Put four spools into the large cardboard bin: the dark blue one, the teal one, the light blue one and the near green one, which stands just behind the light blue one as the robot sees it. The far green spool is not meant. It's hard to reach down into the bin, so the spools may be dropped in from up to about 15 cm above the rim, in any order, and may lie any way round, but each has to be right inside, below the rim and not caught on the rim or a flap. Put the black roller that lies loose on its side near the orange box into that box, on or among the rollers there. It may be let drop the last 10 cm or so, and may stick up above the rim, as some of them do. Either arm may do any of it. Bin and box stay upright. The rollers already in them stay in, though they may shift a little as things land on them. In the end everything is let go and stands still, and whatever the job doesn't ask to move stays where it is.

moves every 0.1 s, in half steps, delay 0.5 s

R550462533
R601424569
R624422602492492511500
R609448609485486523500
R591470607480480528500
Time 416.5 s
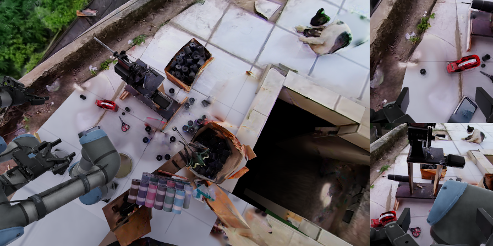C580 R381710263557555562578488439087 L315749333523588541588499452088

R580474599484480526500
R559476584487480520500
R547478577491480518500
R526480563495480512500
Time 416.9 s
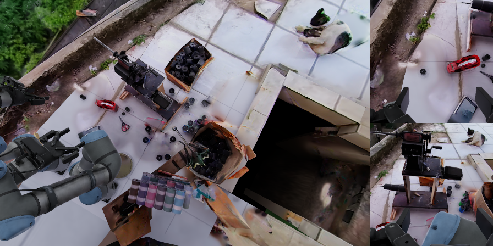C580 R397699276553558561580489441087 L315749333523588541588499452088

R513480554498480510500
R495478540501482506500
R485478532503482505500
R458508514495480518500
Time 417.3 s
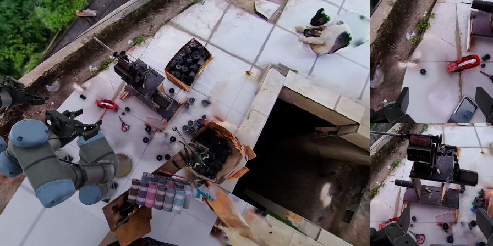C580 R412694294535572560588497452087 L315749333523588541588499452088

R441538502485478534500
R448546499485482532500
R465534502496484520500
R487514502503492505500
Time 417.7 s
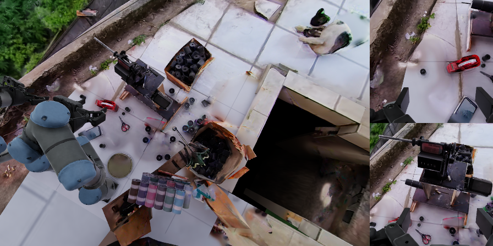C580 R414691304522575563593503464087 L315749333523588541588499452088

R493506499
hold
hold
hold
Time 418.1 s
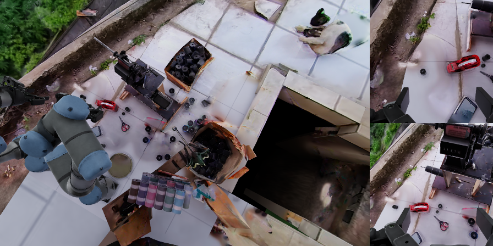C580 R405697305502581559595517475087 L315749333523588541588499452088

hold
R510492497507498505500
R522484494514498511500
R538472490527498518500
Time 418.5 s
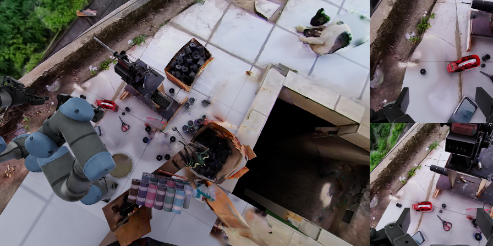C580 R404698305499580560596519477087 L315749333523588541588499452088

R545466487533496522500
R557460485545496527500
R562456485551498531500
R564458489553502530500
R560460491550502529500
R556466497544504525500
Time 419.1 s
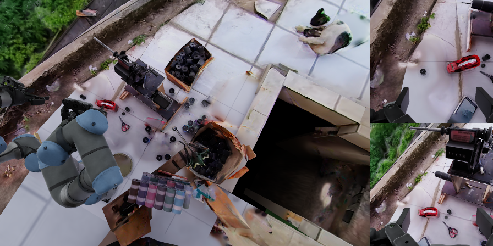C580 R408695304492572568594529481087 L315749333523588541588499452088

R555470502543506524500
R550474511537510522500
R547478515537512520500
R545480523529516519500
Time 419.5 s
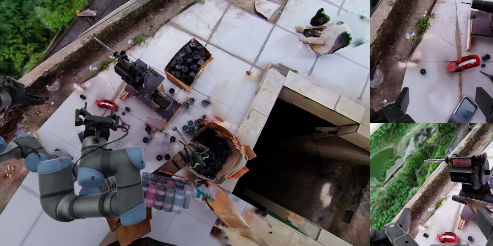C580 R419687302479545587587550495087 L315749333523588541588499452088

R545486529524518517500
R543490537517522516500
R541496542512524516500
R536502547501528515500
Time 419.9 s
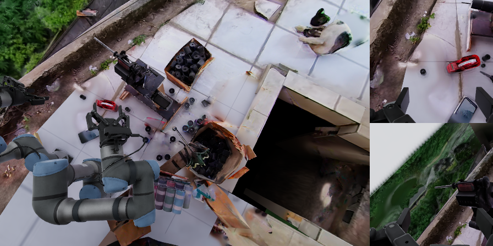C580 R429682303478517596578563506087 L315749333523588541588499452088

R535510548491530513500
R532518547483532511500
R532520542478532511500
R524524531470534511500
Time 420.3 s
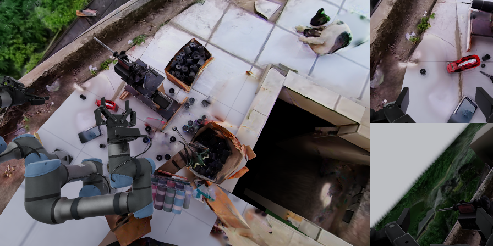C580 R437679308489500599571570508087 L315749333523588541588499452088

R520526522463536511500
R512530501457536512500
R509532487453536512500
R503534465449536514500
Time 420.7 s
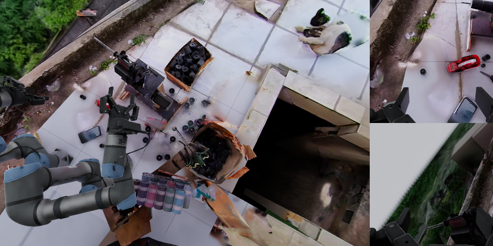C580 R444681317508506599564576490087 L315749333523588541588499452088

R498536454448538512500
R494540438446538513500
R492540430444538514500
R492542424443536515500
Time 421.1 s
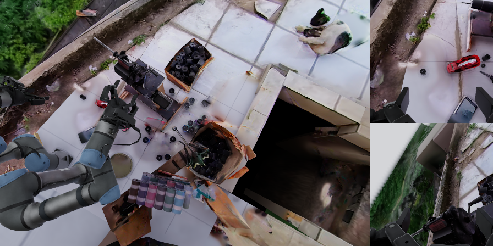C580 R447687320529531591552575458087 L315749333523588541588499452088

R492544424443536515500
R492542424444536514500
R491540427446534513500
R491534436454530511500
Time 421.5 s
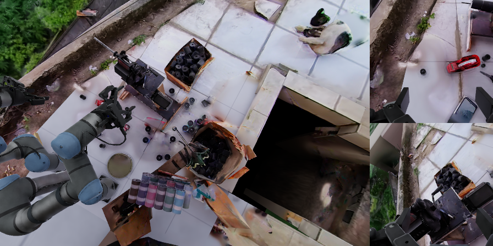C580 R447694311544561566532558425087 L315749333523588541588499452088

R493528445460524509500
R496520460470518506500
R497516470476512505500
R499508485488508503500
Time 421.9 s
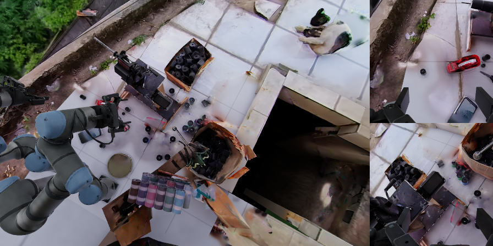C580 R445701296548583528507528404087 L315749333523588541588499452088

R500504496
hold
hold
hold
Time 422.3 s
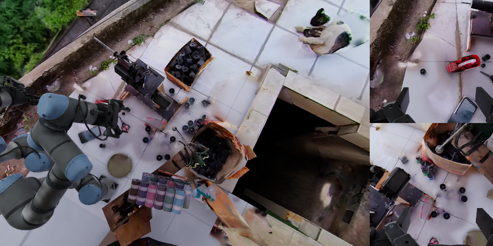C580 R443706287546589500492504400087 L315749333523588541588499452088

hold
hold
hold
hold
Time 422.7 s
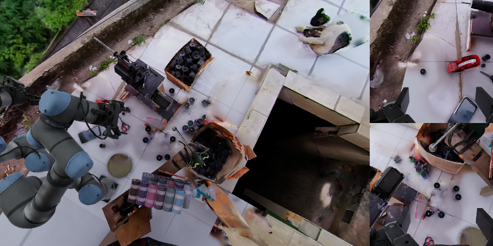C580 R443707286545589495489500401087 L315749333523588541588499452088

R497520499500500500476
R497540499499502498476
R494572501499504498478
R494590501498506496493
R491618500498506496500
R490630498500506496500
R487642497500506496500
R487642497499506494500
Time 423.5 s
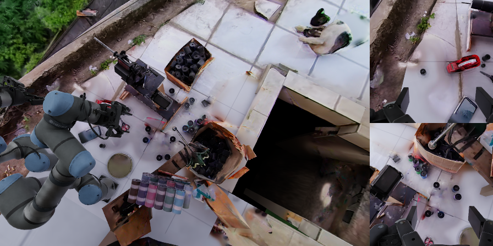C580 R443712286545589495488500401067 L315749333523588541588499452088

R489644496497506495500
R488642495499506494500
R488644493500506496500
R486644494499506494500
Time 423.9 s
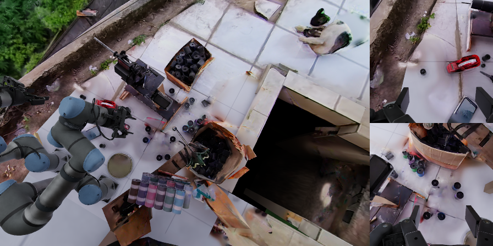C580 R442734286547588492485499401063 L315749333523588541588499452088

R486644494499506494500
R486644494499506494500
R486644489500506496500
R486644489500506496500
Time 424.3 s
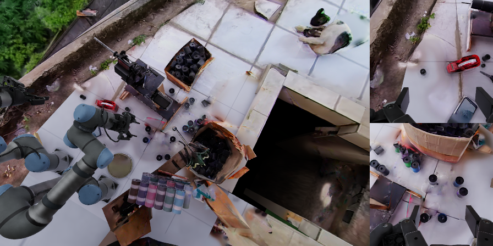C580 R440761285549586489481499402063 L315749333523588541588499452088

R483642488500506496500
R483638488499506494500
R485620487500506496500
R488602488500504496500
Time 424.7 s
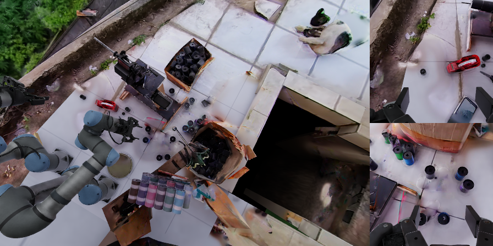C580 R437788284552584487477499403063 L315749333523588541588499452088

R491572491
R493554495499502498500
R496524497
R497510499
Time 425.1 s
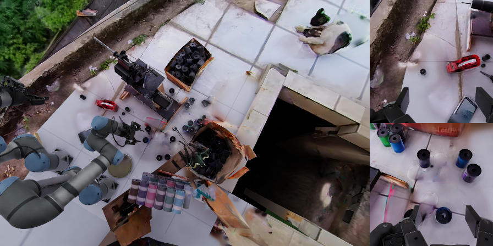C580 R434814281554583485473500404063 L315749333523588541588499452088

hold
hold
hold
R497520499499502498500
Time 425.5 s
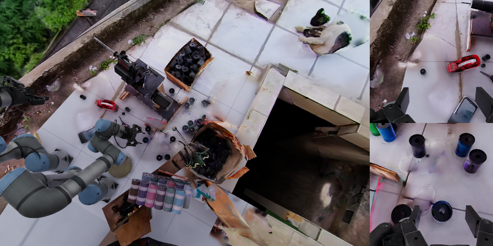C580 R432827280555582483471500404063 L315749333523588541588499452088

R495542498
R495564498498504496500
R496570497497506495500
R511568495497506495500
R524560490
R528544489
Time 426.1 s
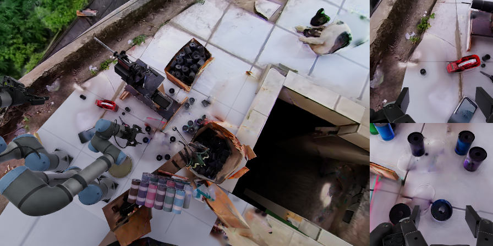C580 R432830280556581483470500404063 L315749333523588541588499452088

R521532492
R512518497500500500460
R505510497500500500460
R502502499500500500460
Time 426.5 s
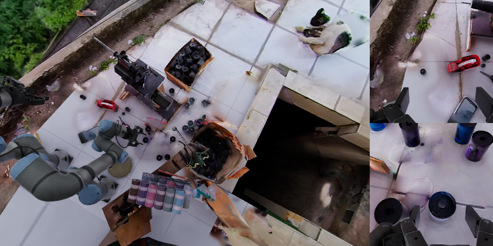C580 R433842279557579480467500405063 L315749333523588541588499452088

R500502500500500500460
R500498500500500500460
R500500500500500500460
R500498500500500500460
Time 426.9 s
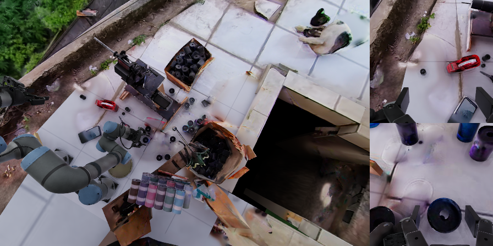C580 R436847278558579480467500406055 L315749333523588541588499452088

hold
hold
R501476502
R503454501
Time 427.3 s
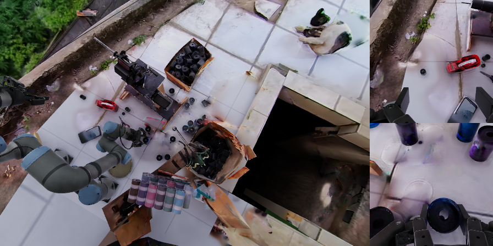C580 R436847278558579480467500406042 L315749333523588541588499452088

R516426510498494501490
R529414517495490503490
R544392525492486506490
R550376529490484507490
R554366533489482505490
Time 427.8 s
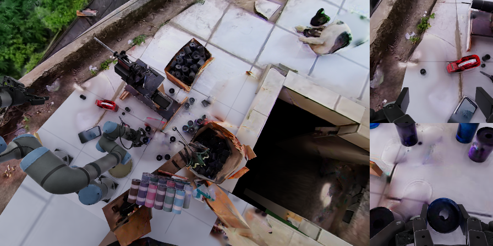C580 R436845278558579480467500406042 L315749333523588541588499452088

R554364533489482505490
R553362532489482505490
R553360530490482507490
R550362529489480505490
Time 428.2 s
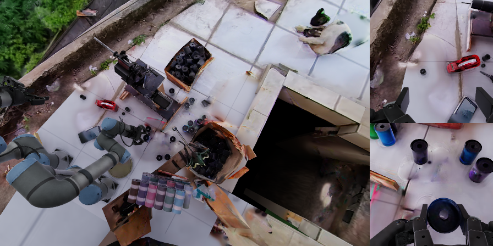C580 R441828281557580480473495404042 L315749333523588541588499452088

R552362528490480507490
R552362528490480507490
R552360528490482507490
R552364528489482505490
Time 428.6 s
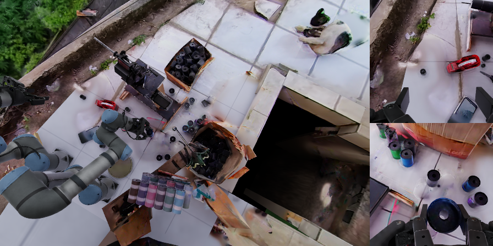C580 R451803287556581481485488402042 L315749333523588541588499452088

R554366529489480505490
R561380534490480507490
R564390540488480508490
R571422545488482508490
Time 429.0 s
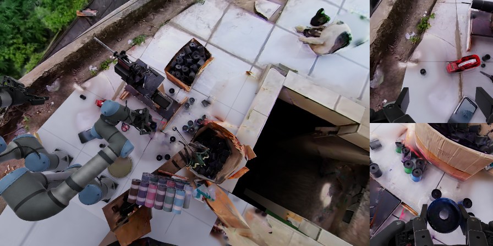C580 R461777292555582483498481402042 L315749333523588541588499452088

R577444547490484507490
R590476538490486507490
R600492527489486510490
R618514500487486511490
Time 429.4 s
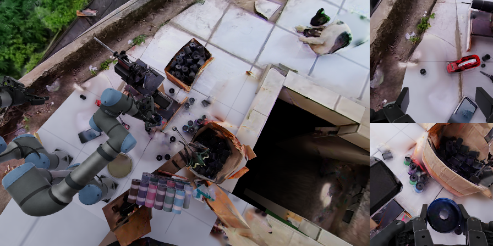C580 R471753298554583484511474404042 L315749333523588541588499452088

R629524481486486513490
R633536457486488513490
R632542446486488513490
R627548433486488513490
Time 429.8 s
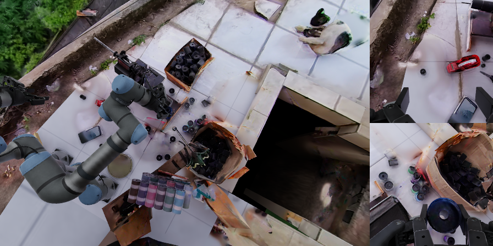C580 R486743306551584484522469408042 L315749333523588541588499452088

R623550428486488513490
R611550421490492512490
R603550416492494511490
R581548425495498509490
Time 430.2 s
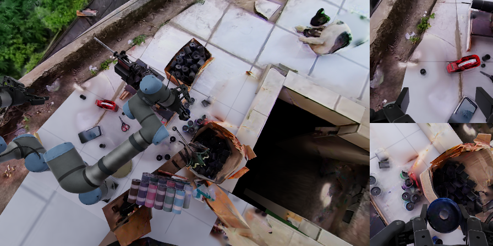C580 R509748302546587481533463413042 L315749333523588541588499452088

R564546435497500508490
R541536456
R529530468499500503490
R514516487499500503522
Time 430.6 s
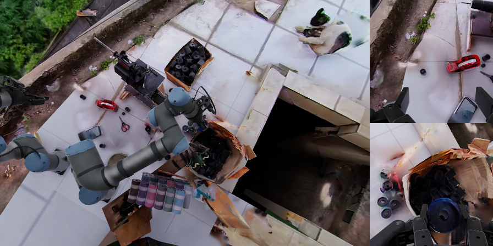C580 R531757289541588477541460418042 L315749333523588541588499452088

R506506495499500503522
R502500499500500500522
R502498499500500500515
hold
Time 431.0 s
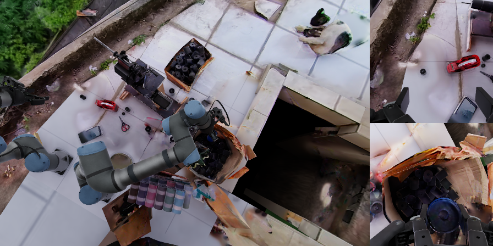C580 R541764278537590476543460419042 L315749333523588541588499452088

R502496499
hold
hold
hold
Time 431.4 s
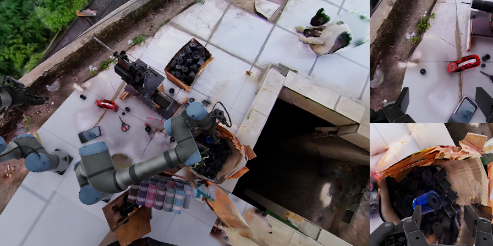C580 R543765277536590475544460419062 L315749333523588541588499452088

hold
hold
hold
hold
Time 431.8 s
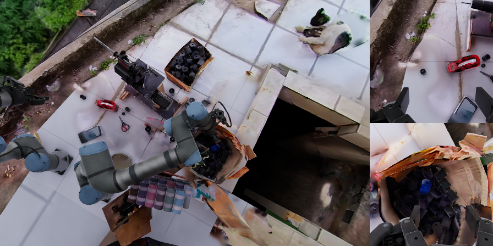C580 R543765277536590475544460419063 L315749333523588541588499452088

hold
R486486513501500497500
R476474528500498496500
R457452552500498491500
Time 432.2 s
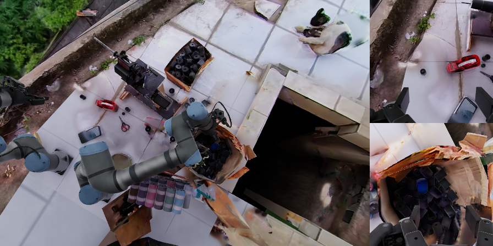C580 R543765277536590475544460419063 L315749333523588541588499452088

R448442566501500488500
R426426563504504485500
R412420552503508483500
R393412532506512481500
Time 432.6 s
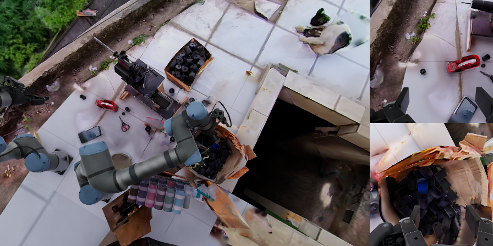C580 R542764278537590475543460419063 L315749333523588541588499452088

R384410522508514480500
R376412505510514479500
R371416501509514478500
R373438491510516479500
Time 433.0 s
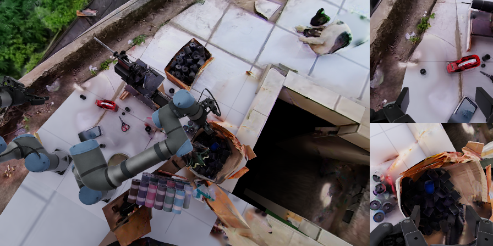C580 R531753288543587476540458418063 L315749333523588541588499452088

R375456486510516479500
R390492480509516482500
R400514478510516484500
R418550474511516486500
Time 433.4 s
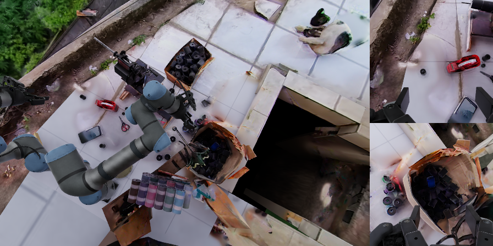C580 R510738292552582476527458414063 L315749333523588541588499452088

R426568472511516486500
R444602472509518487500
R455620471511522486500
R467638469512522488500
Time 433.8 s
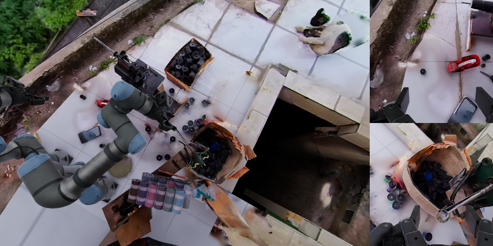C580 R489732289559577475513460409063 L315749333523588541588499452088

R470640470512520488500
R475642472512520488500
R477642471511520486500
R481644469512520488500
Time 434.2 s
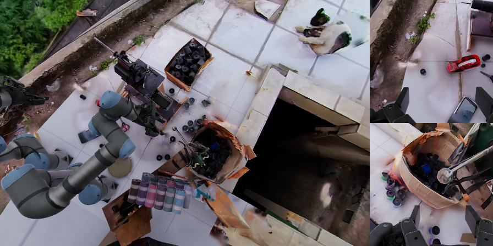C580 R476747284562573473499466406063 L315749333523588541588499452088

R480644468510520488500
R481644462513520489500
R486642458513520489500
R493638450514520493500
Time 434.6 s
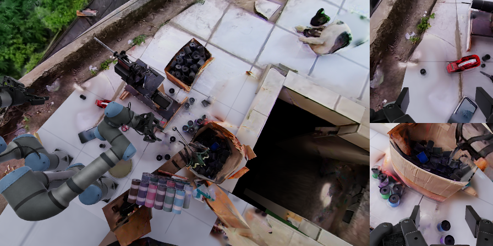C580 R471773279564570470484474405063 L315749333523588541588499452088

R498632445513520496500
R502614445514518497500
R504596449513514498500
R504566462511510499500
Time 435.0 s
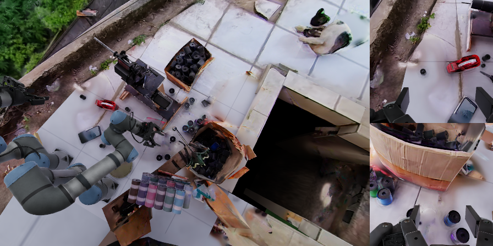C580 R468800272566568466470482406063 L315749333523588541588499452088

R504548471507508501500
R500522487
R501510493
R497500499
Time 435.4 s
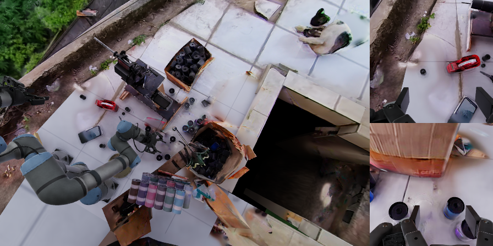C580 R468823263564569465459492409063 L315749333523588541588499452088

hold
hold
R502516486504502500500
R505534473507506501500
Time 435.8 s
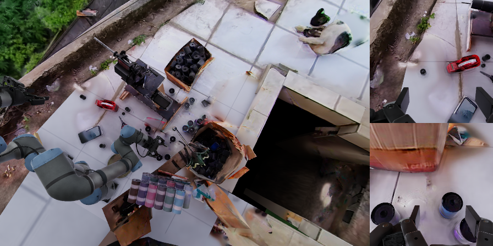C580 R468831258562570465455495411063 L315749333523588541588499452088

R509540460508506503500
R512532456509504505500
R520534463506502504500
R527542473
R524540486
R519530488
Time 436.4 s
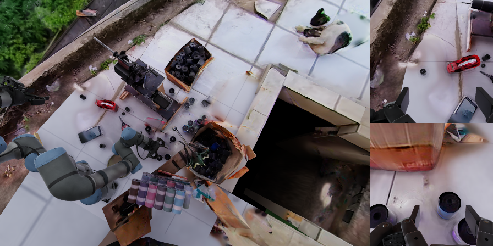C580 R469834255561571466453498412063 L315749333523588541588499452088

R511516495500500500460
R505508497500500500460
R502502499500500500460
R500502500500500500460
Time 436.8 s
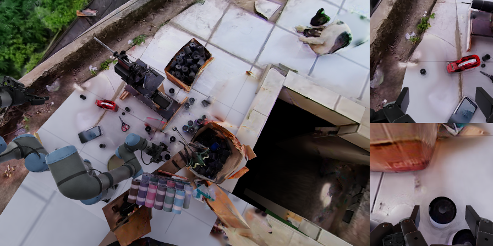C580 R473841249559574467451500413063 L315749333523588541588499452088

R500502500500500500460
R500502500500500500460
R499502498500500500460
R497486513
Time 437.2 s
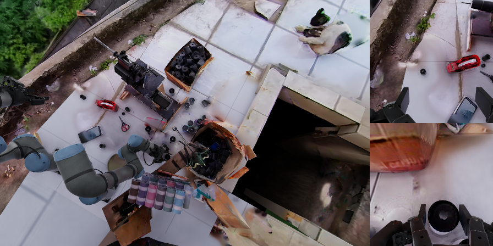C580 R475844248559574467451500413044 L315749333523588541588499452088

R494472528497500499490
R493454548494496496490
R490450556491492495490
R490432565487488497490
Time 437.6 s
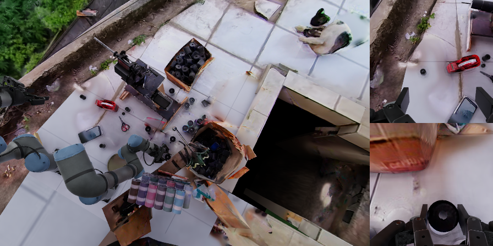C580 R475844248559574467451500413042 L315749333523588541588499452088

R489418568488486499490
R488394575487482500490
R486384576486480503490
R490372574487478504490
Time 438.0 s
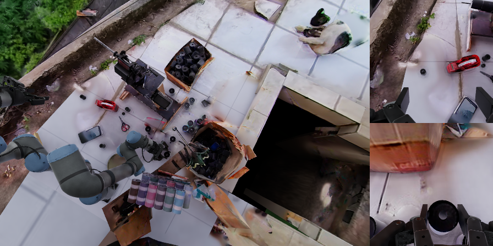C580 R474839254560572466453498412042 L315749333523588541588499452088

R495368567487478506490
R499364561490478507490
R501362557491478509490
R503362552491478509490
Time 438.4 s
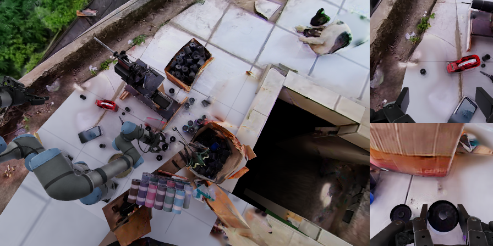C580 R471823267564569467461491408042 L315749333523588541588499452088

R502360550490478512490
R504362549490478512490
R506360548492478511490
R511370550492480511490
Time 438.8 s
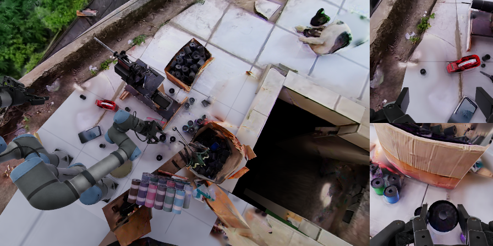C580 R471799279565570470475483405042 L315749333523588541588499452088

R514376551492480511490
R526394557491480513490
R535406558491480513490
R552434557491482513490
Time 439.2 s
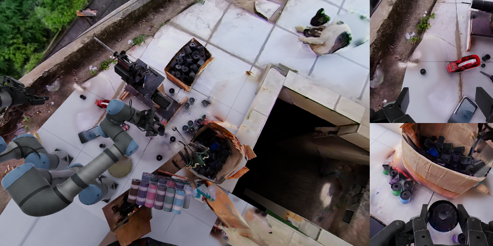C580 R472773288564573475490475404042 L315749333523588541588499452088

R565456551492484511490
R584484535490486512490
R598498523489486514490
R615516495488486517490
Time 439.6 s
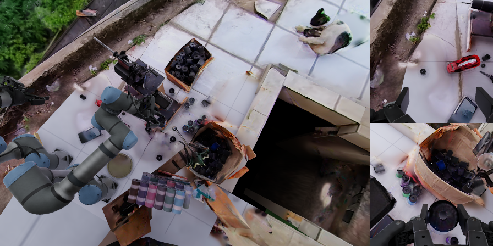C580 R475751298562576479505470405042 L315749333523588541588499452088

R625526478489486519490
R629538454489486519490
R628542448489488519490
R624546435489488519490
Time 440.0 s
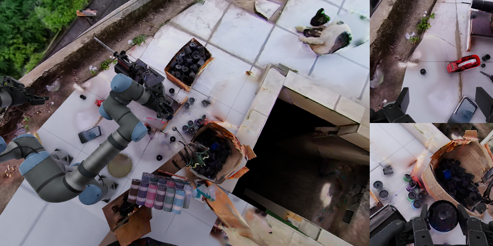C580 R488743306558580481517466408042 L315749333523588541588499452088

R620548432491490518490
R609550422492490515490
R598552418494492514490
R572548424495496512490
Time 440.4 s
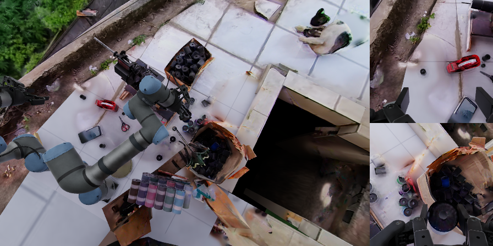C580 R511748302550584480529462412042 L315749333523588541588499452088

R556546437496500511490
R534536456496502506490
R525530470
R511514486501500502522
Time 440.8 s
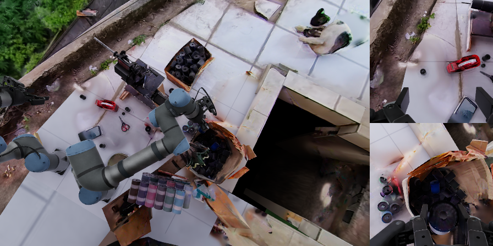C580 R532757289542588478539461417042 L315749333523588541588499452088

R505506493501500502522
R502500499501500502522
R500498500498500501515
hold
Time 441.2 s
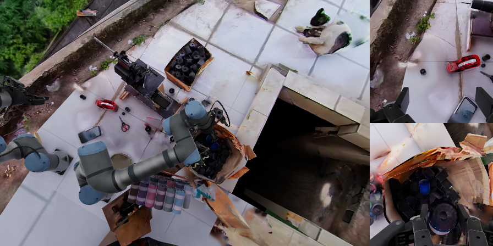C580 R542764278537590476541461418042 L315749333523588541588499452088

hold
hold
hold
hold
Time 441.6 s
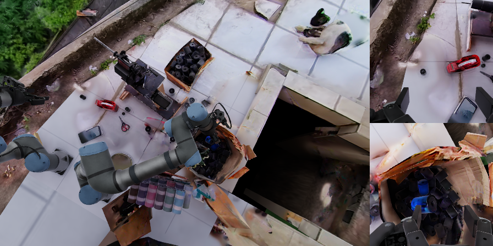C580 R543765277536590477542462418062 L315749333523588541588499452088

hold
hold
hold
R489488514501500497500
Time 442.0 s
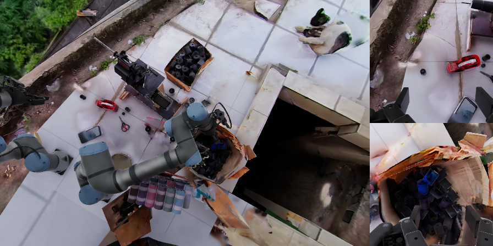C580 R543765277536590476542461418063 L315749333523588541588499452088

R479476526
R461456548501498493500
R451444560500496491500
R432430562502498486500
R424426553504502485500
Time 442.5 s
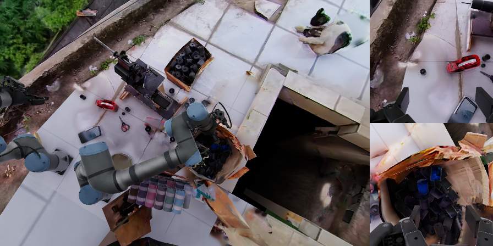C580 R543765277536590476542461418063 L315749333523588541588499452088

R405416533507506483500
R395412523509508482500
R383412506511508481500
R377414500511508481500
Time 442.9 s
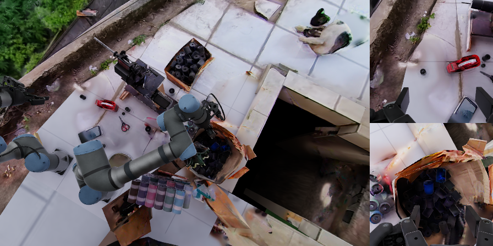C580 R536758286540588477541460418063 L315749333523588541588499452088

R377430489511508481500
R377444485513510480500
R387476478512510483500
R395496476511510486500
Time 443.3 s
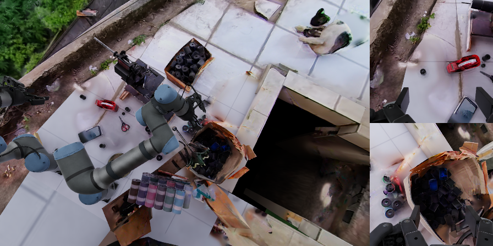C580 R518743292549585479534459415063 L315749333523588541588499452088

R412530474510510488500
R421548476512510488500
R440580483513512489500
R453596490513512489500
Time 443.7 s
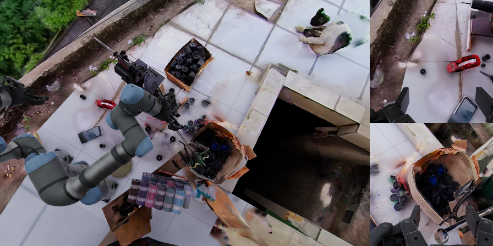C580 R496732290557580482524462411063 L315749333523588541588499452088

R472622498513512491500
R481632503513510491500
R493642508513510491500
R497644513512510492500
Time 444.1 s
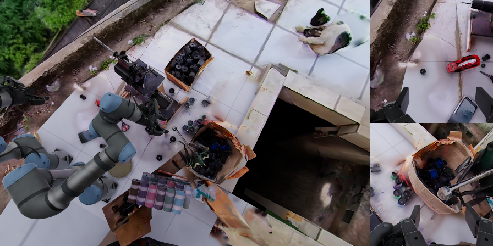C580 R480738286562576483516467407063 L315749333523588541588499452088

R503646514512510492500
R504644513513510491500
R511642513514508493500
R515640513513508494500
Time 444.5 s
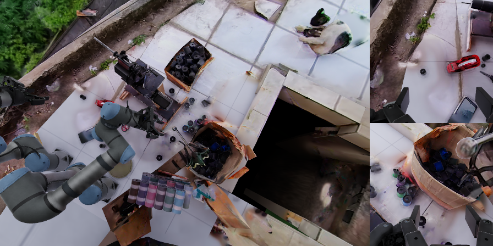C580 R475760286566574485507474404063 L315749333523588541588499452088

R526630516512506497500
R536622518513506498500
R552612528512506501500
R562612532512506501500
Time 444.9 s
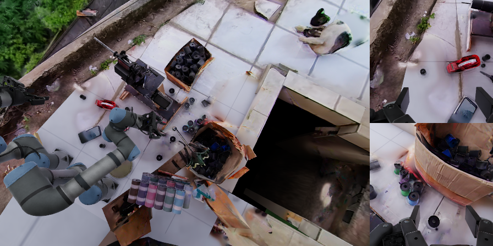C580 R475787289569571487500482402063 L315749333523588541588499452088

R562594532510504502500
R555582526508502503500
R541554520505502502500
R531542514505502502500
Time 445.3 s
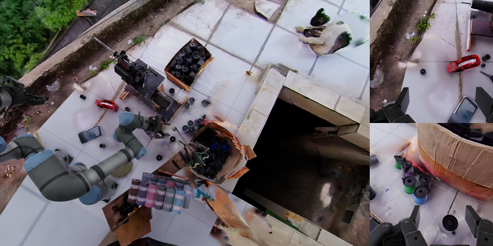C580 R480811292570571490495490401063 L315749333523588541588499452088

R516518505
R507508501
hold
hold
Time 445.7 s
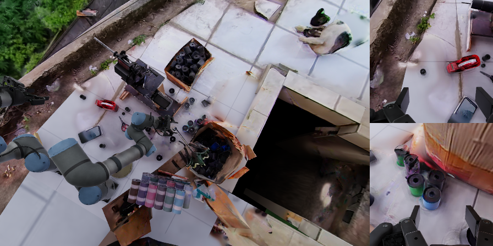C580 R491828298569572492493495400063 L315749333523588541588499452088

R511512504
R521528507503500501500
R534546506505500502500
R538552499
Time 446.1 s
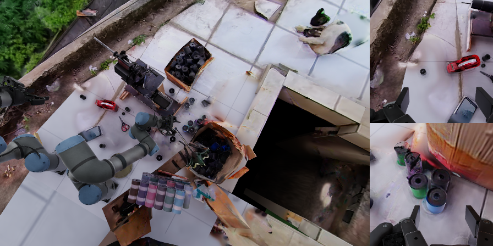C580 R494831299568573493492497400063 L315749333523588541588499452088

R538554497
R537550498
R528538498
R520526499
R509512500500498500460
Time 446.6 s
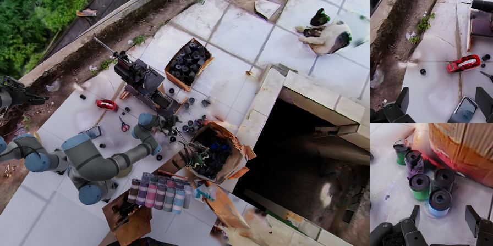C580 R498837300568573494492499400063 L315749333523588541588499452088

R506506499500498500460
R502500499500498500460
R499502498501500502460
R499502498501500502460
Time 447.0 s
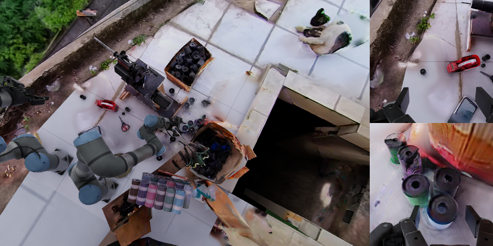C580 R504845299568573494492500400063 L315749333523588541588499452088

R499502498501500502460
R499502498500500500460
hold
R488484503
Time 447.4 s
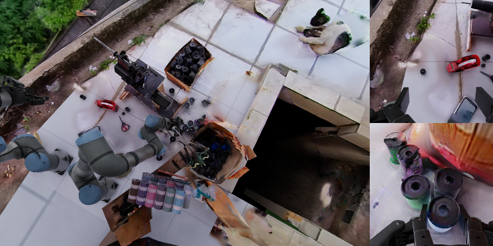C580 R505846299568573495493500400042 L315749333523588541588499452088

R477466507497500499490
R464440509496502497490
R460428504494502496490
R441412489493498495490
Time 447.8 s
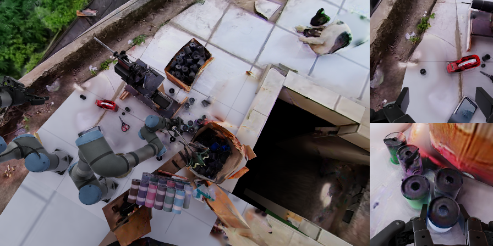C580 R505846299568574495493500400042 L315749333523588541588499452088

R426404476491494495490
R413392467492492497490
R413388467491492500490
R421386472491490500490
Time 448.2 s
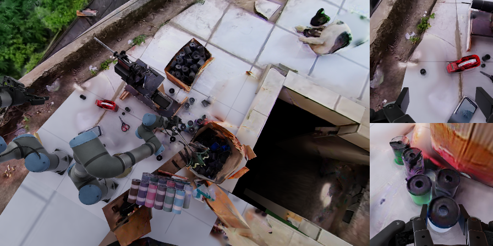C580 R500840300568573494492498400042 L315749333523588541588499452088

R433386477491490500490
R452380488489488501490
R462372494488488503490
R478360504487486506490
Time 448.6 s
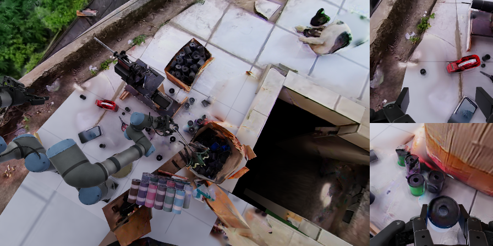C580 R487822296569571492496493400042 L315749333523588541588499452088

R484354508488488508490
R494352514488486508490
R495354516488486508490
R502360521488486508490
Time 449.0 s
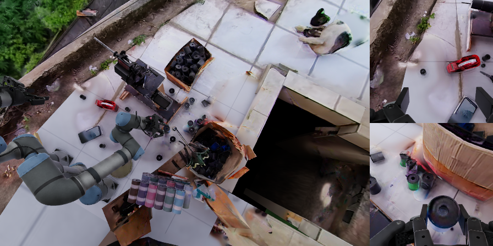C580 R475801292569572492502487401042 L315749333523588541588499452088

R506366526489486510490
R519386535489488510490
R530404543487488511490
R550436547487490511490
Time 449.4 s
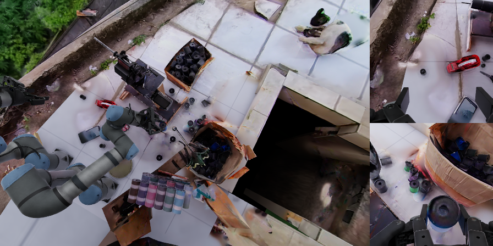C580 R473775294566575492511479403042 L315749333523588541588499452088

R561454546489488510490
R583482533487490511490
R596492522488492512490
R616514496485494514490
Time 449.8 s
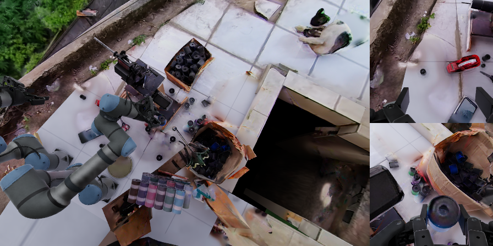C580 R475751299562578491521473406042 L315749333523588541588499452088

R624524477486494516490
R631538453484494517490
R628542444486494516490
R623548433486494516490
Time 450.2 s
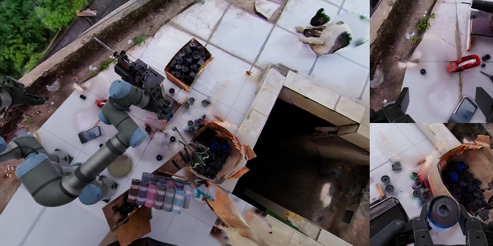C580 R487744307557581489529467410042 L315749333523588541588499452088

R619548430487494515490
R609548422489496514490
R600550417491498513490
R577548424495502512490
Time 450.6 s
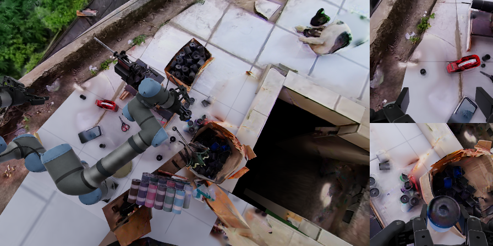C580 R510748302549585483536462415042 L315749333523588541588499452088

R560544437497502508490
R537534457498502505490
R528526471
R512514488499500503522
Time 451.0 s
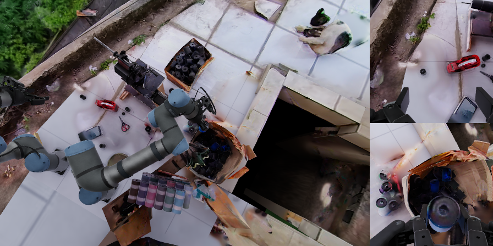C580 R531757288542588478543459419042 L315749333523588541588499452088

R506502495500500500522
R500498500500500500522
R502498499500500500515
hold
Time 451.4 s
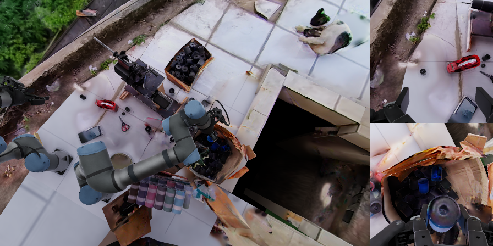C580 R542765278537590475544460420042 L315749333523588541588499452088

hold
hold
hold
hold
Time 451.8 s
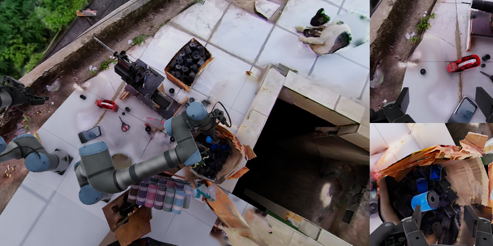C580 R543766277536590475544460420062 L315749333523588541588499452088

hold
hold
R489486514
R476474528500500496500
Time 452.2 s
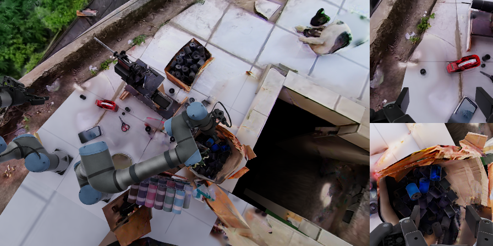C580 R543766276536590475544460420063 L315749333523588541588499452088

R456458551501500493500
R444450563501502488500
R425434566505506487500
R412424557507510483500
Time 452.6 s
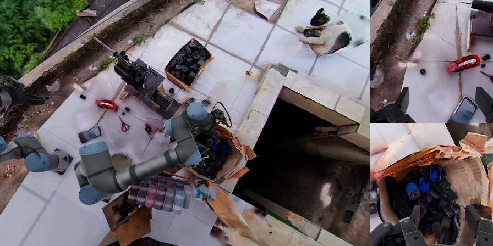C580 R543765277536590475544460420063 L315749333523588541588499452088

R396410533512514483500
R389404519514514482500
R383402502515516481500
R378406497515516481500
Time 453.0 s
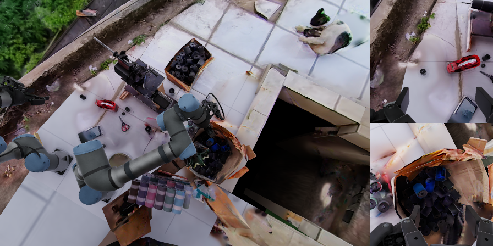C580 R535758286540588475542458419063 L315749333523588541588499452088

R380428488515518481500
R381450485516518483500
R390486480516520483500
R396508480518520482500
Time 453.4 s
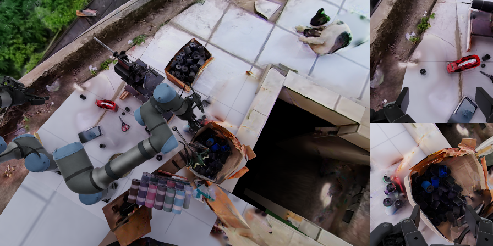C580 R516743292548585478530461413063 L315749333523588541588499452088

R414542480517518485500
R424560482517518485500
R447592488518520487500
R458614492520522486500
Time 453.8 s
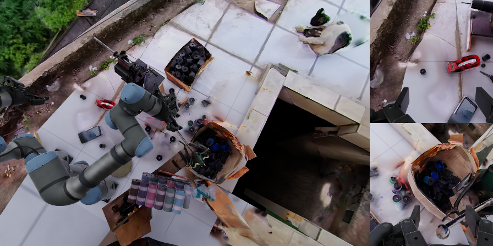C580 R495731290555581480516467407063 L315749333523588541588499452088

R481636498519520488500
R490642503517520489500
R504644507518518491500
R506644508518518491500
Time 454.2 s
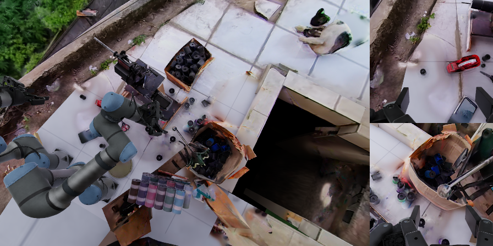C580 R480740286560578482501477403063 L315749333523588541588499452088

R515638513516516492500
R519632515514516493500
R528630524515516495500
R532634529518516496500
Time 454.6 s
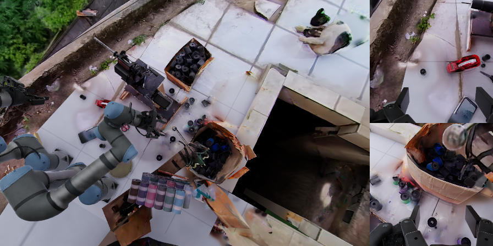C580 R476764286564575483487489401063 L315749333523588541588499452088

R543636532521516497500
R546636531521516497500
R554630533521516498500
R557626534520516499500
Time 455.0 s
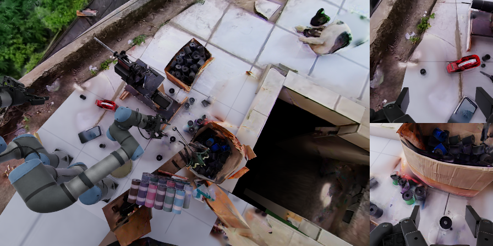C580 R479789289566574484476500403063 L315749333523588541588499452088

R557600534518514500500
R553582530513512500500
R540552523510508502500
R530538516505506502500
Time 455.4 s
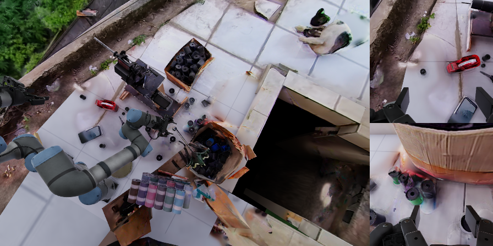C580 R487814295566574487467513407063 L315749333523588541588499452088

R513514509
R506506504
hold
hold
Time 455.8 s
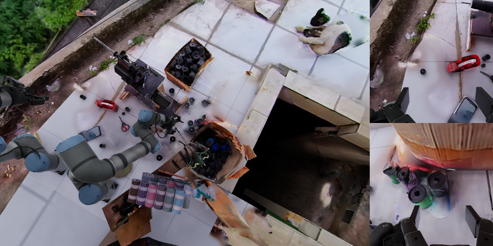C580 R497832301565575489459523412063 L315749333523588541588499452088

hold
hold
R514510506501502502500
R529520513502504504500
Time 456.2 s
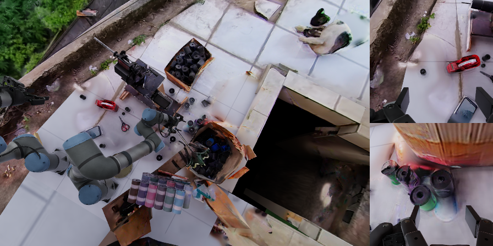C580 R500836302564576489457524413063 L315749333523588541588499452088

R544534521503508505500
R550538524501510506500
R547538528500514509500
R540536527496516511500
R523534520494520514500
R508534512490522521500
R496524506490526525500
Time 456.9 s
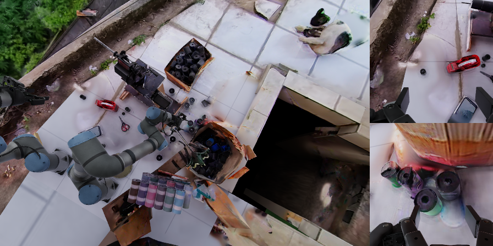C580 R506839305562577488454524415063 L315749333523588541588499452088

R494514505493528526500
R498506501492526520500
R502504495492524515500
R511506486493516508500
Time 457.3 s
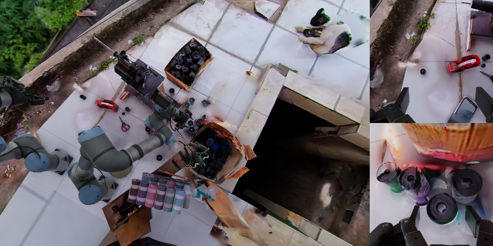C580 R512846309554581479443518420063 L315749333523588541588499452088

R514508482495508504500
R512508488498502501460
R506506495498500501460
R500504500500500500460
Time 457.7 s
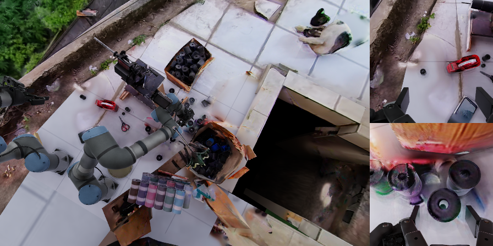C580 R512848309537587467428504430063 L315749333523588541588499452088

R499504498499500503460
R497504499501500502460
R497504499501500502460
R500504500500500500460
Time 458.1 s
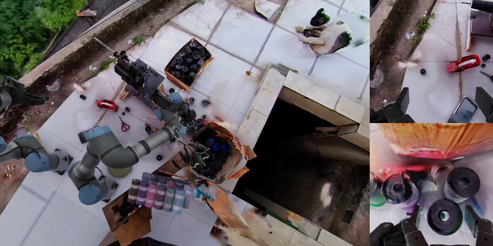C580 R514848307533587462425500434054 L315749333523588541588499452088

hold
hold
hold
hold
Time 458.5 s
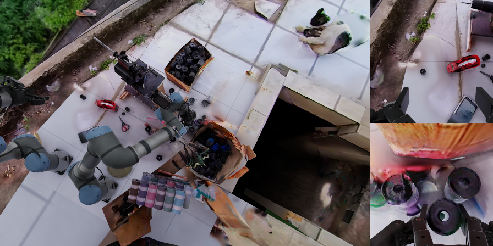C580 R514848307533587462424500435042 L315749333523588541588499452088

R490488507500498500490
R483474515499496498490
R474476506499488494490
R469488491498480492490
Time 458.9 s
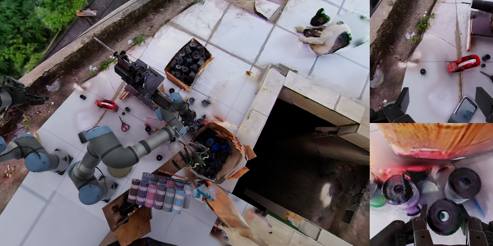C580 R514848307533587462424500434042 L315749333523588541588499452088

R462498472498478492490
R459496467498482492490
R464496460502486490490
R472496456503486492490
R473488458505484491490
R471478463504484489490
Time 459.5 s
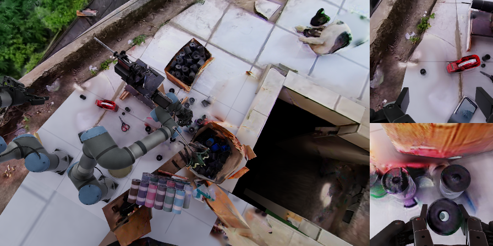C580 R509846307539585465430502428042 L315749333523588541588499452088

R459456471503482487490
R454438474501482488490
R442414477498480492490
R438400479497480495490
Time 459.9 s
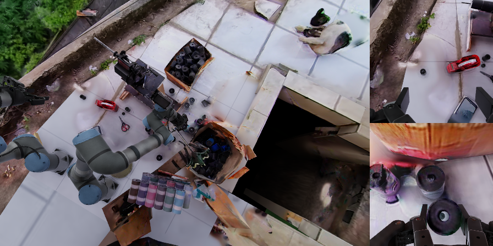C580 R503846299547583470438506422042 L315749333523588541588499452088

R437380486495480498490
R437372491492480502490
R442364495489480505490
R445364493489478505490
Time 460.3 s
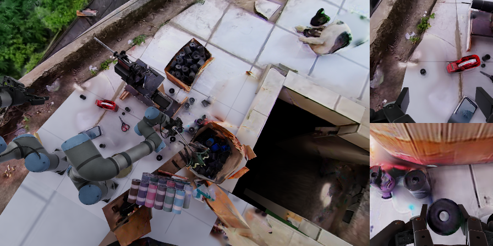C580 R496837293556580477448512415042 L315749333523588541588499452088

R454362493489478505490
R457362494491478504490
R466366499491478504490
R472370502491478504490
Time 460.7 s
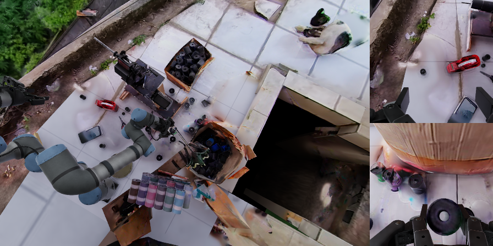C580 R484816291559578481459508409042 L315749333523588541588499452088

R485372514489478505490
R489370523490480507490
R501372538488478508490
R509376545488476508490
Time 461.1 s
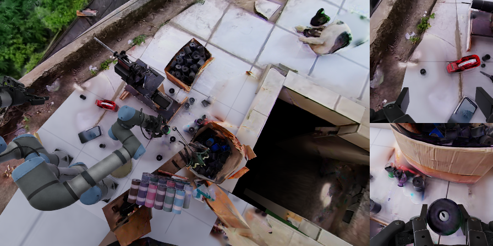C580 R476791289559579483472501404042 L315749333523588541588499452088

R526394554486476507490
R537410557485476510490
R555440558483478511490
R567458554484478512490
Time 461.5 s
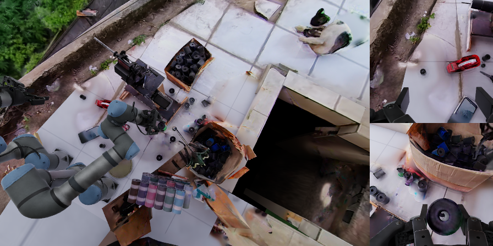C580 R473767292558580486485494401042 L315749333523588541588499452088

R587484535484478512490
R598492519482478513490
R614514491480478514490
R621524474480480514490
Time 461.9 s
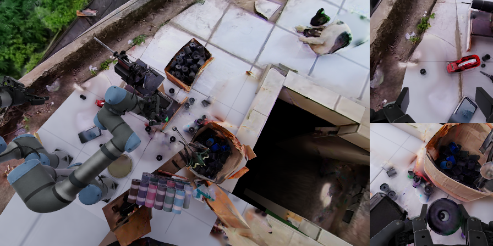C580 R478748301556582487501484401042 L315749333523588541588499452088

R626540452481480516490
R623544442481482516490
R618552431481484516490
R613554427483486515490
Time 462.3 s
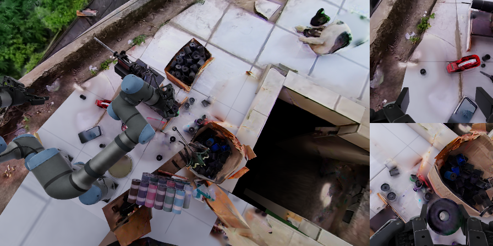C580 R495744307551585485516474405042 L315749333523588541588499452088

R600554422486488513490
R591552417488490512490
R569546428494494510490
R557540439497498508490
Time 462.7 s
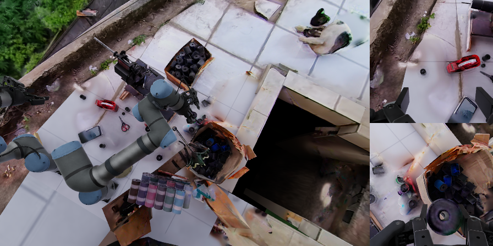C580 R518751299545587481530465411042 L315749333523588541588499452088

R536530460
R526526472500500504490
R511512490499500503521
R505506496499500503521
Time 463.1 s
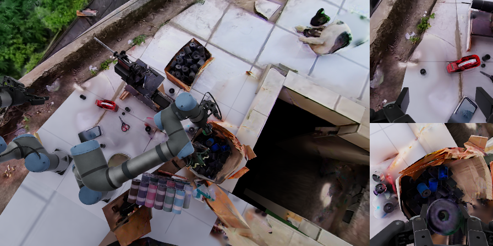C580 R536760284539589476540460417042 L315749333523588541588499452088

R500498500500500500521
R498498501500500500515
hold
hold
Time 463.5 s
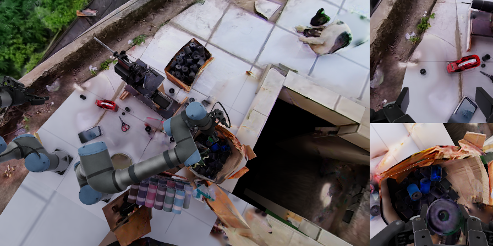C580 R542766277536590476541461418042 L315749333523588541588499452088

hold
hold
hold
hold
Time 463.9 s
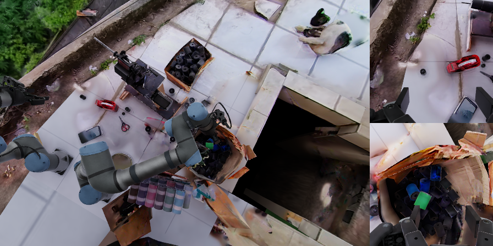C580 R543766276536590475541461418063 L315749333523588541588499452088

hold
hold
hold
R489488514
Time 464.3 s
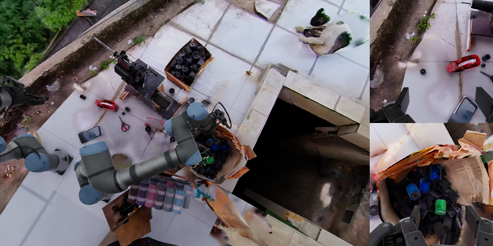C580 R543766276536590475541461418063 L315749333523588541588499452088

R479478526501498497500
R461462548501500493500
R450454562499500489500
R432442565500506487500
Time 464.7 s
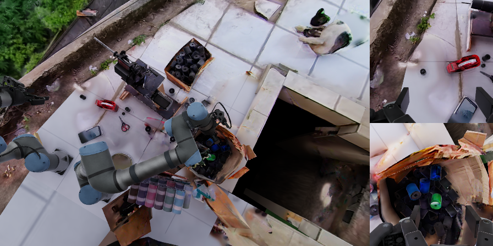C580 R543766276536590475541461418063 L315749333523588541588499452088

R420432555504508485500
R402420532507512483500
R394414521510512484500
R387408506512514483500
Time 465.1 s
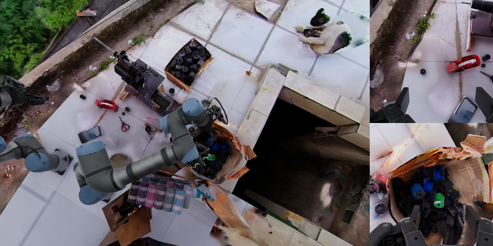C580 R538761282538589476540460418063 L315749333523588541588499452088

R386410500512514483500
R384430490511514481500
R386448485511516481500
R393482481514516482500
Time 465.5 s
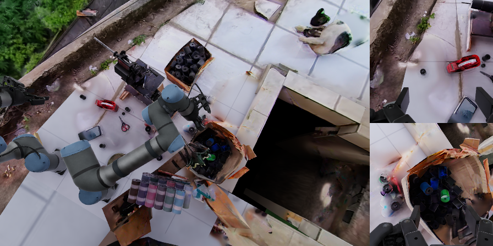C580 R522748292546586476532459415063 L315749333523588541588499452088

R401502480514516482500
R414536480512516483500
R425552479512516483500
R448582481512516483500
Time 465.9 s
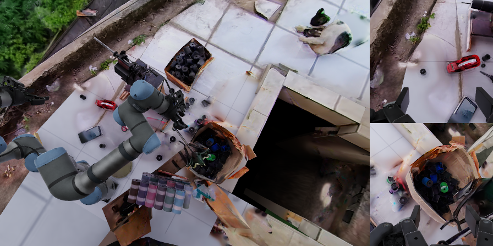C580 R501732291553582478519463409063 L315749333523588541588499452088

R464598482514516482500
R489624487514516484500
R502636490515516486500
R520646495514516487500
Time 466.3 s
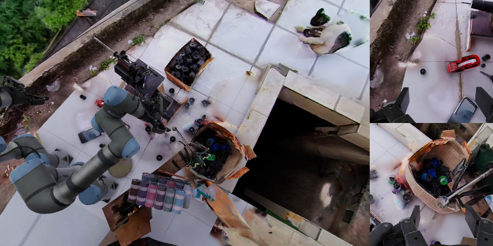C580 R483734288560577478505469405063 L315749333523588541588499452088

R528646498512514488500
R535638503512512488500
R537628507512510488500
R545624514512508488500
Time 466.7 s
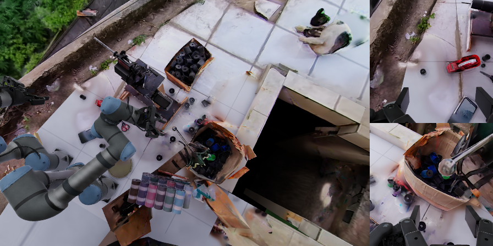C580 R477753285566572479493478403063 L315749333523588541588499452088

R549626518514506488500
R555622526514502488500
R557618530515500490500
R561610543513496491500
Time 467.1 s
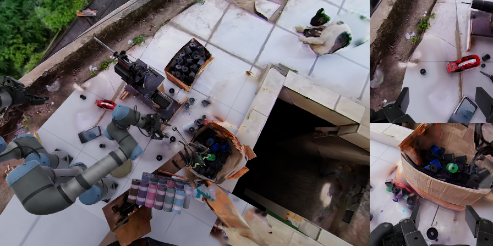C580 R482778285570568479483487402063 L315749333523588541588499452088

R565608555512496492500
R576600569510494493500
R584596575511496495500
R593578570511496499500
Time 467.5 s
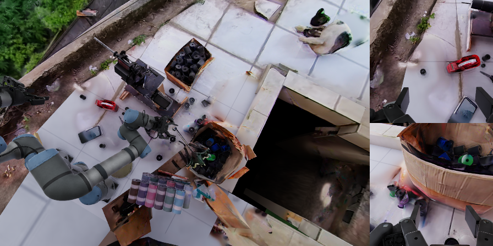C580 R492800289575564483479498402063 L315749333523588541588499452088

R596566564508500503500
R595546558
R591540558501506502500
R588528561499508503500
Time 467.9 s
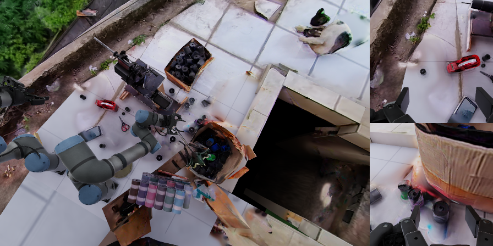C580 R504819300579561490482507402063 L315749333523588541588499452088

R589522563497512504500
R579512566499512507500
R570510561501514511500
R553508558503516516500
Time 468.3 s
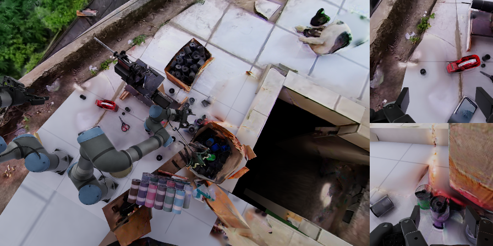C580 R522829313578562494483512402063 L315749333523588541588499452088

R541508556504518518500
R526510552507518519500
R516512550507520519500
R505516542509518518500
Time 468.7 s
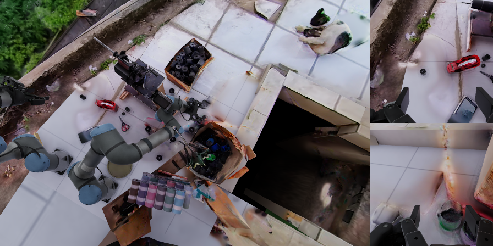C580 R538831325576564488475511404063 L315749333523588541588499452088

R500516536508518516500
R496516524506514513500
R497512517504510509500
R496510506503504505500
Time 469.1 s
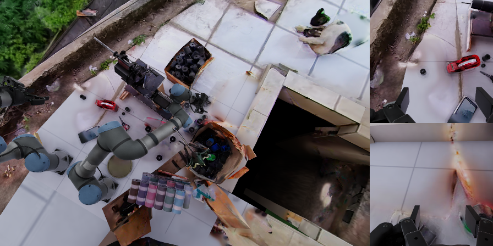C580 R545832335567572482463511408063 L315749333523588541588499452088

R498508501
R499508498
R501506497
R501506497
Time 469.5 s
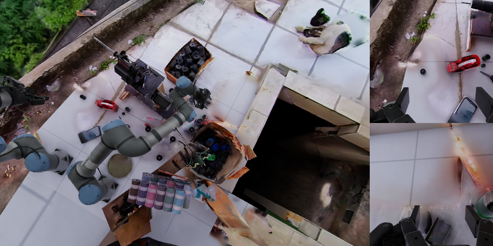C580 R545833341558579479453512413063 L315749333523588541588499452088

R501506497
R499504498
hold
hold
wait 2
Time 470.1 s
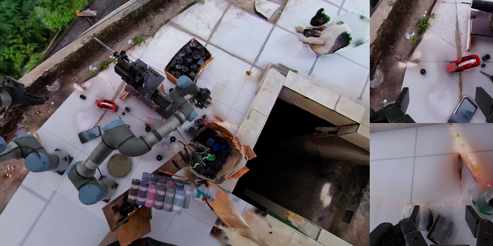C580 R545834342556580480452512413063 L315749333523588541588499452088

R494504510504508507500
R487510520506514513500
R480516528512522519500
R477520529513524522500
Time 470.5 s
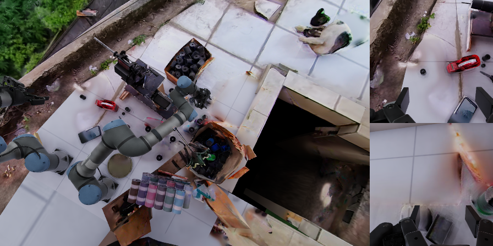C580 R545834342556580479452511413063 L315749333523588541588499452088

R479520521516526523500
R484522512516524523500
R492530502513518518500
R499540498510514515500
R506554495504506507500
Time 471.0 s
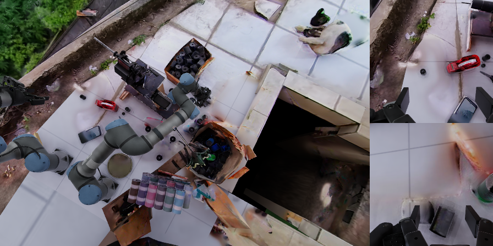C580 R542836345547586478442511419063 L315749333523588541588499452088

R511560495
R509548496
R506534495
R503516496500500500460
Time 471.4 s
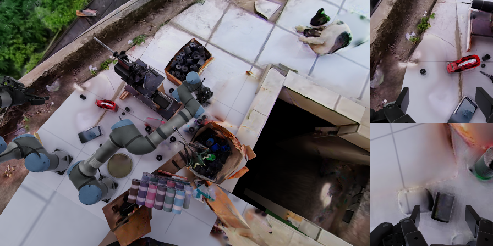C580 R540841347532593481430509429063 L315749333523588541588499452088

R502510499500500500460
R502502499500500500460
R500502500500500500460
R500500500500500500466
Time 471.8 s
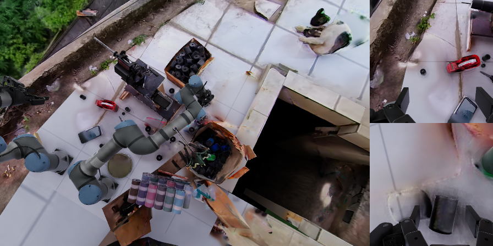C580 R541850346529594482429508430063 L315749333523588541588499452088

R500500500500500500466
R501478502500498500466
R502458504
R507444523502484495490
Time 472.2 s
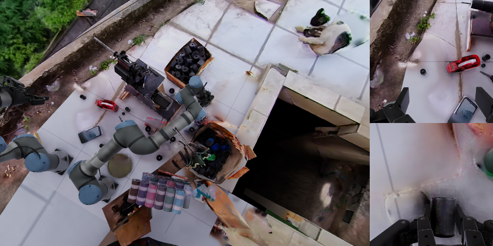C580 R541852346529594482429509430033 L315749333523588541588499452088

R512440543504472489490
R516440564505456487490
R517438570504452485490
R518436573505448482490
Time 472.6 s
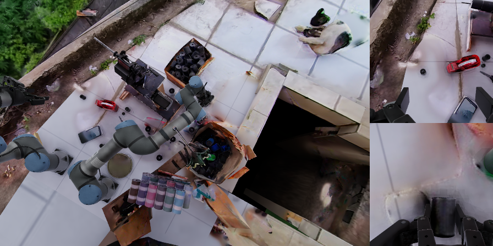C580 R541850346529594482429508430033 L315749333523588541588499452088

R516438573505448482490
R516434573506446481490
R513434572506446481490
R510436571506446481490
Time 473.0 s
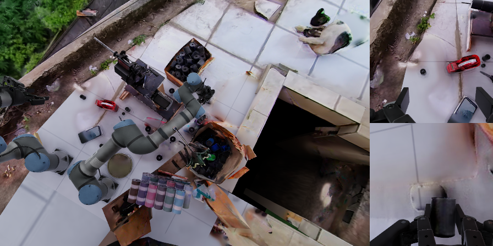C580 R544840354537592490444513418033 L315749333523588541588499452088

R506434571506446479490
R502432568506446479490
R497438566506446479490
R492436564506448479490
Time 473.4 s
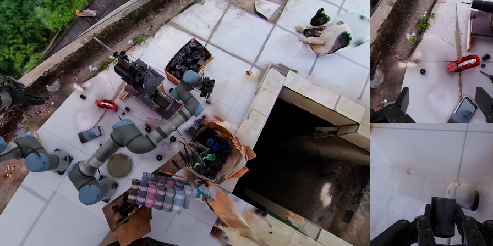C580 R547830367548587508477521405033 L315749333523588541588499452088

R490434561506450477490
R478442560506450479490
R471450559506452479490
R459466558504452480490
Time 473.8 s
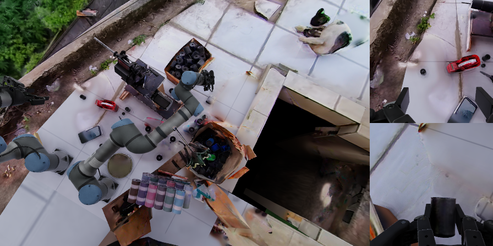C580 R548819380552581528514525404033 L315749333523588541588499452088

R452472557504452480490
R440484559502450481490
R434490557502450481490
R428500549502450481490
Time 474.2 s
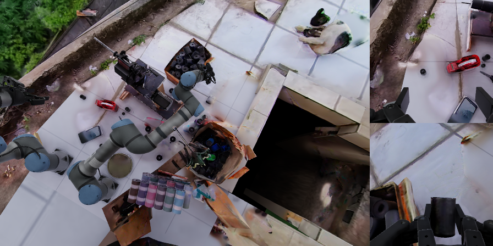C580 R545809391549572548547524415033 L315749333523588541588499452088

R424502544504448480490
R422506536504448480490
R421508530504450480490
R429512519504458485490
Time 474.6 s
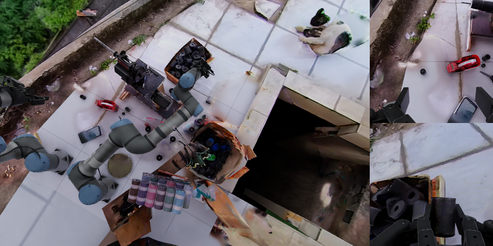C580 R536805402540566564573519435033 L315749333523588541588499452088

R436512516505466487490
R453510512502476490490
R464508509500484491490
R482502504500492496520
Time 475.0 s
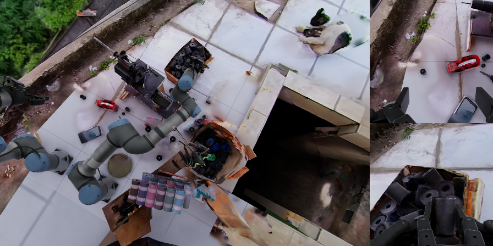C580 R522807409524561576592509462033 L315749333523588541588499452088

R492496502501496497520
R498490501502498499520
R500492500500500500514
R500492500
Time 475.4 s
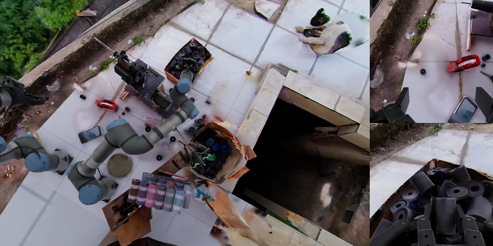C580 R512811412513558580598503482033 L315749333523588541588499452088

R500492500
R499492503
R499494503
hold
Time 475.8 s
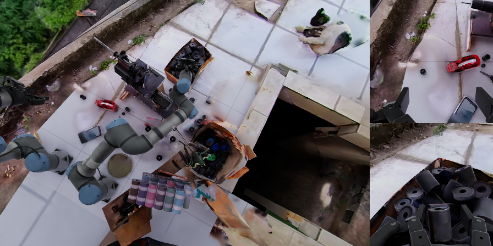C580 R510811412511558581599501485052 L315749333523588541588499452088

hold
hold
R501480497497500499534
R500460496493500499534
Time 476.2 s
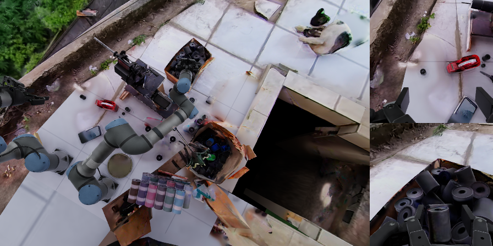C580 R510810412512558581599501485053 L315749333523588541588499452088

R513426489503506496532
R523408484515512495520
R548414474524520495508
R565432468522522494500
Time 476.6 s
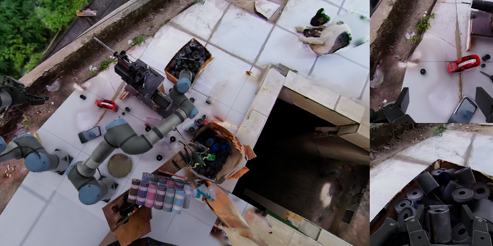C580 R510810412512558580599502485054 L315749333523588541588499452088

R564458471515520495500
R552472474512516497500
R527488487506510499500
R513498494
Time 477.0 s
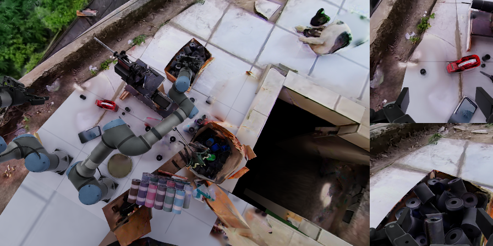C580 R513797410517555582598500480087 L315749333523588541588499452088

R502506499
hold
hold
hold
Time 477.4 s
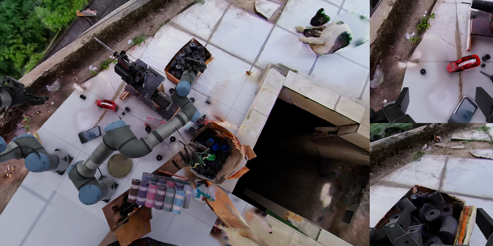C580 R523789406528546584595500468087 L315749333523588541588499452088

hold
hold
hold
hold
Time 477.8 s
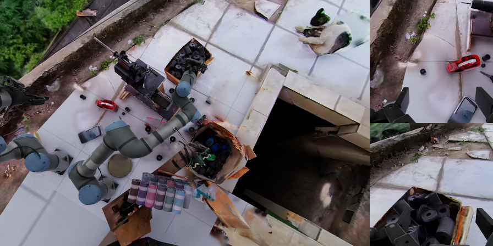C580 R524789405529545584594500467087 L315749333523588541588499452088

hold
hold
hold
hold
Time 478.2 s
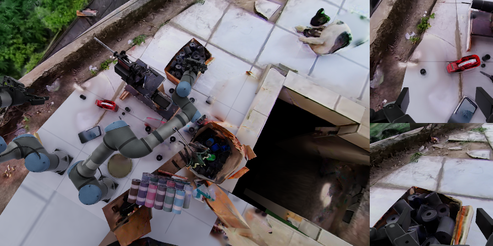C580 R524789405529545584594500467087 L315749333523588541588499452088

hold
hold
hold
hold
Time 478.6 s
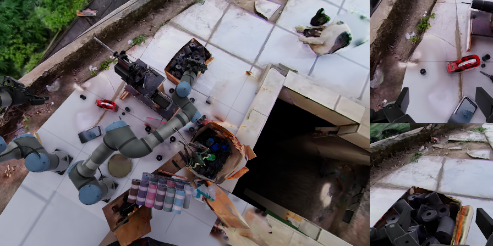C580 R524789405529545584594500467087 L315749333523588541588499452088

hold
hold
hold
hold
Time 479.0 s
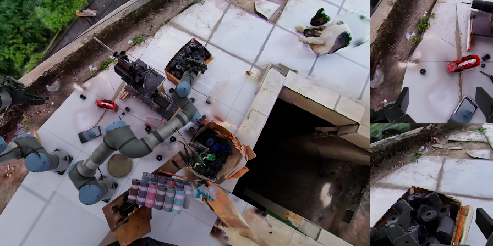C580 R524789405529545584594500467087 L315749333523588541588499452088

done
